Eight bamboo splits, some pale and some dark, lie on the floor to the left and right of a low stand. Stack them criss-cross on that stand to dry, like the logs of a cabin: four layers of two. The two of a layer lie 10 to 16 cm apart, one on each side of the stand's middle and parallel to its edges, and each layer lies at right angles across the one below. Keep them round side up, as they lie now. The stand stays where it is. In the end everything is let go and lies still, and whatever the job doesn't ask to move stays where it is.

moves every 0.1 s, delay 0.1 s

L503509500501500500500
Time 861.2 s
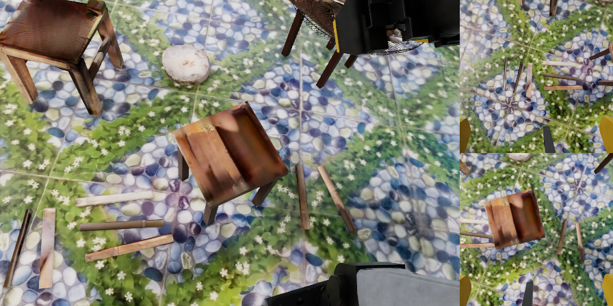C562 R552566325490588547597498523093 L419564289488588547597501523093

L505518501502500501500
L508538505503504501500
L510548510505509502500
L511560517507515503490
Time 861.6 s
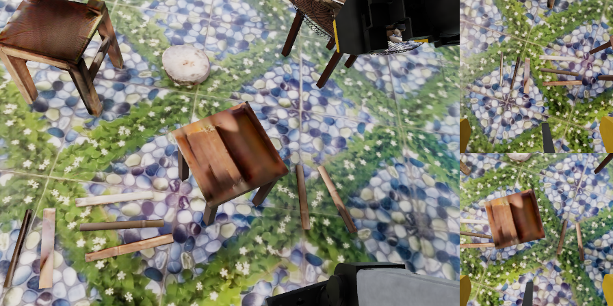C562 R552566325490588547597498523093 L421578288491590543598499521093

L511566524509521503490
L513576529509527501488
L515581533508530499493
L517579534510534498488
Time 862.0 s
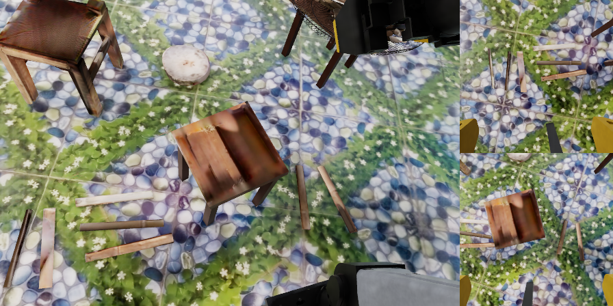C562 R552566325490588547597498523093 L425606289500591540600499503077

L518578534511536498492
L520575532514538498487
L520572533516539498491
L520572532516540497488
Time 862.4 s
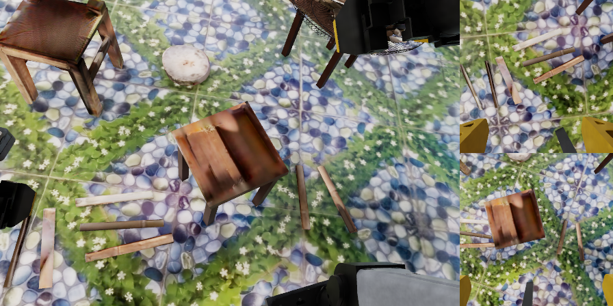C562 R552566325490588547597498523093 L429636294517591537596494472061

L521572531516541497492
L522573529516541496500
L524573527516541495500
L523572529516541495500
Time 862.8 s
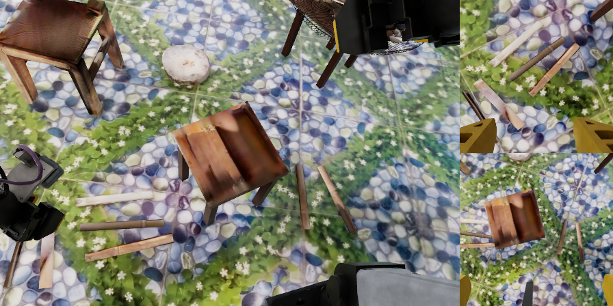C562 R552566325490588547597498523093 L434661297532590530582490444053

L521570531517540495500
L523571527515539494500
L526574519511538492500
L529577511508536492500
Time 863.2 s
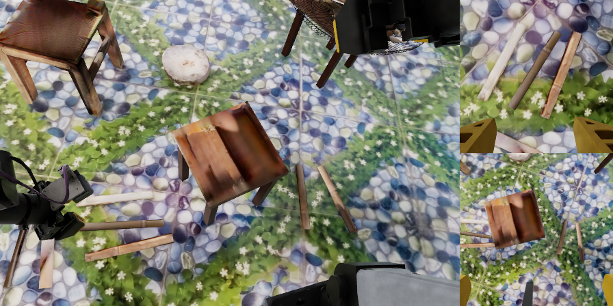C562 R552566325490588547597498523093 L438692306545586523552496415053

L531578504505534491500
L533575495501531490500
L534573488498528489500
L531561483496523489500
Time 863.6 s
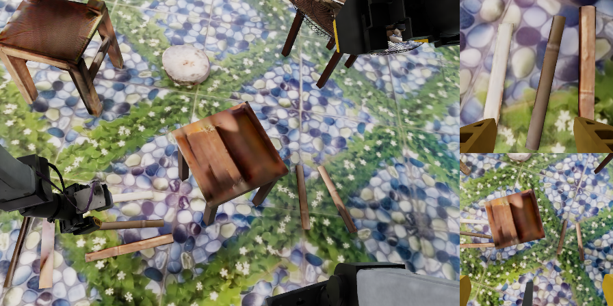C562 R552566325490588547597498523093 L443720313550585515523503403053

L529551479494518490500
L526537477493512490500
L524529478492508490500
L522521477492505490500
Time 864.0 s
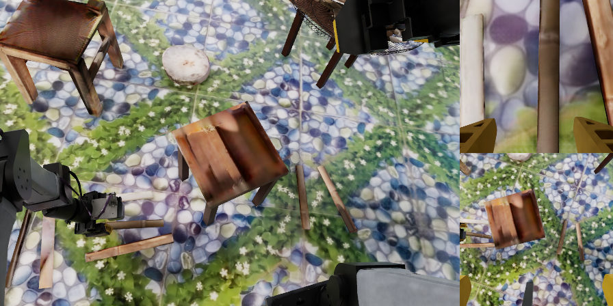C562 R552566325490588547597498523093 L446736314552585509509504401053

L520517477492503491500
L519513476492502491500
L519511477492502491500
L518509478492501491500
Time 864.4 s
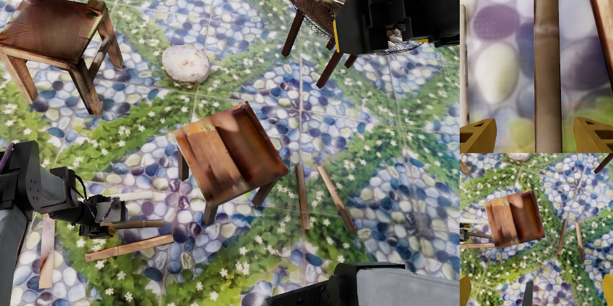C562 R552566325490588547597498523093 L447741313552585508508504400053

L517506478492501491500
L517505478492501491500
L517505478492501491500
L517505478492501491500
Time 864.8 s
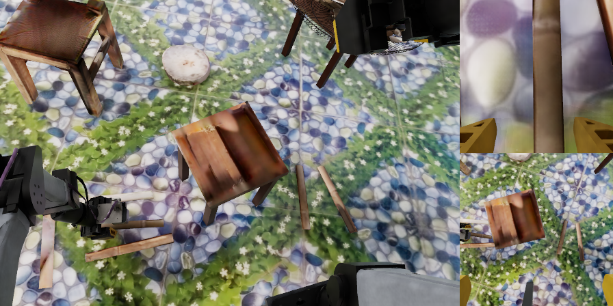C562 R552566325490588547597498523093 L447743314552585508508505400053

L517505477492501491500
L518506473491501491500
L519508468490501491500
L519508468490501491500
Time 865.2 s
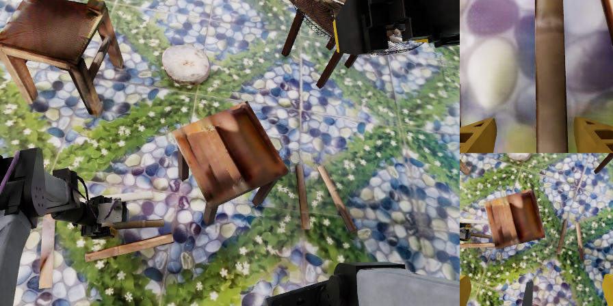C562 R552566325490588547597498523093 L447744314553584508508504400053

L518508468491501491500
L518508468491501492500
L518508467491501492500
L517508468491501493500
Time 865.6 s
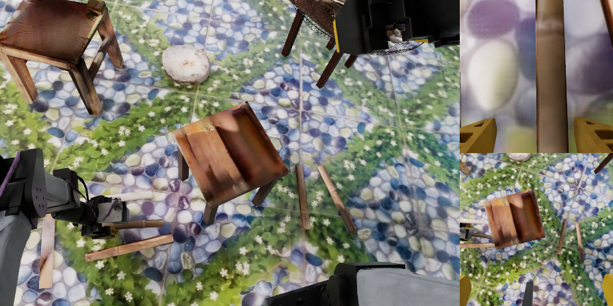C562 R552566325490588547597498523093 L448744314554584507508504400053

L517508468491501493500
L517508468491501492500
L517508468491501493500
L512512472490501495484
L506516475489500498484
L506516477491500498476
L506516478493500499483
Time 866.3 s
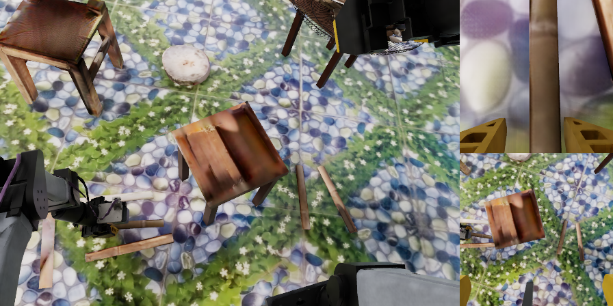C562 R552566325490588547597498523093 L448744313555583504508499400034

L506515477494500500486
L505514478494500500493
L501492492500500501490
L497471507506500502490
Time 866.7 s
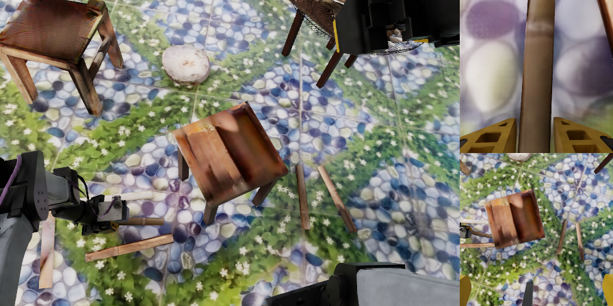C562 R552566325490588547597498523093 L448744314556583505508500400023

L497449508506499502487
L497429516505498501487
L496412524507496500485
L497404520506494499490
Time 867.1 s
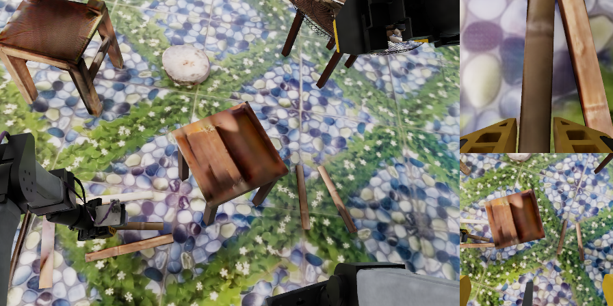C562 R552566325490588547597498523093 L448728311553584506509502400023

L501404505503492498490
L504407494501491497490
L509409490500491496490
L512409491499490495490
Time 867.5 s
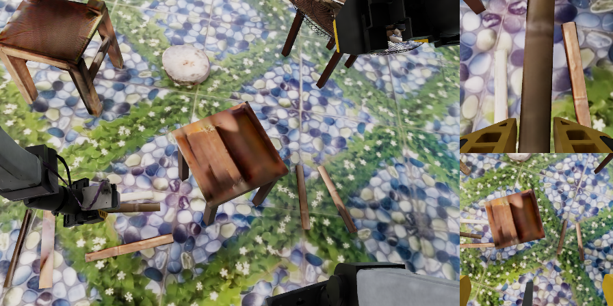C562 R552566325490588547597498523093 L448698310552585513515506401023

L525414505500490495490
L538419515499489494490
L559437526496490493490
L570452531494489492490
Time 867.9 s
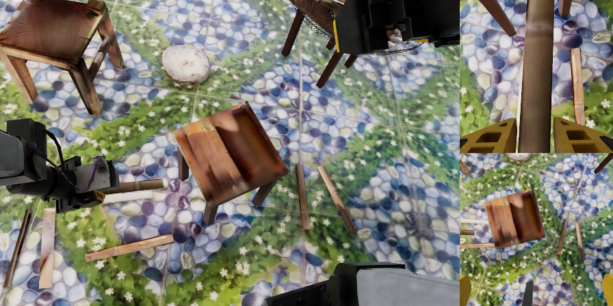C562 R552566325490588547597498523093 L456673318550583523523513404022

L571481532489487493490
L566499537487485495490
L563506548490484496490
L561515546489485497490
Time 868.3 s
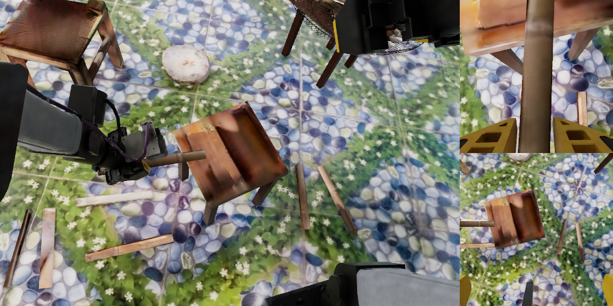C562 R552566325490588547597498523093 L480667332553581525530509405022

L560517545489486498490
L560515547491487499490
L555517544492488499490
L550523537491490500490
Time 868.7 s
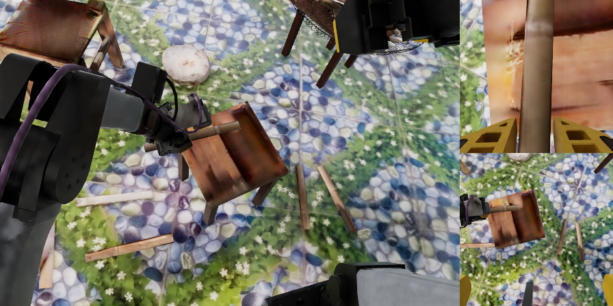C562 R552566325490588547597498523093 L501669352552580530539508408022

L531533518490492501490
L514541502489494501490
L500540489489496502490
L497535489491497501490
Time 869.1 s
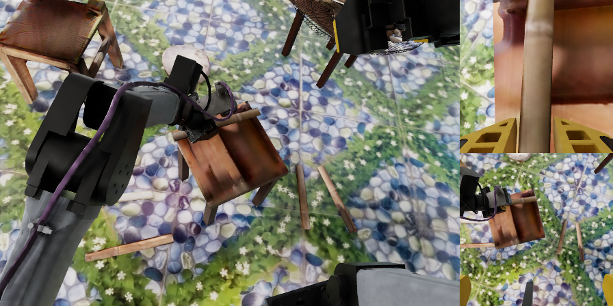C562 R552566325490588547597498523093 L511677358551581529543505410022

L498525493494498501490
L498523493495499500490
L497529488494499501490
L496535484492499501490
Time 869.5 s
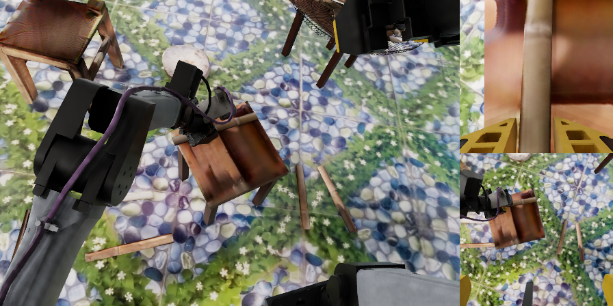C562 R552566325490588547597498523093 L511679358551581529544505410022

L496535483492500501490
L496534483493500501490
L495534482492500502490
L495535481492500502490
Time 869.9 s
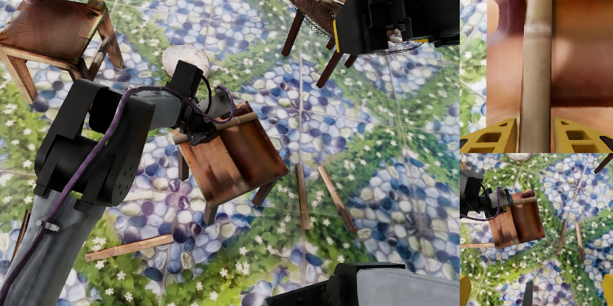C562 R552566325490588547597498523093 L511679359551581530544505411022

L495534482492500502490
L495535482492500502490
L494534482492500502490
L494534481492500502490
L494535481492500502490
L497519489496500501514
L500504498499500500500
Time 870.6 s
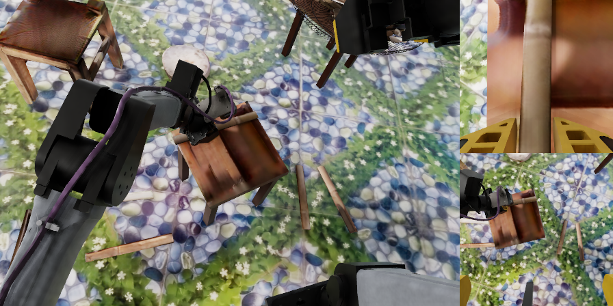C562 R552566325490588547597498523093 L511678359551581530544505411024

L501496500500500500508
L501489502501500499500
L501480502501500499520
L501472501500500499521
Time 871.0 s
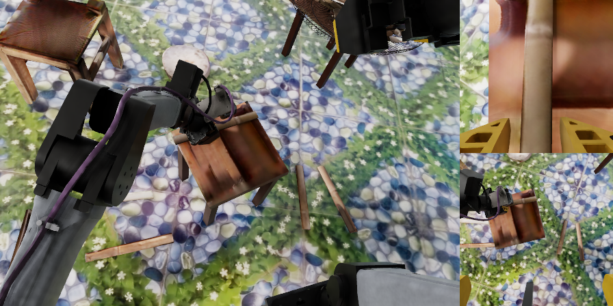C562 R552566325490588547597498523093 L511678359551581530545505411042

L493457491499501501514
L486443483499502502500
L470444465498503504506
L457452454499504505505
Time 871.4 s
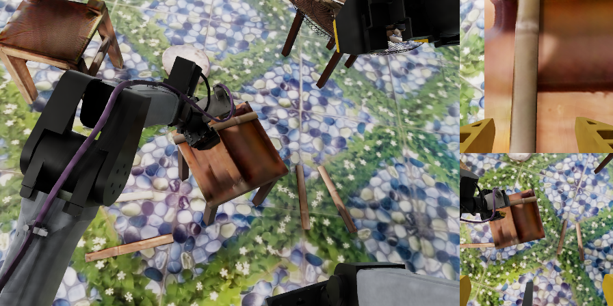C562 R552566325490588547597498523093 L508669353549583527544503410058

L445479444498504507508
L443501443498505508505
L448530444497507509508
L453547444496508509506
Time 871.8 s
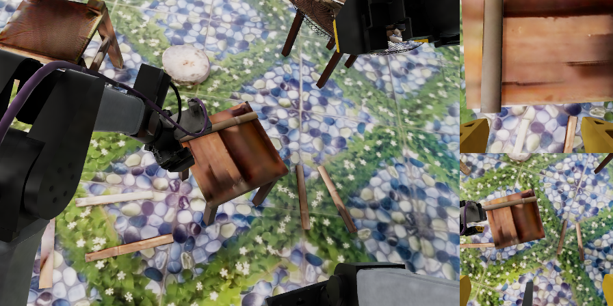C562 R552566325490588547597498523093 L492667334543588520542500409066

L458557449497509510507
L460565451497509510500
L461573452496509510500
L462576450495509510500
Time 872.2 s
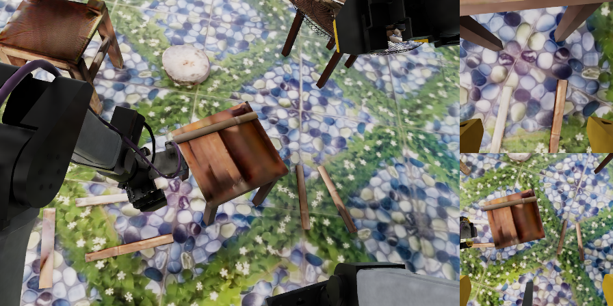C562 R552566325490588547597498523093 L477688315534593511536498407074

L464574454496509510500
L466572458498509510500
L468572460498508509500
L469573462498508509500
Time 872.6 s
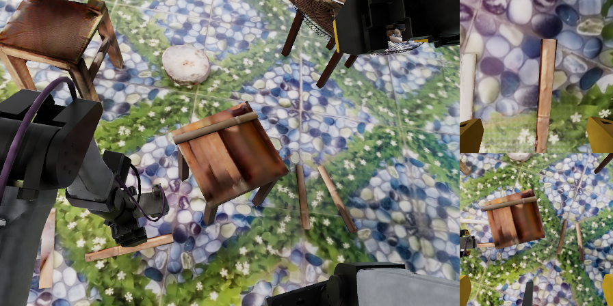C562 R552566325490588547597498523093 L466711301525597504531496405074

L476568473499507507500
L483563484500506506500
L491551494501505504500
L495543496500504503500
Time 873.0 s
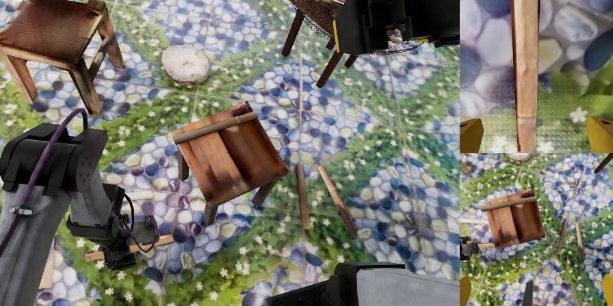C562 R552566325490588547597498523093 L461733294518598502526497404074

L497533493499503502500
L498528490497502501500
L498523486496502500500
L499521485496502500500
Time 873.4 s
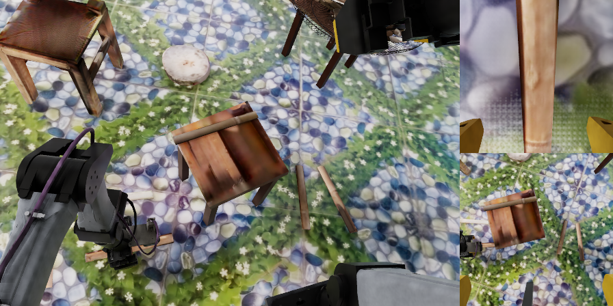C562 R552566325490588547597498523093 L460741296517598505526501403074

L499517483495502500500
L499514483495501500500
L499512484495501500500
L499512484495501500500
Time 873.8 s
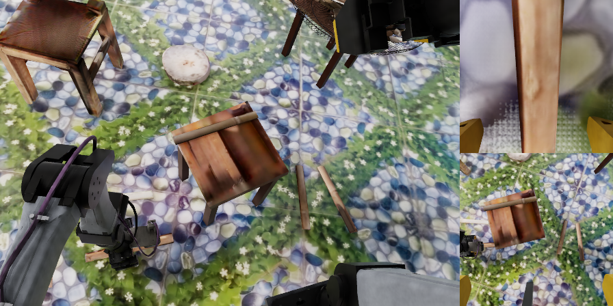C562 R552566325490588547597498523093 L460744296517598505525501403074

L499512479494501500500
L498514475493501500500
L498514474493501500500
L498514475494501500500
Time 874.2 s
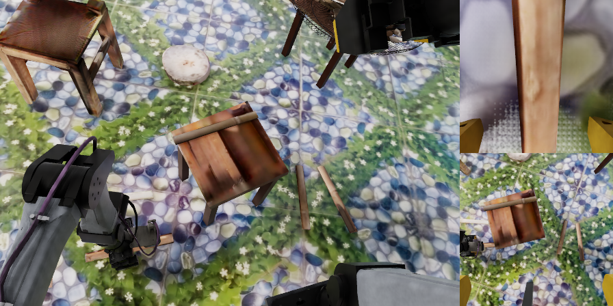C562 R552566325490588547597498523093 L460745296517598504525500403074

L498514474494501500500
L498514474494501500500
L498514474494501500500
L498514474494501500500
L498514474494501500500
L498514474494501500500
R504509500501500500500 L499510482495501500477
R507518500502500500500 L499507489497500500477
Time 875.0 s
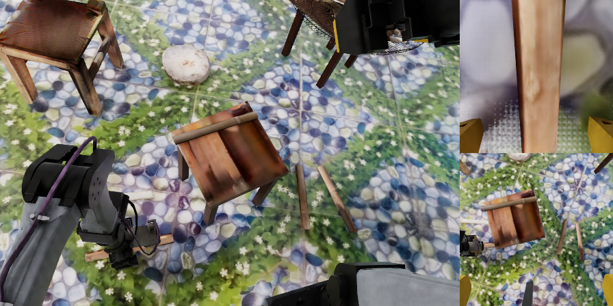C562 R552566325490588547597498523093 L460745296517598504525499403064

R500500500500500500500 L500500500500500500500
R500500500500500500500 L500500500500500500512
R499494502 L500500500500500500512
R500503498 L500499498499500500507
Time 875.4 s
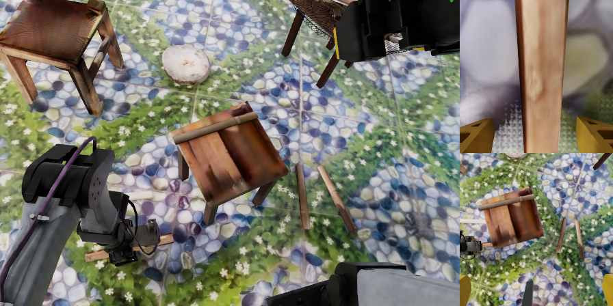C562 R554568325491588546598498521093 L460744297516599506525502403063

R500503498 L501499496
R499503498 L501498495
R499503498 L501498495
R500502498 L501498494
R500501499 L501498494
R500500500500500500500 L501498494
L500498495
L500498495
L501498495
L501498494
L501498494
L501498494
L501498495
L501498495
L500498497
L501498497
L501498497
L501498497
L501498498
L501498498
L501498498
L501498498
L501498498
L501498498
L501498498
L501498499
L501498500
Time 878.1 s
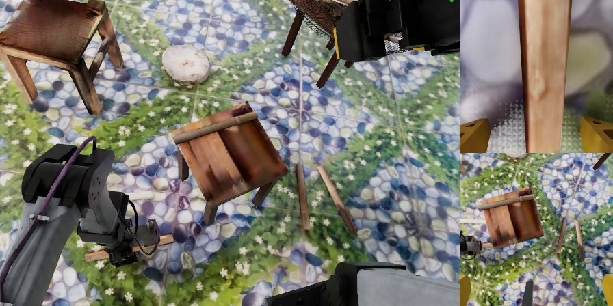C562 R554568325491588546598498521093 L460744297516599505525501403063

L501498501
L501498501
L501498501
L501498501
L501498501
L501498501
L501499500
L500501498
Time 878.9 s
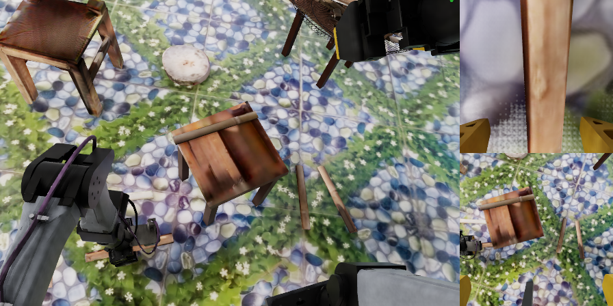C562 R554568325491588546598498521093 L460744297516599505525501403063

L500502498500500500500
L500502497
L500502497
L500502498
L500502498
L500502498
L500502498
L500502498
L500502498
L500502498
L500502498
L500502498
L500502499
L500502498
L500502498
L500502498
L500502498
L500502497
L500502497
L500502497
L500502497
L500502497
L500502497
L500502497
L500502497
L499502497
L499502497
R501503500502499500500 L500506491497500500487
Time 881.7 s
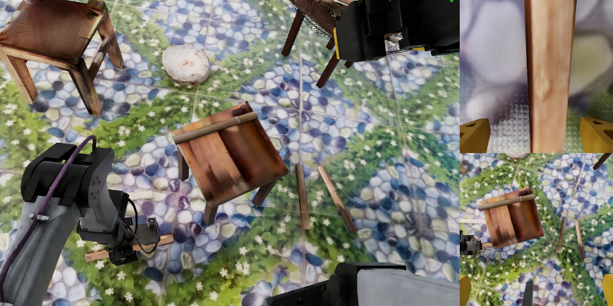C562 R554568325491588546598498521093 L460744298516599506525502403063

R503506500504498500500 L501510486496500499487
R509527503502499500500 L500510485495500499470
R515543507502499499500 L500509486496500499477
R521565514499500499495 L500506492497500499483
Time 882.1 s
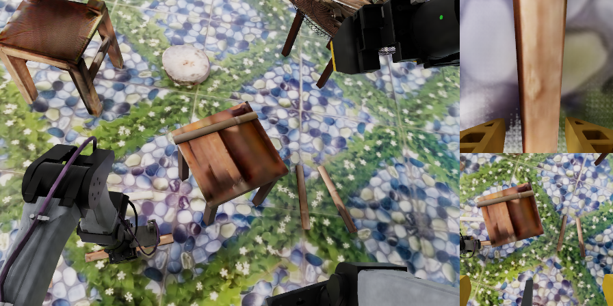C562 R556578324492590543598499520093 L460745296517599504525499403029

R524578521497500499495 L499505497499500500494
R525582524497499499493 L500488505501500500491
R525583527497499499495 L501471512503500500492
R525581526498499499493 L501447514504499500488
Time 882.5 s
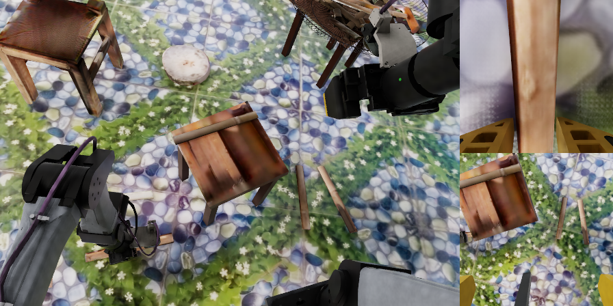C562 R565607325494595531599501516085 L460743294517599502525498403027

R525578525500500499500 L501428520505499500488
R526577524500500499493 L501414525507498500485
R526578523500500498495 L501409522508497500485
R526579522499501498493 L501408509506495500482
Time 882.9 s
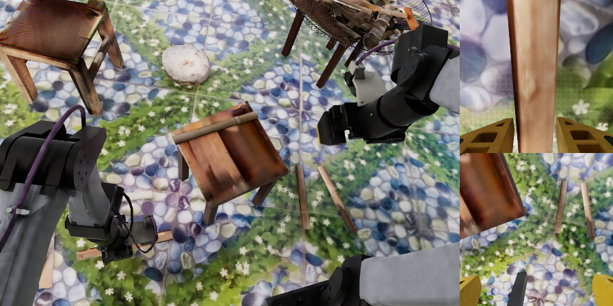C562 R572635329495597523599502512076 L460719295517598504526500403027

R527580520498501497500 L500410499504495500482
R527581519497502497500 L502411494502494500480
R528582517497502496500 L503411491500494501490
R528581519497502496500 L519416498499494501490
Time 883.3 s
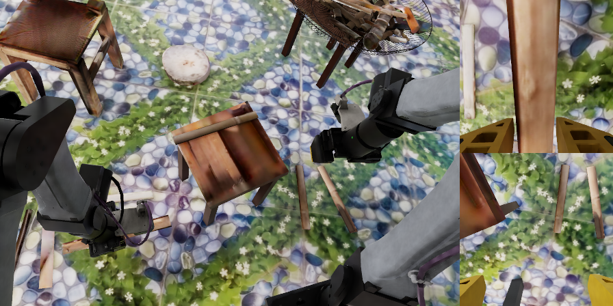C562 R578663329494599512600505508071 L460689294517598511531505405027

R529579523498502495500 L534422503497494501490
R527580522498502495500 L553443510495493502490
R524582516497502495500 L561460515492491503490
R518585508495502496500 L563484523491489505490
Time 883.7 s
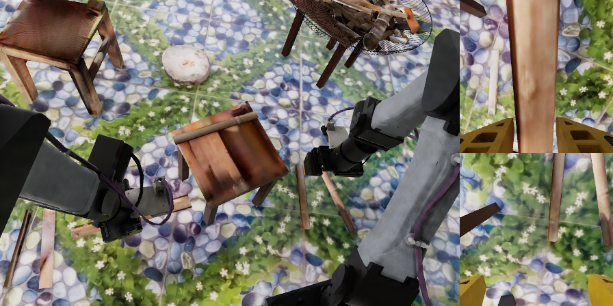C562 R585691335496600508600503504071 L478668299520597513530506405027

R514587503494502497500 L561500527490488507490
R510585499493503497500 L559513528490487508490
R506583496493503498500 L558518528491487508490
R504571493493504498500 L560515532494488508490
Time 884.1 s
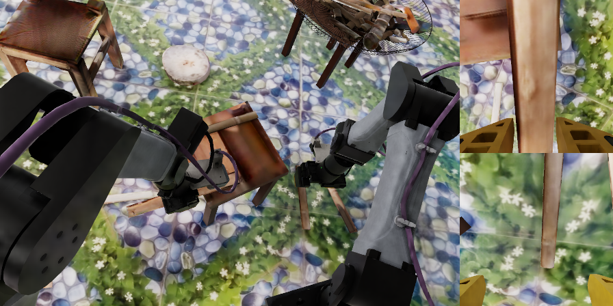C562 R588719337498600503600502502071 L502668312519598509536502407027

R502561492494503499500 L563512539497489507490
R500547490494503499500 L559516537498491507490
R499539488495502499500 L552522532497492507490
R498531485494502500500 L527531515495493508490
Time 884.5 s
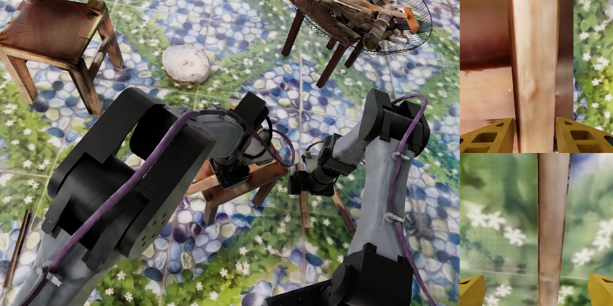C562 R589735338499600502600501500071 L525671326520597512540503409027

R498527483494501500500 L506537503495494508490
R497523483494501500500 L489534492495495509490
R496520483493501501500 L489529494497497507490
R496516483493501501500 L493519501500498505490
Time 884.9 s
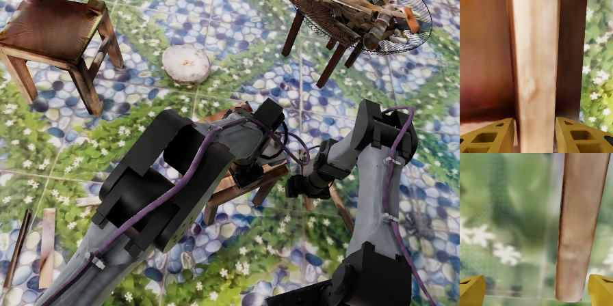C562 R589742339500600503600500500071 L530680327516598507544500410027

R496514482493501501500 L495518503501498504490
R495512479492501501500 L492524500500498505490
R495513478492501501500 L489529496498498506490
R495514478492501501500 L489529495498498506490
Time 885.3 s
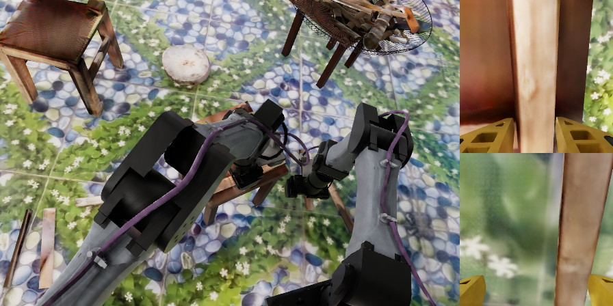C562 R589744340500600504600500500071 L531680328516598508544500410027

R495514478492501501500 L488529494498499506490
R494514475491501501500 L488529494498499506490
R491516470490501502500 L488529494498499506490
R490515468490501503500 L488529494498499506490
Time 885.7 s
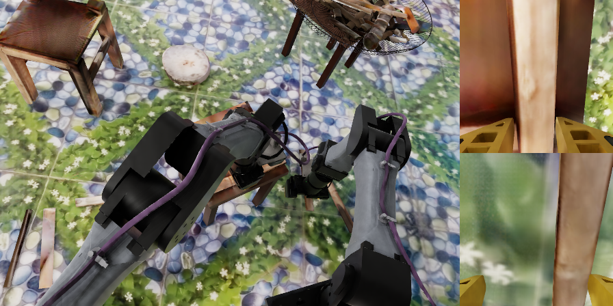C562 R590745340501600504600499500071 L531680328516598508544500410027

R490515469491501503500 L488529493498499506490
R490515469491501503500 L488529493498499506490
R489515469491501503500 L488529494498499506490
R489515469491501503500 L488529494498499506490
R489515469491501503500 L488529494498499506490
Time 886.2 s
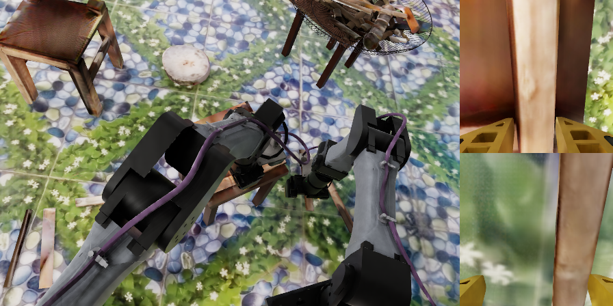C562 R590745340501600504600499500071 L531680328516598508544500410027

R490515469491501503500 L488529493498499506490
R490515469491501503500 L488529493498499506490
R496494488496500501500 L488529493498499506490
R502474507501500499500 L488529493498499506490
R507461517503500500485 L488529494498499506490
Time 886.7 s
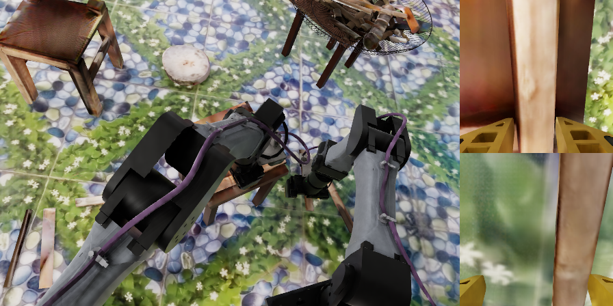C562 R589744338501600502600499500071 L531680328516598508544500410027

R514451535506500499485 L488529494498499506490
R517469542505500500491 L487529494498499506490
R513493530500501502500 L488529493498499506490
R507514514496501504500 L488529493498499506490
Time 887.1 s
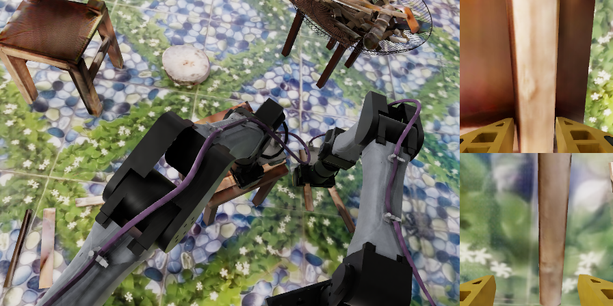C562 R595733353504599512600496499056 L531680328516598508544500410027

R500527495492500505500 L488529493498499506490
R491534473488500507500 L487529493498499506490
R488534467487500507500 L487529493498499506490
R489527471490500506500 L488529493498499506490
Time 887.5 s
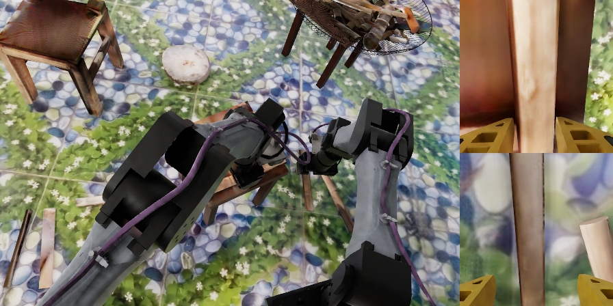C562 R597739357504599512600496499056 L531680328516598508544500410027

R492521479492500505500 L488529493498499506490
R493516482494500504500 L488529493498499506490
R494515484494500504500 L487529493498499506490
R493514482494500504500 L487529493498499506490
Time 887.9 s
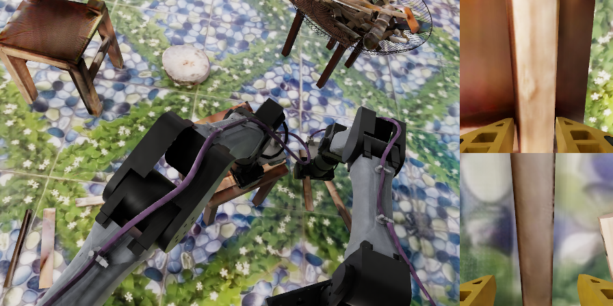C562 R597743356503599511600497499056 L531680328516598508544500410027

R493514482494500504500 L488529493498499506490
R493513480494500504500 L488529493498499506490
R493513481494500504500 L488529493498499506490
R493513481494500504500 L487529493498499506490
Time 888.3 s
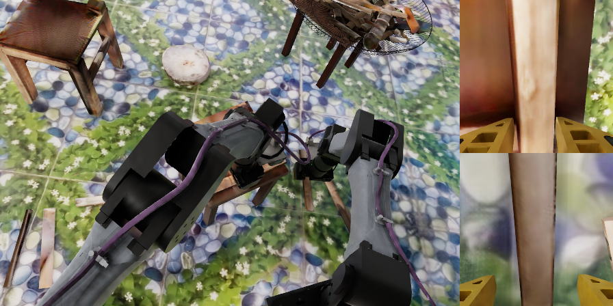C562 R596744356503599511600497499056 L531680328516598508544500410027

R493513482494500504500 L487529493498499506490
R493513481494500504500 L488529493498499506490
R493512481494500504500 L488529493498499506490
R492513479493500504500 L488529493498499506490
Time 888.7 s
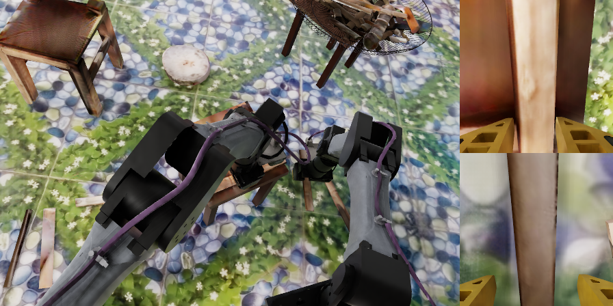C562 R596745356503599511600497499056 L531680328516598508544500410027

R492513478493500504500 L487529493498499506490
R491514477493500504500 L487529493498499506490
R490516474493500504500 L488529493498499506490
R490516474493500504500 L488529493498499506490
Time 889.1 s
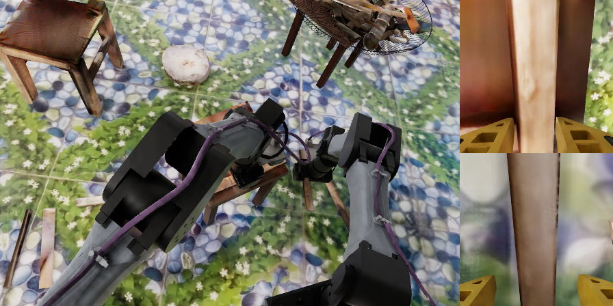C562 R596746356503599510600497499056 L531680328516598508544500410027

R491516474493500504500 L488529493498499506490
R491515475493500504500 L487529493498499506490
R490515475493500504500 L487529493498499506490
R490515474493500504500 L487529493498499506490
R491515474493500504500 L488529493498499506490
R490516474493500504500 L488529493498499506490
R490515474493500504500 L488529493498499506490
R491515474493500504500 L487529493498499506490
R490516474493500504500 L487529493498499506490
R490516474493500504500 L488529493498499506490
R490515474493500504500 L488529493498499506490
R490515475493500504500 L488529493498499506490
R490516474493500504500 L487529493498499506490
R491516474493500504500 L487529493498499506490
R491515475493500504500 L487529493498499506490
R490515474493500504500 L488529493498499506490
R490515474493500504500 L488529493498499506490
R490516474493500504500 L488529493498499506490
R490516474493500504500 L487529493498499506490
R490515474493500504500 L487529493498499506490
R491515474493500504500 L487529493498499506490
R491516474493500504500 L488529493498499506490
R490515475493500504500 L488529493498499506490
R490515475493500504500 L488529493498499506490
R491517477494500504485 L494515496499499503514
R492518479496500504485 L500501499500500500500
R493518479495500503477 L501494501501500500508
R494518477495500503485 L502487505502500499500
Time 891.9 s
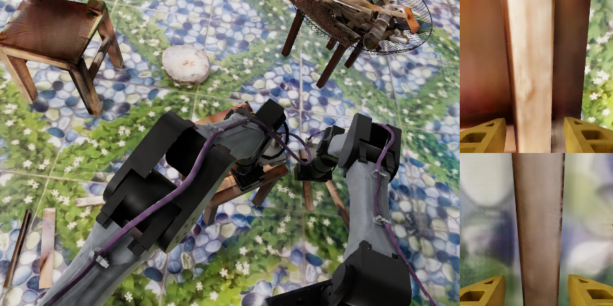C562 R596746357501599511600499499034 L531680328516598507544499410038

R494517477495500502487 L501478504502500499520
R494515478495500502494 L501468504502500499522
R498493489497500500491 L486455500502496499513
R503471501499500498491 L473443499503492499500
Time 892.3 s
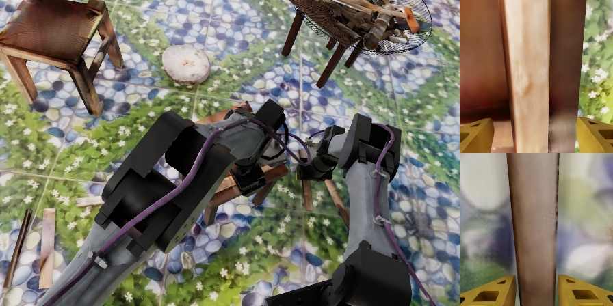C562 R596746357501599512600499499026 L530679326515599506544498410058

R503449502499498498487 L449445496503487499500
R507429512502496498488 L433453502505483498500
R503411521505493497485 L420468502506479498505
R497403524507490497485 L417480500506477499505
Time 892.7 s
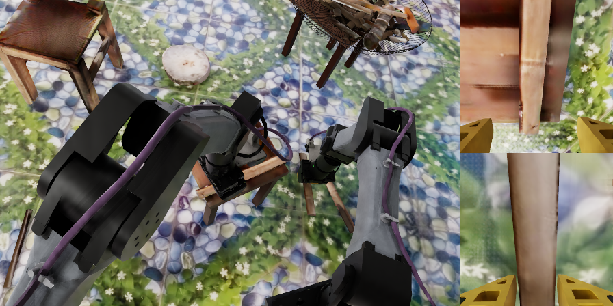C562 R594731352499600507600501500026 L508667318512599503556496417061

R485405518506487498483 L420491499507477499505
R475410511503484499490 L423497501509477499500
R465415505502482499490 L424507503509476500500
R461417500500482500490 L423515504508475501500
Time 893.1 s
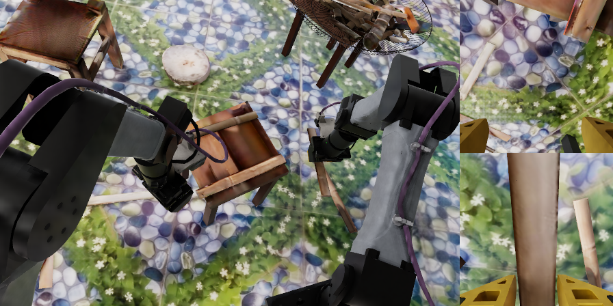C562 R590701357501599514599497511026 L480670310510599503575495434065

R454419494498483501490 L424530499506475502505
R450421491497483501490 L424542493504475503505
R439432486496483502490 L426551490502475504500
R430442483495484502490 L427557487501475504500
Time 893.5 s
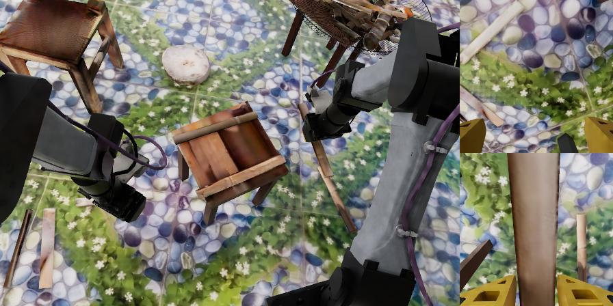C562 R575676359500598518596495527026 L455681305509599506590495457070

R420464480494486502490 L429556488502475504500
R414480478493488502490 L430555492503476505500
R422508472490492501490 L430557494503477505500
R434528467488496500490 L431558496503478505500
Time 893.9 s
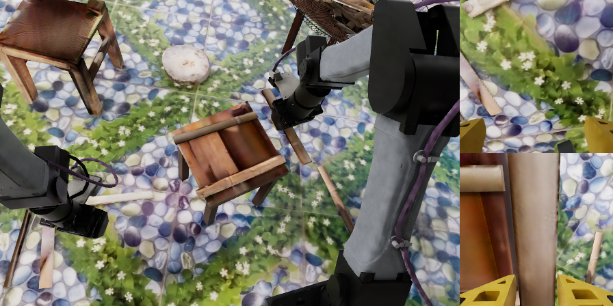C562 R547668358495598517589496545026 L434700297508600504599493484070

R463537472489501499490 L431560499503480506500
R486545476490503499490 L432561498503482506500
R501537485493504499490 L441563497501485506500
R504526495497504499490 L451563493500488505500
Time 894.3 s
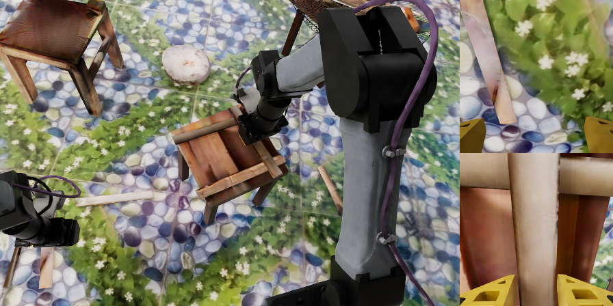C562 R537678350496600507588500548026 L414720295505600508599494509070

R503517500 L470557494499492504500
R504518498 L484550495498495504500
R505521493496502499490 L493540496498498504500
R506524488495502499490 L494533497498498504500
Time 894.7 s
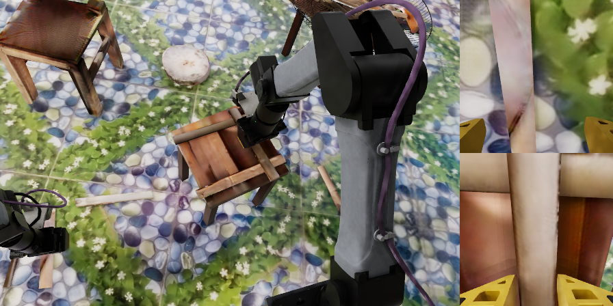C562 R536680351495599510588500547025 L407737293504600508599495516070

R505523487494502499490 L494526497498499503500
R506522487494502499490 L494522497498499503500
R506522487494502498490 L495518496498499503500
R506522487494502498490 L497515494497499503500
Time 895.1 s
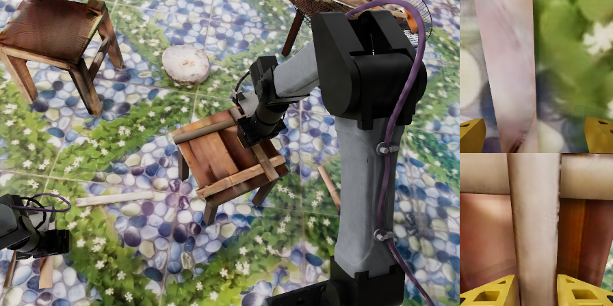C562 R536680351495599510588500547025 L407743294503599510599496517070

R506523487494502498490 L498514493497499503500
R506522487494502498490 L498514493497499503500
R506522487494502499490 L499514490496499502500
R506522487494502499490 L502517485496499502500
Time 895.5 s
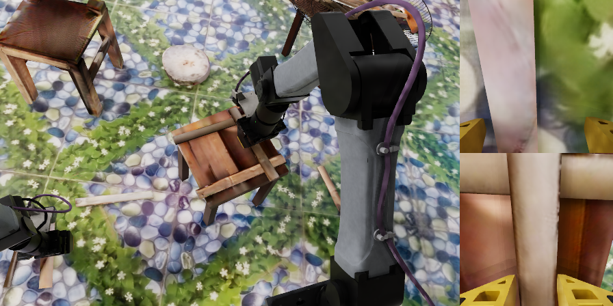C562 R536680351495599510588500547025 L407744294503600509598495517070

R506522487494502499490 L502517485496499502500
R506522487494502498490 L502516485496499502500
R506522487494502498490 L502516486496499502500
R506522487494502498490 L502516486497500502500
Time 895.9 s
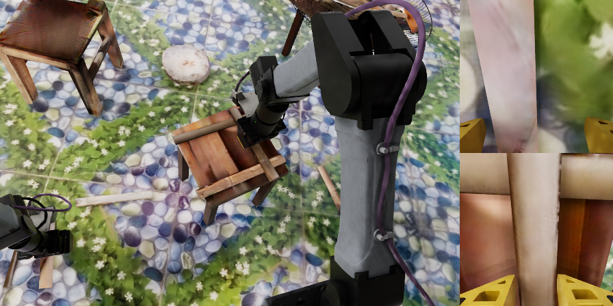C562 R536680351495599510588500547026 L407744294503600508598495517070

R506522487494502498490 L502516486497500502500
R506522487494502498490 L502516486497500502500
R506522487494502499490 L503516486497500502500
R506522487494502499490 L503516486497500502500
R503515491496501499526 L505513487497500503480
R502508494498500499526 L507509488497500504480
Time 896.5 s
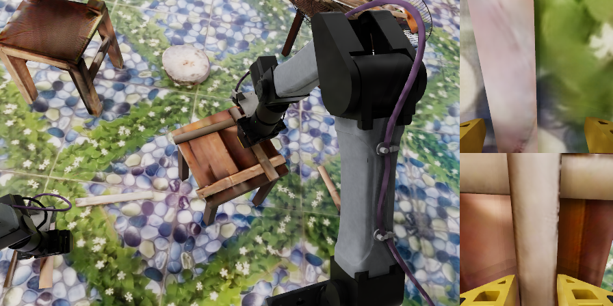C562 R536680351495599510588500547030 L406745294501600508598497517061

R501489499500500500526 L509509488497500502471
R500467505502500500507 L512509487497500500481
R514452503502501500506 L509508488496500500485
R528441499 L506507488497499500494
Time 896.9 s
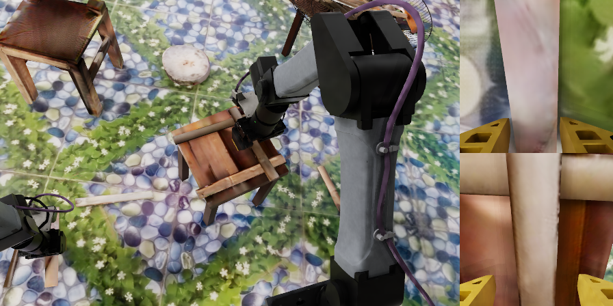C562 R536676353494599512588499547057 L406745295500600508599499517032

R557452489499502499505 L499487500500499499491
R578470479495502498500 L492467512503500498491
R587505466490500499506 L491446514503499498488
R583530458486498500500 L488429522505498500488
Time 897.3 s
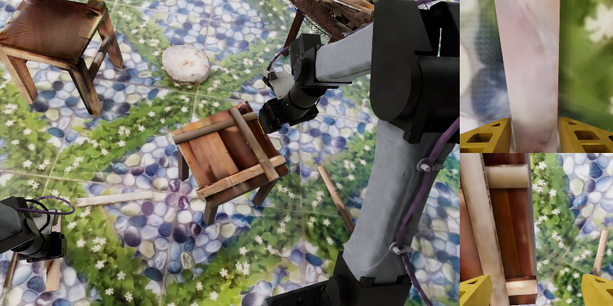C562 R559664354497599517592496538064 L409740291503600505598496517031

R572545461488496501506 L496418530506497502484
R563556466490495502500 L512417529506496502484
R556565473493495503505 L532423527504494501480
R553565483497496503500 L547428527503494501480
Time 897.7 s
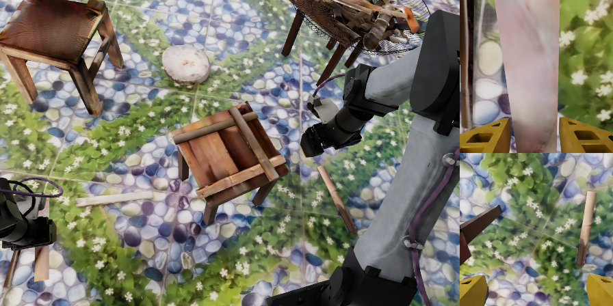C562 R584679342497600505594501535071 L411715297501599511598497519031

R552566494501496502500 L552432528502492500478
R551566499503497501500 L552432526501490501490
R548569498503497501500 L550434525500488501490
R546572495501497501500 L551435521499487501490
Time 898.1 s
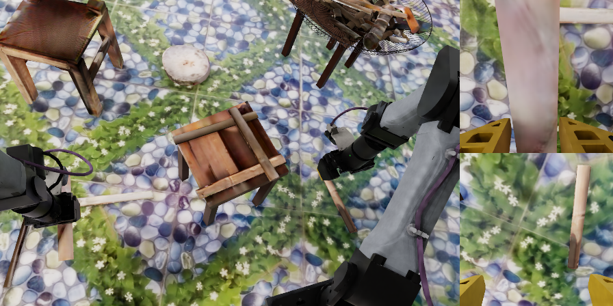C562 R602701339497600505595501532072 L431694307503599515598494520031

R542575493501497502500 L553437518498486502490
R538576491500498502500 L553440514497485503490
R525571490499498503500 L555444514496485504490
R513565490499497503500 L556446520497485504490
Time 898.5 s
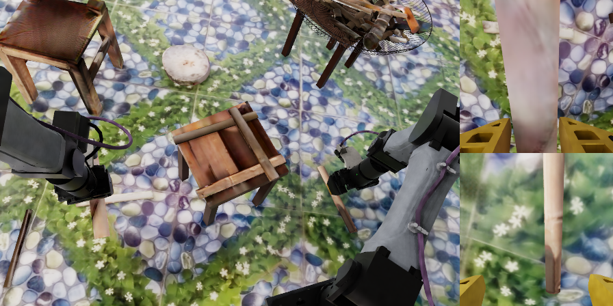C562 R616722339499600507595499530072 L449678313504599516596492525031

R499553489498497504500 L557458523497486505490
R491545488497497505500 L558469520495486507490
R487536487496497505500 L560480520495486507490
R487531488496497506500 L562491520494487508490
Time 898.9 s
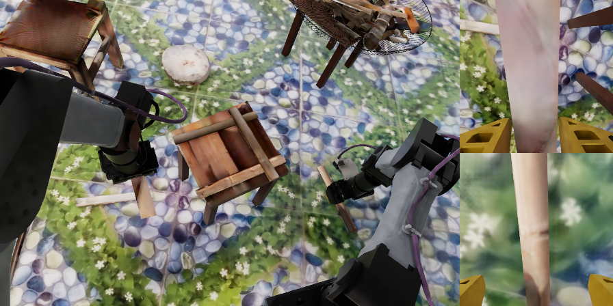C562 R621739339501599510595496530072 L476664324504599516594491532031

R486525486495497506500 L561508517493487509490
R485522486495497506500 L559516516493488509490
R483518484495498506500 L549523513494489509490
R484516484495498506500 L540526512496490509490
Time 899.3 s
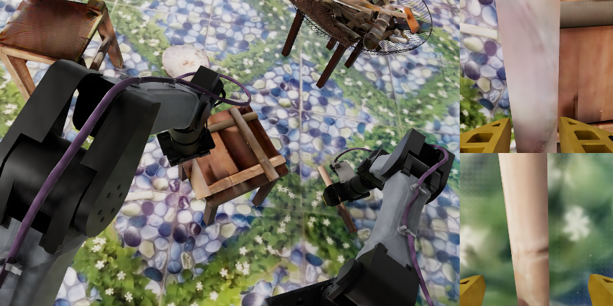C562 R622744339501599510595495530072 L502667333503599514592492538031

R485515484495498506500 L517529504496491509490
R486514485495498506500 L500532499497493509490
R485514485495498506500 L488528494497495509490
R485515485495498506500 L488522498499497508490
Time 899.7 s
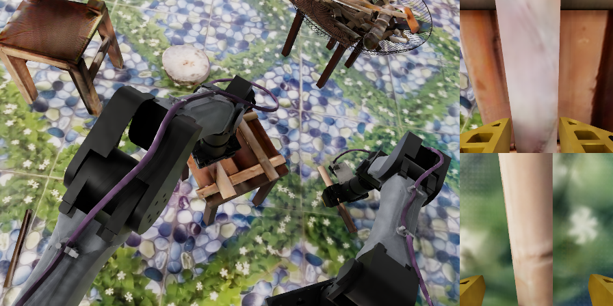C562 R621746339500600509595497530072 L509677333500600510590496543031

R484517484496498506500 L490516503501498507490
R483518482496498505500 L492514504501498506490
R480519479496498506500 L490519500500498506490
R479521477495498506500 L489523496498498507490
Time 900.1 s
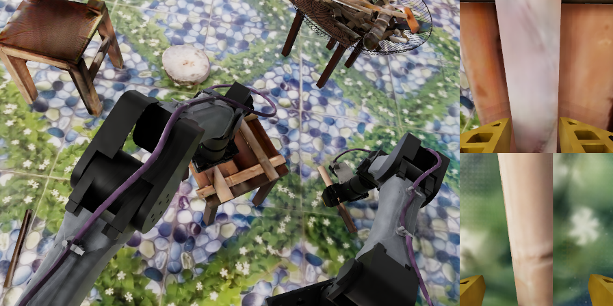C562 R621746339500600508595498530072 L509678334498599510590497544031

R479521477495498506500 L489522495498499506490
R479521478496498506500 L489522494498499506490
R479521477496498506500 L489522494498499506490
R479520477496498505500 L489522494498499506490
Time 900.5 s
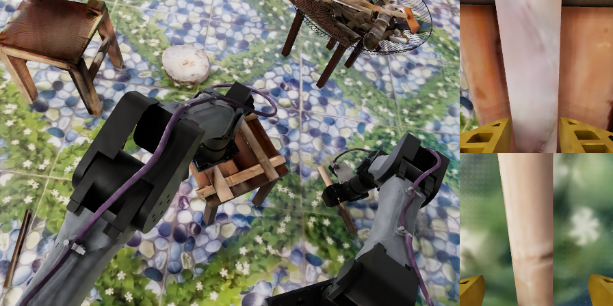C562 R621746339499600508595498530072 L509678334498599510590497544031

R478521478496498506500 L489522494498499506490
R478521477496498506500 L489522494498499506490
R479520477496498506500 L489522494498499506490
R479521477496498506500 L489522494498499506490
R478521478496498506500 L494512497499500503526
R478521478496498506500 L500502499500500500526
R478520478496498506500 L502482503501500499527
R479520478496498506500 L503462507503500499507
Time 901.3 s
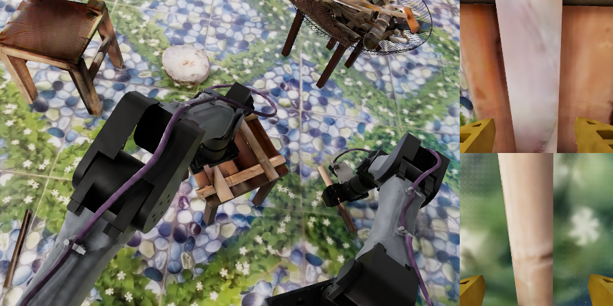C562 R621746339499600508595498530072 L509679334498599510590497544059

R478520478496498505500 L491448507504507499500
R478521478496498506500 L478434507504513500500
R479521477496498506500 L451439507505524501500
R479520477496498506500 L429451509505532502500
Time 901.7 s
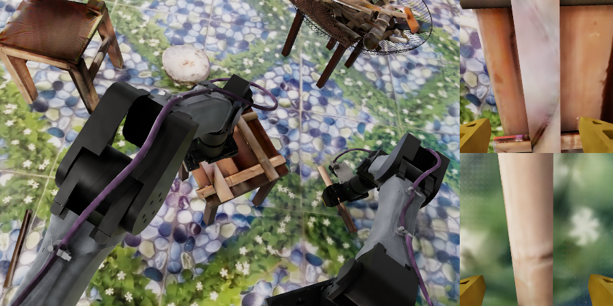C562 R621746339499600508595498530072 L505667333500599511594496535062

R479520477496498505500 L414477508505540503500
R478521478496498506500 L414495511507546502500
R479521477496498506500 L426527507505553500505
R479520477496498505500 L436550503504558499505
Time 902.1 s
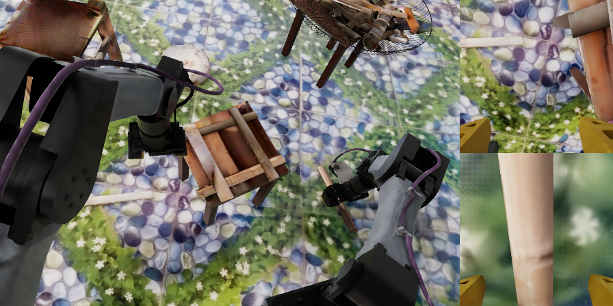C562 R621746339499600508595498531072 L477666331500600507600499508063

R478521478496498506500 L451562506506561498500
R478521477496498506500 L458575504506562498500
R479521477496498506500 L464582500505562498500
R479521477496498505500 L468581502506561497500
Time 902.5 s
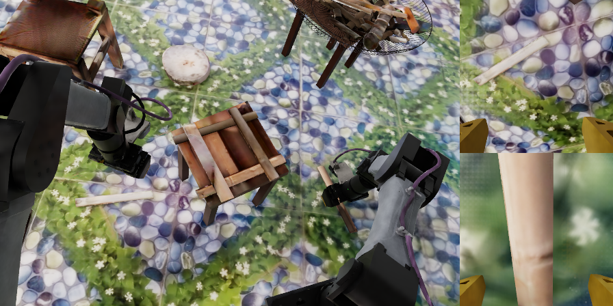C562 R621746339499600508595498531072 L457688329507600505587496451066

R478520478496498505500 L470578508507559496500
R478521478496498506500 L472576516509557495500
R479521477496498506500 L476573516509552495500
R479520477496498506500 L479572510507548496500
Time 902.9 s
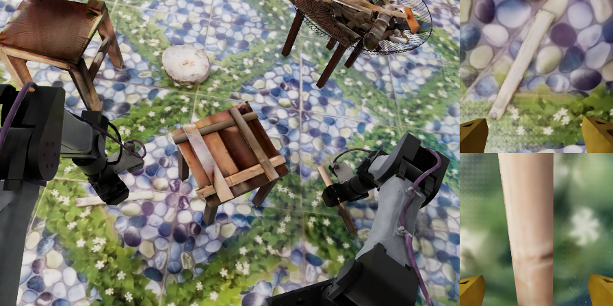C562 R621746339499600508595498531072 L448711329513599502557495418066

R479520477496498505500 L488564503505540497500
R478521477496498506500 L494556498502533497500
R479521477496498506500 L500543493499523497500
R479520477496498505500 L502536492498514497500
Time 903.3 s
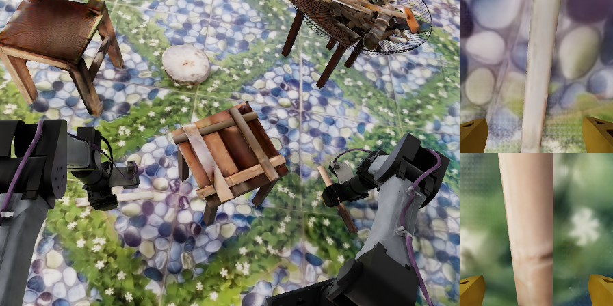C562 R621746339499600508595498531072 L443734332515599505521501402066

R478520478496498505500 L502528489496508498500
R478521478496498506500 L501524488496504498500
R479521477496498506500 L501520487495503498500
R479520477496498506500 L501517487495502498500
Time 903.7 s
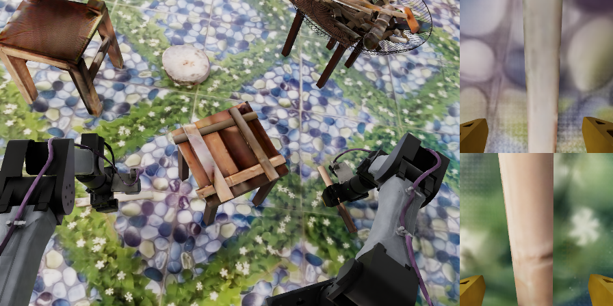C562 R621746339499600508595498531072 L444741333516599505515502401066

R479521477496498506500 L501514487495502498500
R479520477496498505500 L501511486495501498500
R479520477496498505500 L501510486495501498500
R478521478496498506500 L501510487495501498500
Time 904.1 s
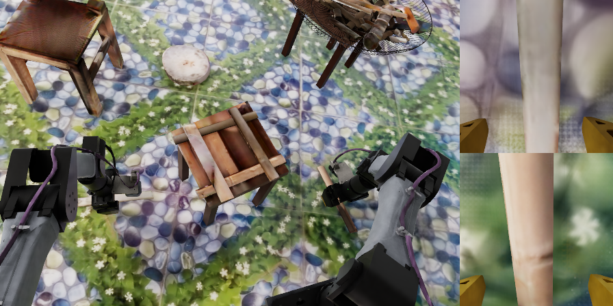C562 R621746339499600508595498531072 L444744333516599504515502401066

R479521477496498506500 L500510488495501498500
R479520477496498505500 L500510488495501498500
R479520477496498505500 L501510485495501498500
R478521477496498506500 L501511483495501498500
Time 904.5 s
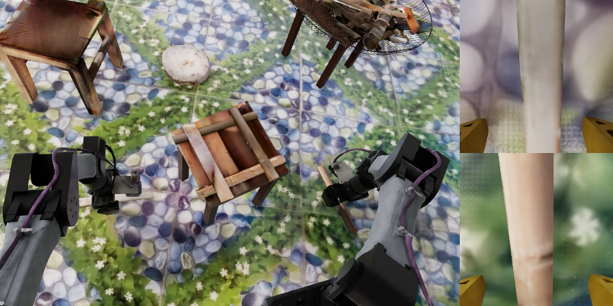C562 R621746339499600508595498531072 L444744333516599503514501401066

R479521477496498506500 L501513480495501498500
R479520477496498505500 L502515478495501498500
R478521477496498506500 L501515478495501498500
R478521478496498506500 L501515478495501498500
R479520477496498505500 L502514478495501498500
R479520478496498505500 L501514478495500498500
R479521477496498506500 L501514478495500499500
R479521477496498506500 L501515478495500499500
R479521477496498506500 L501515478495500499500
R478521478496498505500 L501514478495500498500
R478521478496498506500 L501515478495500498500
R479521477496498506500 L502515478495501499500
R479520477496499505500 L501515478495501499500
R479520477496498505500 L501514478495500499500
R478521477495498506500 L501514478495500499500
R479521477496499506500 L501515478495501499500
R479520477496499505500 L501515478495501499500
R479520477496498505500 L501515478495500499500
R479520477496498506500 L501513482495500499479
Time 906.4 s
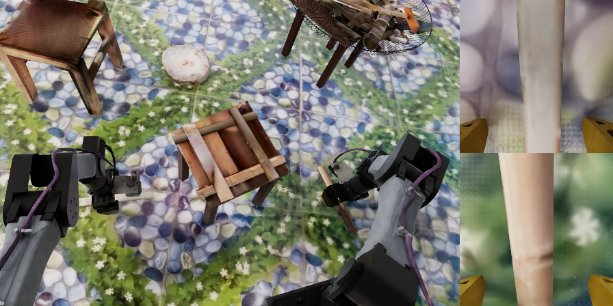C562 R621746339499600508595498531072 L444744333516599503514501401066

R479521477496499506500 L501512486495500500479
R479521477495499505500 L501511490496500500469
R478521477495498505500 L501511489497500500479
R479521477496498506500 L501510488497500500484
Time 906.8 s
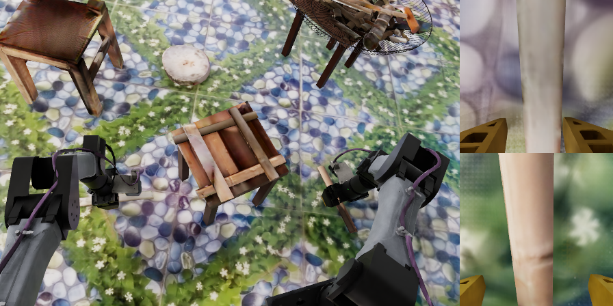C562 R621746339499600508595498531072 L444745333517599502514499401027

R479520477496499506500 L500509489497500500494
R479520477496499505500 L499487501501500501491
R478521477496498505500 L498466513505500501491
R479521477495499506500 L498444514505499501487
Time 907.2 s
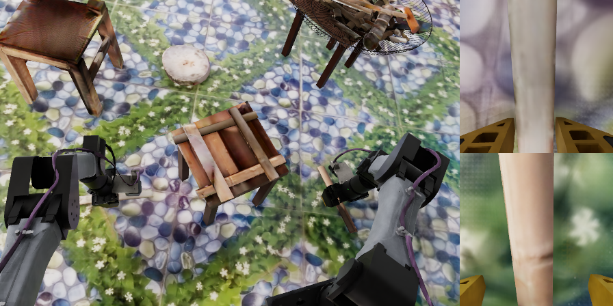C562 R621746339499600508595498531072 L444744328517598498514495401026

R479521477495499506500 L496425530509498501487
R479520477496499505500 L499407539512497502484
R479520477496499505500 L503400535512496502484
R480520477496499505500 L509402519509494501482
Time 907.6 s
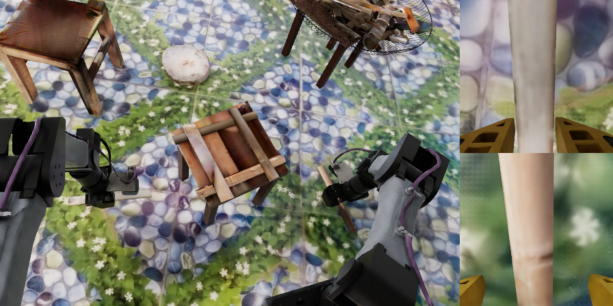C562 R621746339499600508595498531072 L444725328517599499516497401026

R479521477496499505500 L514407506507493501490
R479520477496499505500 L520412497505493501490
R479521477496499505500 L522413495504493501490
R480521477496499505500 L525412496504492501490
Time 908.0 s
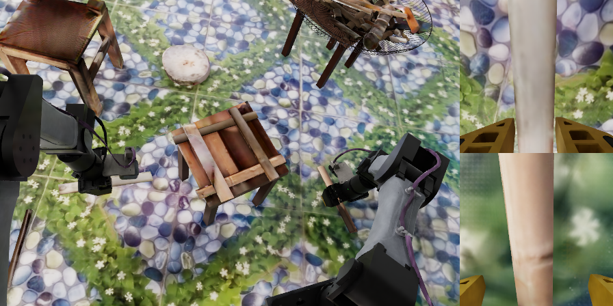C562 R621746339499600508595498531072 L450694326517598505521501402026

R480520477496499505500 L526412495503491501490
R479520477496499505500 L537418491501490500490
R479520477496499505500 L547425488499490500490
R479521476496499505500 L561442488497490501490
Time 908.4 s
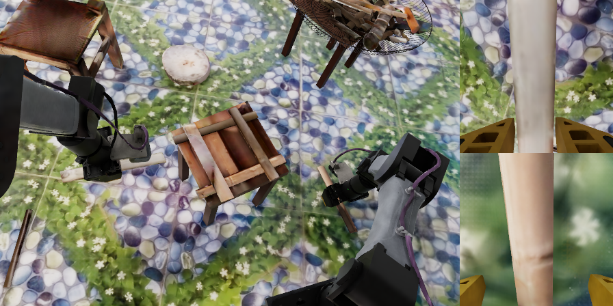C562 R621746339499600508595498531072 L462668326518598513527508404026

R480521477496499505500 L570454489496489501490
R479521476496499505500 L572482490493488503490
R479520477496499505500 L572500497492487505490
R479521477496499505500 L572509509495486505490
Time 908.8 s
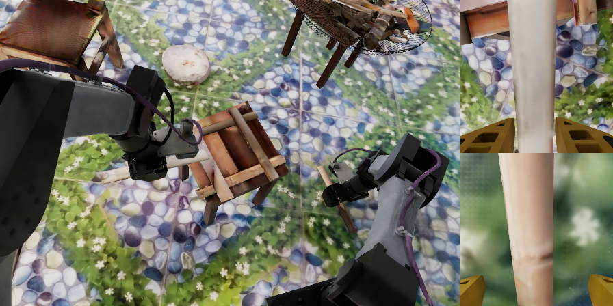C562 R621746339499600508595498531072 L488658323519598510530504405026

R479521477496499505500 L570520510495485505490
R479521476496499505500 L568524507495486506490
R480520477496499505500 L568522510497487506490
R479520477496499505500 L562523512499488505490
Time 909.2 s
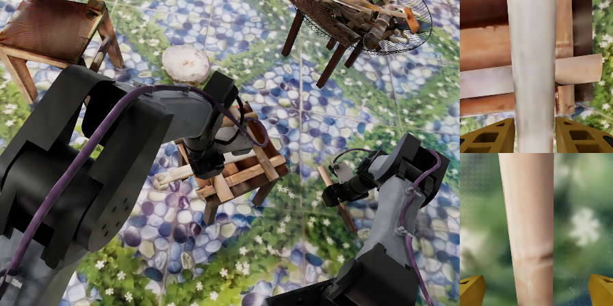C562 R621746339499600508595498531072 L515665327518598509537501407026

R479520477496499505500 L553527509499489506490
R479520477496499505500 L526532503498491506490
R480521477496499505500 L505535500497493507490
R480520477496499505500 L491531497497494507490
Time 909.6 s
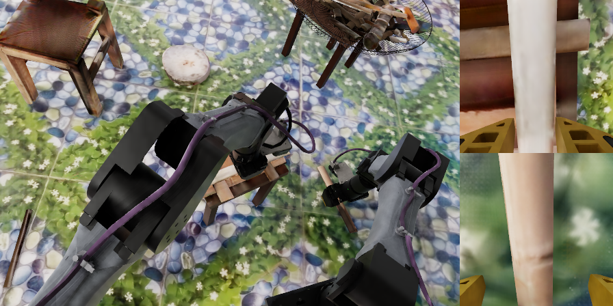C562 R621746339499600508595498531072 L532673328518598508541500409026

R479521477496499505500 L490524502500495505490
R479520477496499505500 L493517505501497504490
R479520477496499505500 L495514507502497503490
R480520477496499505500 L492520504501497504490
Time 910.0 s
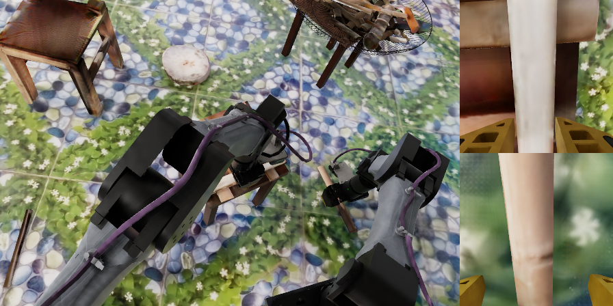C562 R621746339499600508595498531072 L531677327516599507543499410026

R479521476496499505500 L490525501500498505490
R480520477496499505500 L490525501500498505490
R479520477496499505500 L490525501500498505490
R479520477496499505500 L490525500500498505490
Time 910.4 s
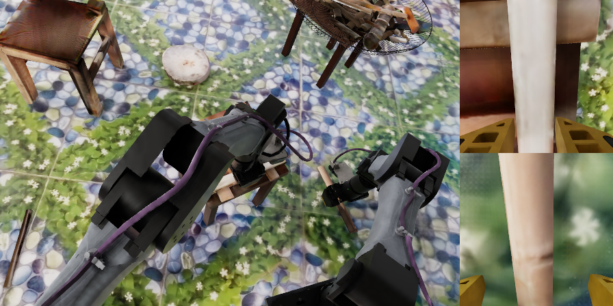C562 R621746339499600508595498531072 L531677328516599507543499410026

R479521477496499505500 L490525500500498505490
R480521477496499505500 L490525500500498505490
R480520477496499505500 L490525500500498505490
R479520477496499505500 L490525500500498505490
R479521477496499505500 L490525500500498505490
R479521477496499505500 L494514499500499503526
R479521476496499505500 L499504498499500501526
R479521477496499505500 L501483502501500500526
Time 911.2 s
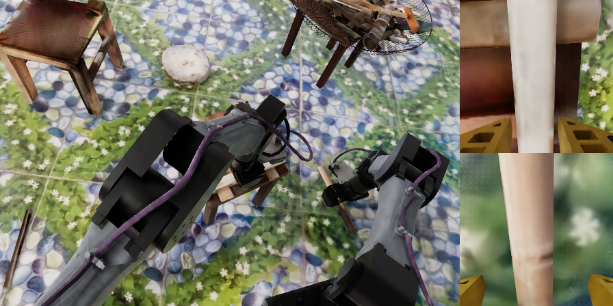C562 R621746339499600508595498531072 L531678328515599507543499410050

R479521477496499505500 L504461506503500498507
R479520477496499505500 L489449504504497497500
R479521476496499505500 L474438501504494496500
R479521476496499505500 L450442501506490495500
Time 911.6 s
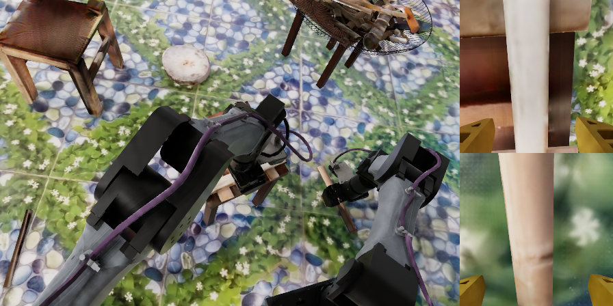C562 R621746339499600508595498531072 L526672323514599504544498410056

R479520477496499505500 L435453506508487492500
R479520477496499505500 L424469506509485492500
R479521476496499505500 L423478506510484491500
R479521477496499505500 L427482506512485491500
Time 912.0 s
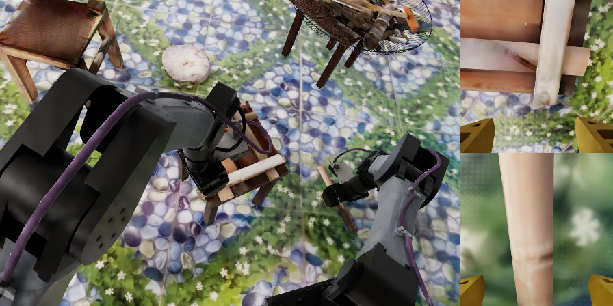C562 R621746339499600508595498531072 L499664318515599507559497419056

R480520477496499505500 L430482508514486491500
R480521477496499505500 L431486510516486491500
R479521476496499505500 L429491511516486492500
R479520477496499505500 L427501509516485493500
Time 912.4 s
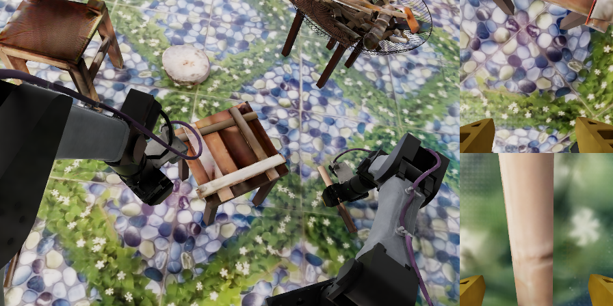C562 R621746339499600508595498531072 L472664313518597515574497433056

R479520477496499505500 L426508507515485494500
R479520477496499505500 L428518503514485495500
R479521476496499505500 L429526501513485495500
R480520477496499505500 L429533501513485496500
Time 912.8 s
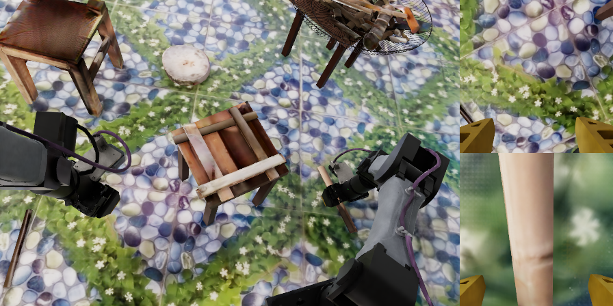C562 R621746339499600508595498531072 L446670309518595526588497452056

R479520477496499505500 L429538497511486497500
R479521477496499505500 L430537498512486498500
R479520477496499505500 L430536502514486499500
R480520477496499505500 L430538504515486500500
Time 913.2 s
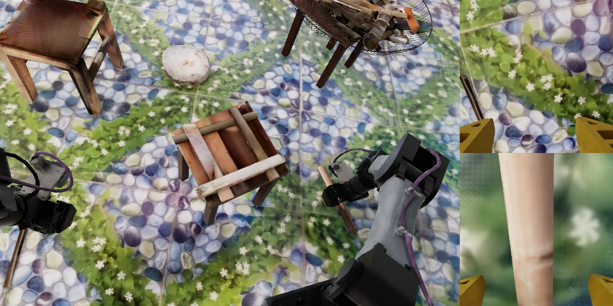C562 R621746339499600508595498531072 L423685301515593533596494473056

R480521476496499505500 L427539508516486501500
R479521477496499505500 L425540510516487503500
R479520477496499505500 L425540508515487504500
R479520477496499505500 L427543505513488504500
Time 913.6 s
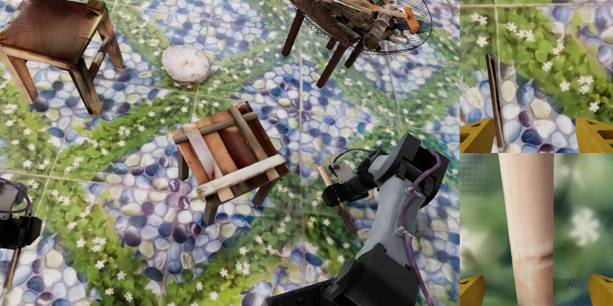C562 R621746339499600508595498531072 L402698299509590542599495490056

R480520477496499505500 L430545502512488503500
R479521477496499505500 L432548499511489503500
R479521477496499505500 L434551497510489502500
R479520477496499505500 L446552497508491502500
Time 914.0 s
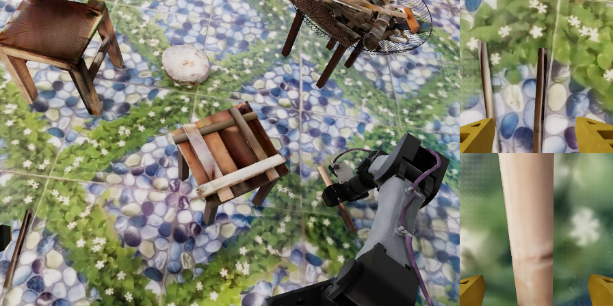C562 R621746339499600508595498531072 L376717297497585552600498509056

R479520477496499505500 L457553497506492501500
R480520477496499505500 L481549497504495499500
R480521477496499505500 L496546498503496497500
R480520477496499505500 L505538498502498496500
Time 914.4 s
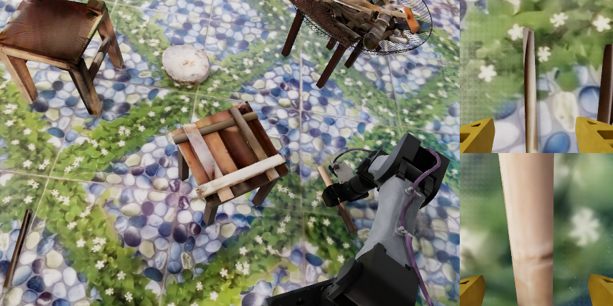C562 R621746339499600508595498531072 L364732296489582556599502516056

R479521477496499505500 L505532499502499497500
R479521477496499505500 L502524500502499497500
R479521477496499505500 L500520500
R479521477496499505500 L501515500
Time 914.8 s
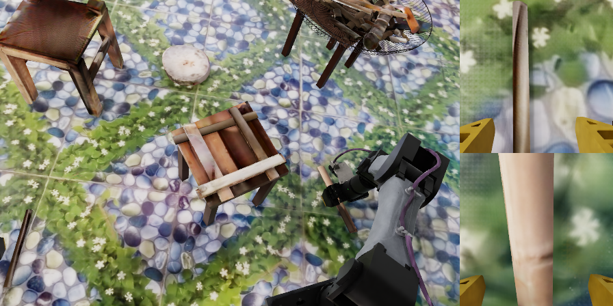C562 R621746339499600508595498531072 L365741296490582556599501517056

R479520477496499505500 L502513499
R479521477496499505500 L503511498
R480520477496499505500 L503512498
R480520477496499505500 L503511498
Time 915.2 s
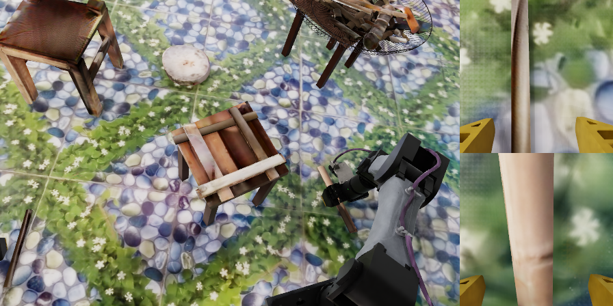C562 R621746339499600508595498531072 L365743296490582557599500517056

R479521477496499505500 L503512498
R479520477496499505500 L505511497
R479521476496499505500 L508512495499499497500
R479520477496499505500 L512514491498499496500
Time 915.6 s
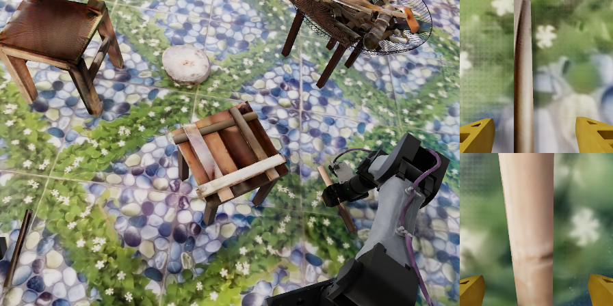C562 R621746339499600508595498531072 L364744297490581558599500517056

R480521477496499505500 L514516490498499496500
R479521477496499505500 L514516490498499496500
R480520477496499505500 L513516490498499496500
R479521477496499505500 L514516490498499496500
R479520477496499505500 L514516490497499496500
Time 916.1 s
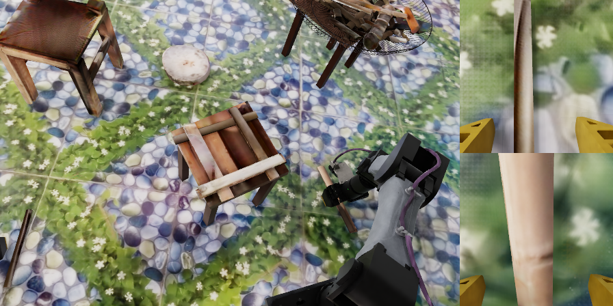C562 R621746339499600508595498531072 L364744297490580559599500517056

R479521477496499505500 L513516490497499496500
R479521476496499505500 L513516490497499496500
R479521477496499505500 L514516490497499496500
R480520477496499505500 L514516490497499497500
R480520477496499505500 L510512493498500498478
R479521477496499505500 L507508496499500498478
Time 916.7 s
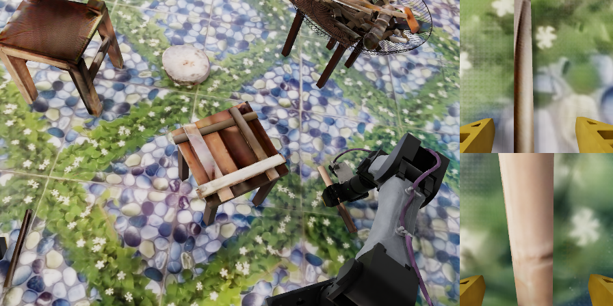C562 R621746339499600508595498531072 L364744297490580559599500517047

R479520477496499505500 L506507496499500499467
R479521477496499505500 L505507496499500499478
R479521476496499505500 L504506497499500499484
R480520477496499505500 L503505497499500499495
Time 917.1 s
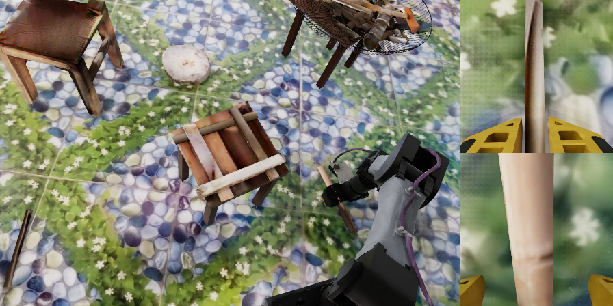C562 R621746339499600508595498531072 L364744297490580559599500517014

R479521476496499505500 L495485502500500501494
R479521477496499505500 L488465507501500503494
R479520477496499505500 L488443507501502503487
R479520477496499505500 L478423513503505506490
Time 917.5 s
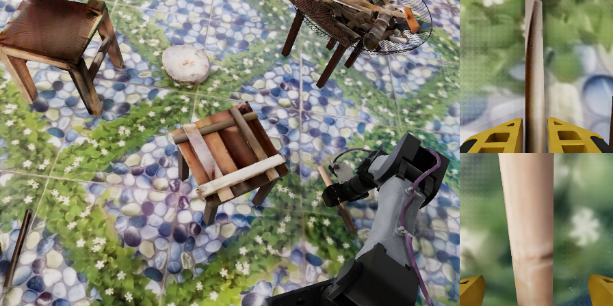C562 R621746339499600508595498531072 L370741294495582556598494517013

R479521477496499505500 L487411525505509509490
R479521476496499505500 L503410533506513510490
R480521476496499505500 L529420536505516508490
R479521477496499505500 L547430540505519506490
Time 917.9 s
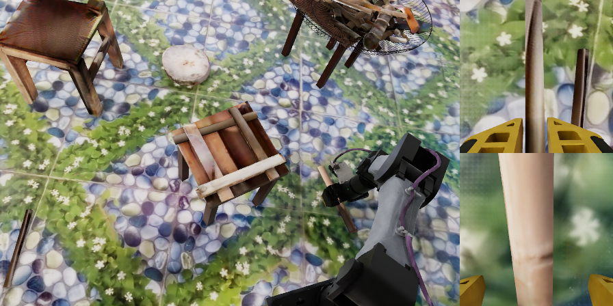C562 R621746339499600508595498531072 L372716298497582557600497509013

R479520477496499505500 L554436542505519505490
R479520477496499505500 L551436541506519506490
R479521476496499505500 L548434543507518507490
R479521476496499505500 L549433544507518506490
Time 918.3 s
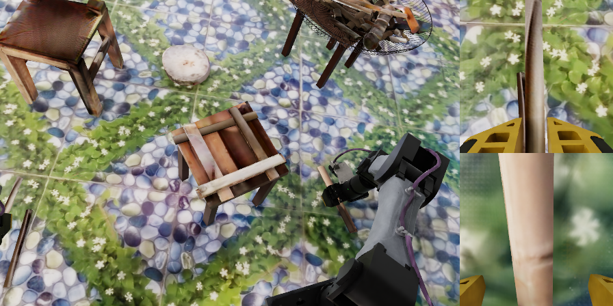C562 R621746339499600508595498531072 L395699307510583556599497487013

R479520477496499505500 L552435544507519506490
R479520477496499505500 L555439541506519504490
R479521476496499505500 L560445536503518502490
R480520477496499505500 L564449532501517501490
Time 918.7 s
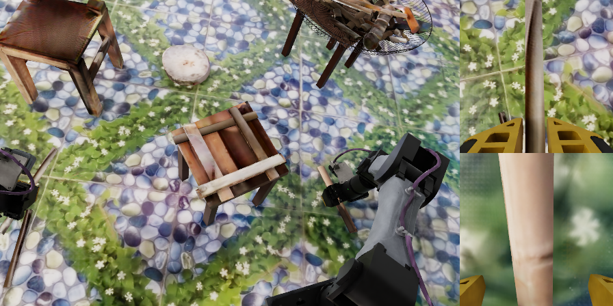C562 R621746339499600508595498531072 L414681320520580557593503464013

R479521476496499505500 L567453530500517501490
R479520477496499505500 L569456529499517501490
R479520477496499505500 L569460529499516501490
R479521477496499505500 L568462533499516502490
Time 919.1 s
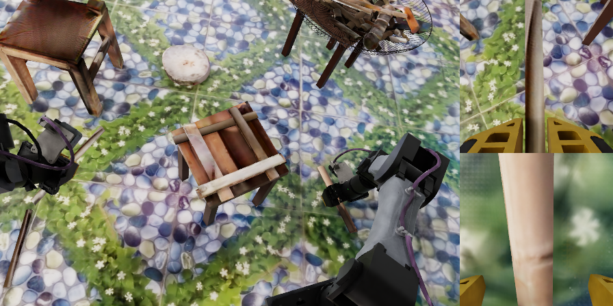C562 R621746339499600508595498531072 L440669328533579551582502443013

R479521477496499505500 L567469536499515502490
R479521477496499505500 L568476536498514502490
R480520477496499505500 L569487533497514502490
R480520477496499505500 L571497531496513503490
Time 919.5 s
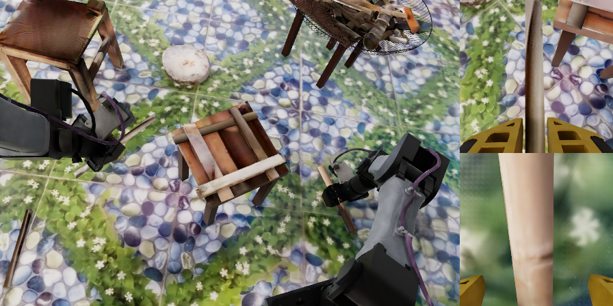C562 R621746339499600508595498531072 L465661340543579544568503427013

R479521476496499505500 L571509529495513503490
R479520477496499505500 L571518525494512503490
R479521477496499505500 L570519526494511503490
R479521477496499505500 L570517530496510504490
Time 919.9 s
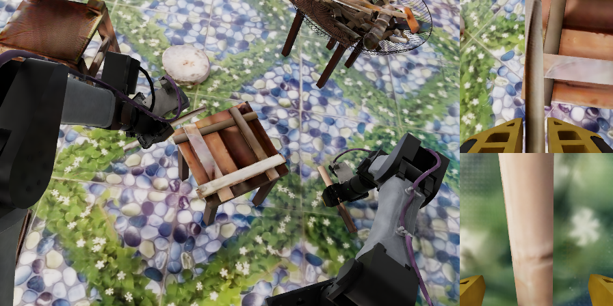C562 R621746339499600508595498531072 L491662350550580534554502416013

R479520477496499505500 L566519530497508504490
R480520477496499505500 L561524526497507504490
R479521477496499505500 L537533513496503504490
R479521477496499505500 L515540503495499504490
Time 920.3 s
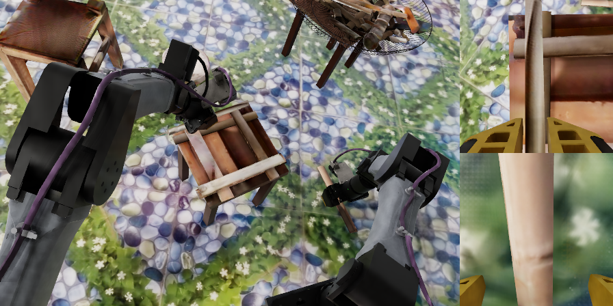C562 R621746339499600508595498531072 L514667361554579529543504410013

R479520477496499505500 L498538497495497504490
R479520477496499505500 L493530502497496503490
R480520477496499505500 L495520507500497502490
R480521476496499505500 L496516509501497502490
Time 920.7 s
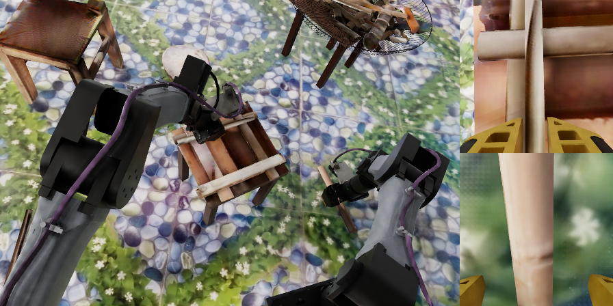C562 R621746339499600508595498531072 L515675358553581525542500409013

R479521476496499505500 L494522504500497503490
R479520477496499505500 L492528499498497503490
R479520477496499505500 L491527498498497503490
R479520477496499505500 L491527498498497503490
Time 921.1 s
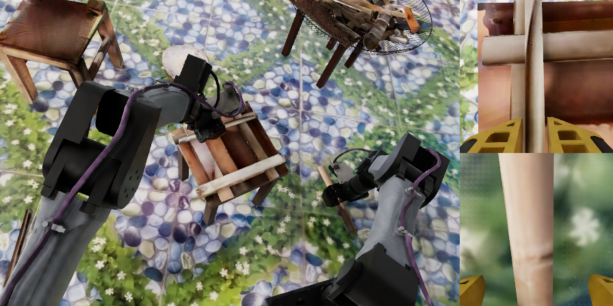C562 R621746339499600508595498531072 L516676359553581525542501409013

R479520477496499505500 L491527498498497504490
R479521477496499505500 L491527498498497504490
R479521476496499505500 L491527498498497504490
R480520477496499505500 L491527498498497503490
R479521477496499505500 L491527498498497503490
R479521476496499505500 L491527498498497504490
R483519480496499505477 L495516498498499502526
R487517484496500505477 L499504498499500500526
R488517484496500504465 L501481503501500500526
R487517483496500504477 L502456508504500499507
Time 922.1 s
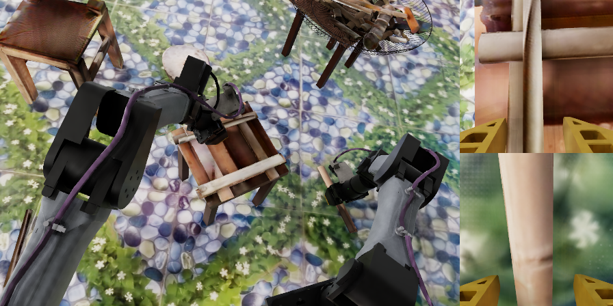C562 R621746340499600508595499531045 L516677358553581525542500409039

R486516483496500504482 L487444500503497500505
R487514484496500504494 L473432496503494501500
R494493493498499501491 L449435490504490502500
R501472503501499498492 L430448488505486504500
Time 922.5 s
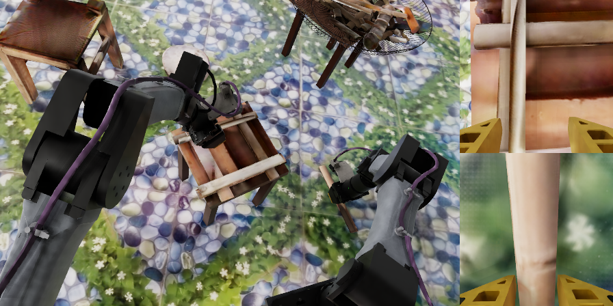C562 R622746340499600509595499531026 L510666351551583522544497410045

R500449502501499498488 L416467483503483506505
R508428511503499497488 L414478483504482507505
R505411524506498495485 L416486483504482508506
R494406529507497495485 L418489484505482508500
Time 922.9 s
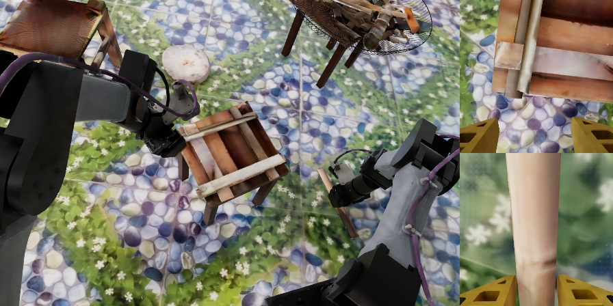C562 R618730336496600506595502531025 L482662338542588524560493421051

R473411524505496497483 L419496487505482509505
R456419518502496499490 L418503487504482510500
R447426513501497500490 L420523480500482510505
R445428510501498501490 L422538472496482510500
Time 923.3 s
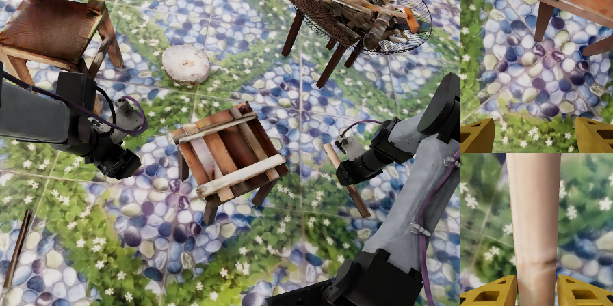C562 R609706342499599510593498537025 L460666328532591526574493433057

R444428509501499501490 L424544472495482510500
R443428509500500501490 L425550472494483510500
R437432506499500502490 L427555470493483510500
R431437501497500503490 L428554470493483510500
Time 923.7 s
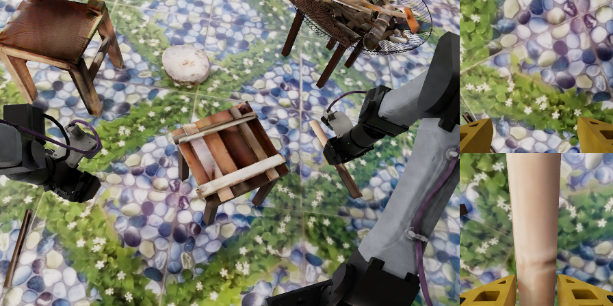C562 R589681349499599516591494542025 L434681316520595524589493454059

R425448496495500503490 L430556472493484509500
R422455494494501503490 L430556473493484509500
R418474491492502503490 L429557479494485509500
R416489489491503502490 L428557480495486509500
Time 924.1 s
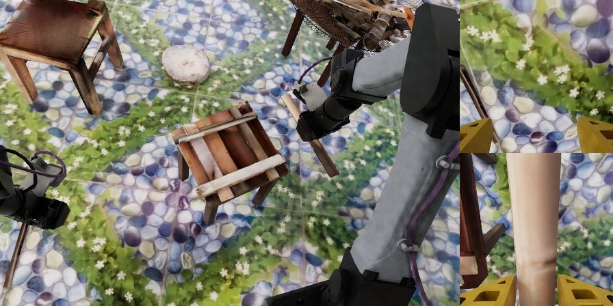C562 R563666353495598517588496547025 L414700304513598517596492474059

R423509487490504500490 L431559479494487508500
R432521491490504499490 L434562475493488507500
R460532493492506498490 L444563475492489505500
R484539490492507498490 L453564475492491504500
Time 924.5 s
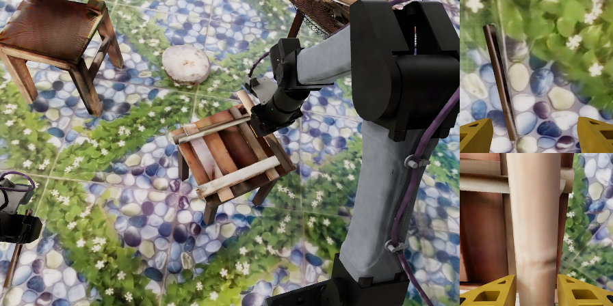C562 R537670353492599512586500550025 L393719299505599515600497491059

R501533489494506497490 L474558479491494502500
R506525496497505497490 L490553482491496501500
R504517502499503498490 L501542485492499500500
R504517501499503498490 L503535487493500500500
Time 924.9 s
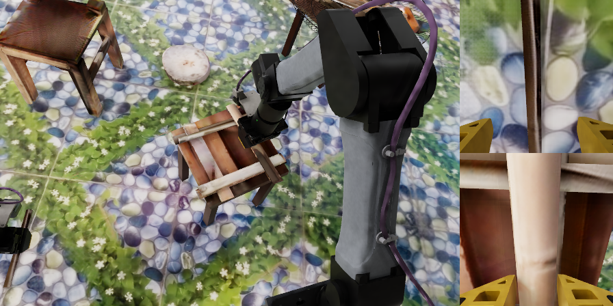C562 R536677350494599508588502547025 L385736295502599513600498498059

R505520495497502498490 L503527488494500500500
R506524490495502497490 L501523491495500500500
R506524490495502497490 L501519491495499500500
R506524490495502497490 L502516490495499500500
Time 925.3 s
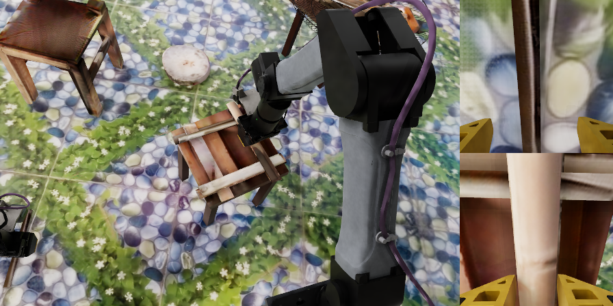C562 R536676351494599509588502547026 L385743295502599512600498498059

R507524489495502497490 L503515489494500500500
R507524489495502497490 L503515489494500500500
R506524489495502497490 L506515486494500499500
R506524489495502497490 L509516483494500499500
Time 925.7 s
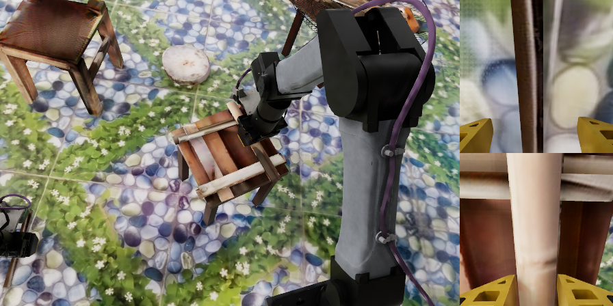C562 R536676351494599509588502547026 L385745295503599511600497498059

R507524489495502497490 L509516483494500499500
R507524489495502497490 L509516483494500499500
R506524489495502497490 L509515483495500500500
R506524489495502497490 L509516483495500500500
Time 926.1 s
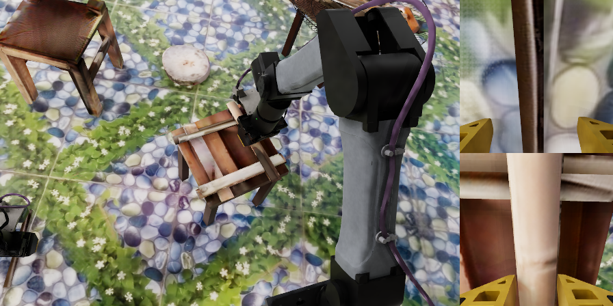C562 R536676351494599509588502547026 L385745295503599511600497498059

R507524489495502497490 L509516483495500500500
R507524489495502497490 L509516483495500500500
R507524489495502497490 L509516483495500500500
R506524489495502497490 L509516483495500500500
R504516491496501498526 L508512487497500501477
R502509494498500499526 L508509492498500502477
R501490498499500500526 L510509491498500500466
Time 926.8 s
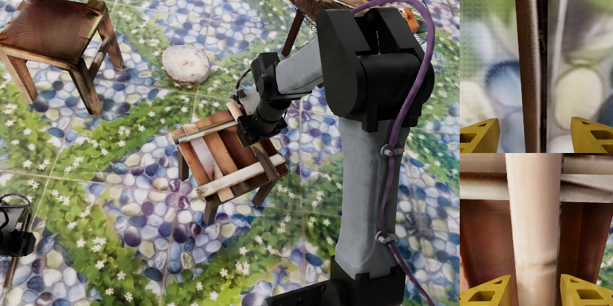C562 R536678350494599508588502547050 L384745296501599512600499498037

R500468505502500500507 L512509489497500499477
R503448502502505500500 L510508490497500499483
R507430498502510500500 L508507492497500500493
R530438476500519499500 L500486501499500500492
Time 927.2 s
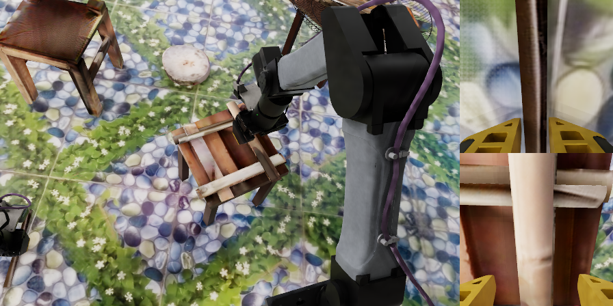C562 R535667354492599514589500545056 L384745296501599512600499498016

R553456453496526499500 L491464510501500500492
R573480434492532498500 L491443510501499500490
R577491433492535498500 L484424519504498502490
R573493439495532498500 L496413528505496504490
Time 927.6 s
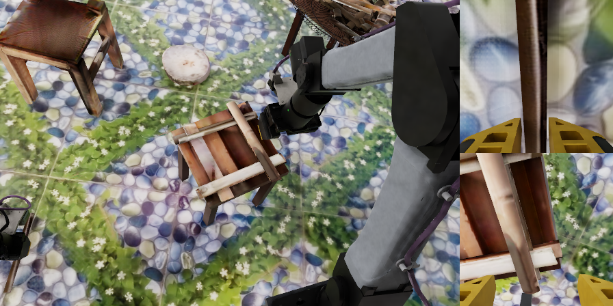C562 R551656342495599515598502522056 L387738292504600509600496498016

R569491445498528498500 L513413530505494504490
R560491456500519497500 L535422531504492503490
R551492465502510497500 L548429532504491502490
R535500471499501498500 L551433532503489502490
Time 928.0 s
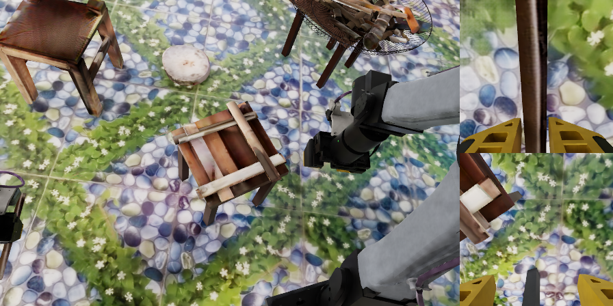C562 R573655323499599511599502490056 L395712298503599511600497501016

R524508472496497500500 L549433532504487503490
R512508480496495500500 L548433532504485503490
R504505487497495500500 L550434529502484503490
R499504492497495500500 L553437525500483502490
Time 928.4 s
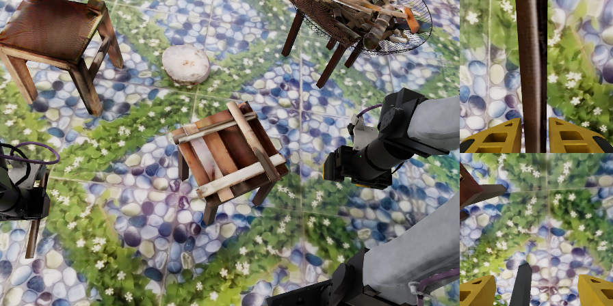C562 R581655316501600510599501487056 L417690309503599516600496507015

R499503493497496500500 L556440520499483502490
R498503494497497500500 L559444516497482502490
R498503493497498501500 L561446514496482502490
R498503493497498501500 L562451516496482503490
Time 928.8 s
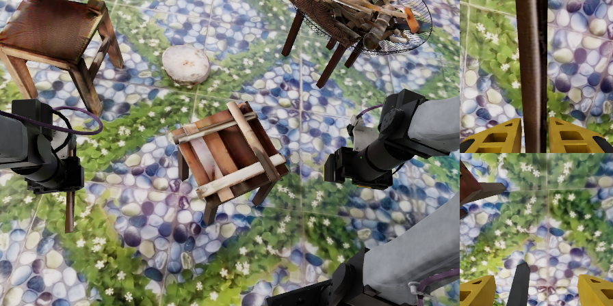C562 R581655316501600510599500489056 L440673317503598517599494516015

R499503493497498501500 L563451522498481503490
R498503493497498500500 L563465523497481505490
R498503493497498500500 L564478519494482506490
R498503493497498500500 L565489520494483506490
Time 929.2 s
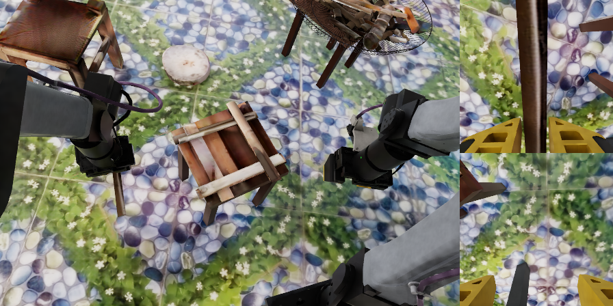C562 R581655316501600510599500489056 L465662325503599516596493526015

R499503493497498501500 L565501518494483507490
R499503493497498501500 L563511513493484507490
R498503494497498501500 L563514514494484508490
R498503494497498500500 L557518516495486508490
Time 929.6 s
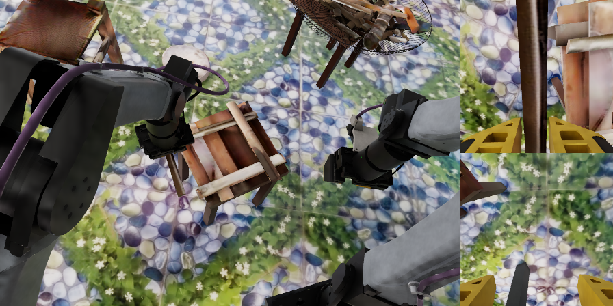C562 R581655316501600510599500490056 L492663334502599514593493535015

R498503494 L550522515496488508490
R498503494 L524529505496490509490
R499503494 L502533497496492509490
R499503494 L487530492496494509490
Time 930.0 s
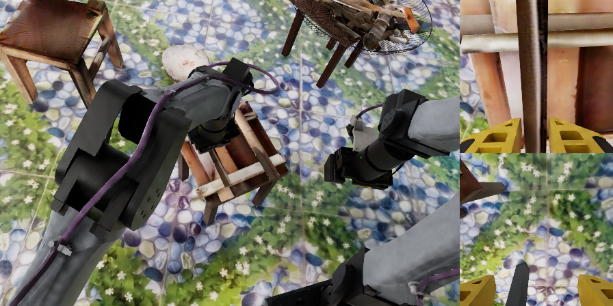C562 R581655316501600510599500490056 L510670338501599512591494541016

R499503494 L485524497498495508490
R499503495 L488518502500496507490
R499503495 L489515504501497506490
R499503495 L488520500500498507490
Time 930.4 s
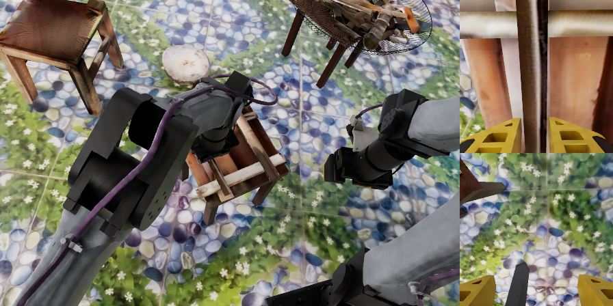C562 R581655316501600510599500490056 L509674337499599510590496543015

R499503495 L486525496498498507490
R499503495 L486525496498498507490
R499502495 L486524496498498507490
R499502496 L486524495498498507490
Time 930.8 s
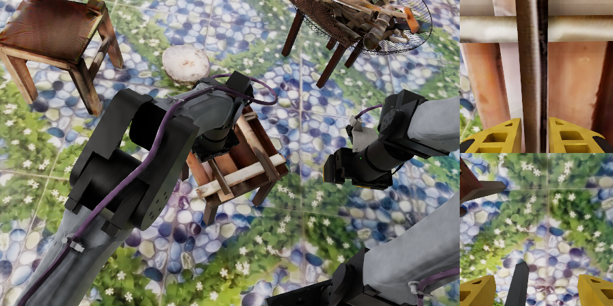C562 R581656316500600509600500491056 L509675338499599511590497543015

R500501496 L486523495498499507490
R500501496 L486523495498499507490
R500501496 L486523495498499507490
R499501496 L486523495498498506490
R499501496 L486523495498498506490
R499501496 L486523495498499507490
R499501497 L486523495498499507490
R500501497 L486523495498499506490
R500501497 L486523495498499506490
R500501497 L486523495498499507490
R500500497 L486523494498498507490
R500500497 L486523495498498507490
R499500497 L486523495498498506490
R499500497 L486523495498499506490
R500500497 L486523495498499506490
R500500497 L486523495498499507490
R500500497 L486523494497498507490
R499500497 L486523494498498507490
R499500497 L486523495498499506490
R499500497 L486523494497499506490
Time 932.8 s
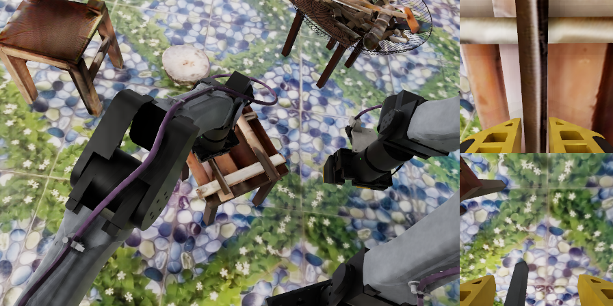C562 R581656316500600509600500491056 L509675338498599511590497544015

R500500497 L486523494497499506490
R500500497 L486523494497499506490
R500500497 L493512497499499503526
R499500497 L500501499500500500526
R499500497 L502483503501500499525
R499500497 L504464508503500499507
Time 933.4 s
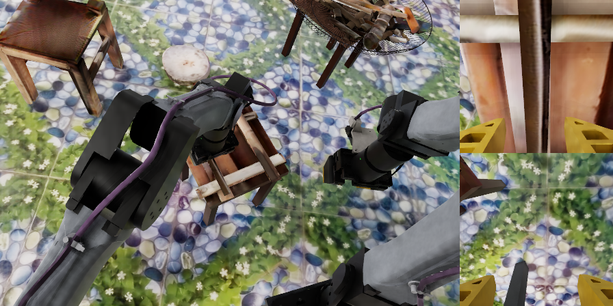C562 R581656316501600509600500491056 L508676337498599510590497544041

R500500498 L502445508504497499500
R500500498 L500427507504494499500
L478422504504488500500
R499500498 L454429497503483501500
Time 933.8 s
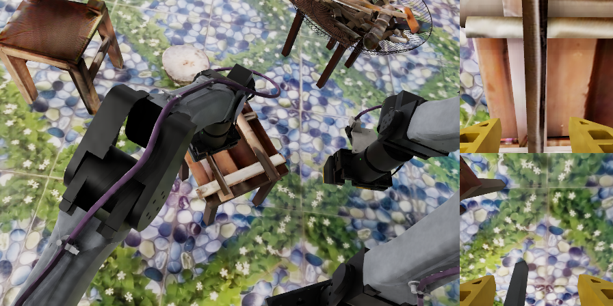C562 R581656316501600509600500491056 L509664338500599512589494546046

R499500498 L428452488500478502500
L413471486499475503500
L414483489501477502500
R500500498 L422485494504481502500
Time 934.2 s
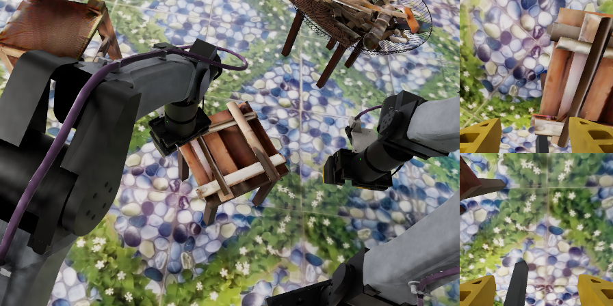C562 R581656316501600509600500491056 L488654331496600507578499563046

L439482500507488501500
L451480506508494501500
L463490504506499501500
L470503500502502502500
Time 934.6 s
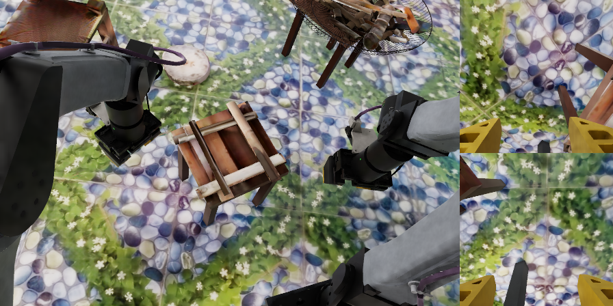C562 R581656316501600508600500491056 L466654327495600505567500574046

L481504499501503503500
L489499503501503502500
L495496505502502502500
L495496505502502502500
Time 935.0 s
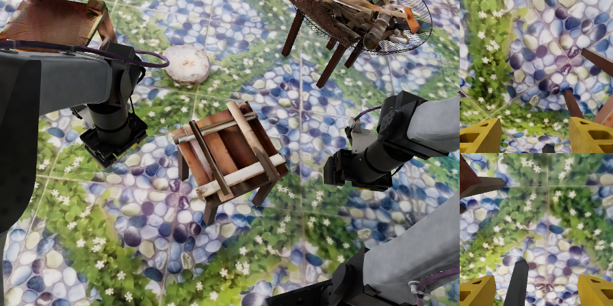C562 R581656315500600508600500491056 L462655326494600504568501574046

L495496505502501502500
L495496505502501502500
L495496504
L495496504
L495496504
L495496504
L495496504
L495496504
L495496504
L495496504
L495496504
L495496504
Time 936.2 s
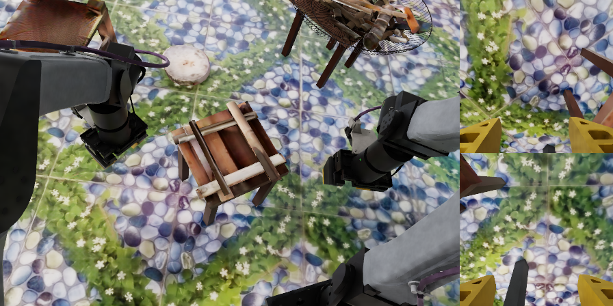C562 R581656315500600508600500491056 L462655326494600505568500573046

L496496503
L496496503
L498496503
L498496503
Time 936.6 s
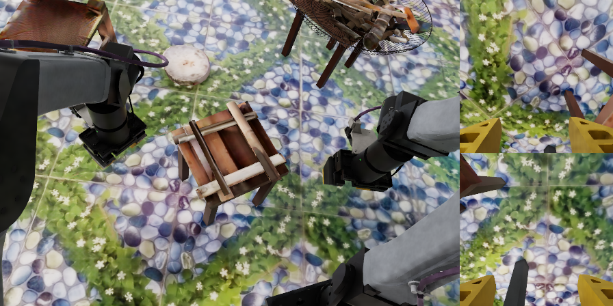C562 R581656315500600508600500491056 L461655326494600505569501573046

L498496503
L498496503
L498496503
L499496503
L499496503
L500496503
L500496503
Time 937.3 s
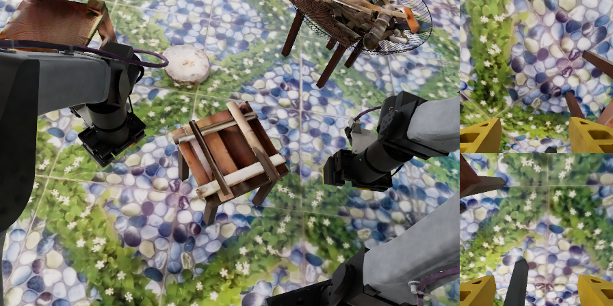C562 R581656315500600508600500491056 L461655326493600505568501573046

L500496503
L500496503
L500496503
L501497502
L501497502
L501497502
L501497502
L501497502
L501497502
L501497502
L501498502
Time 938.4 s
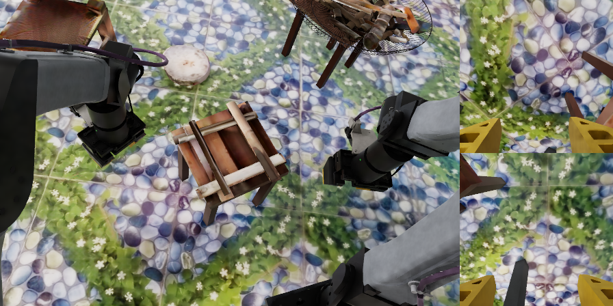C562 R581656315500600508600500491056 L461655326493600505568501573046

done
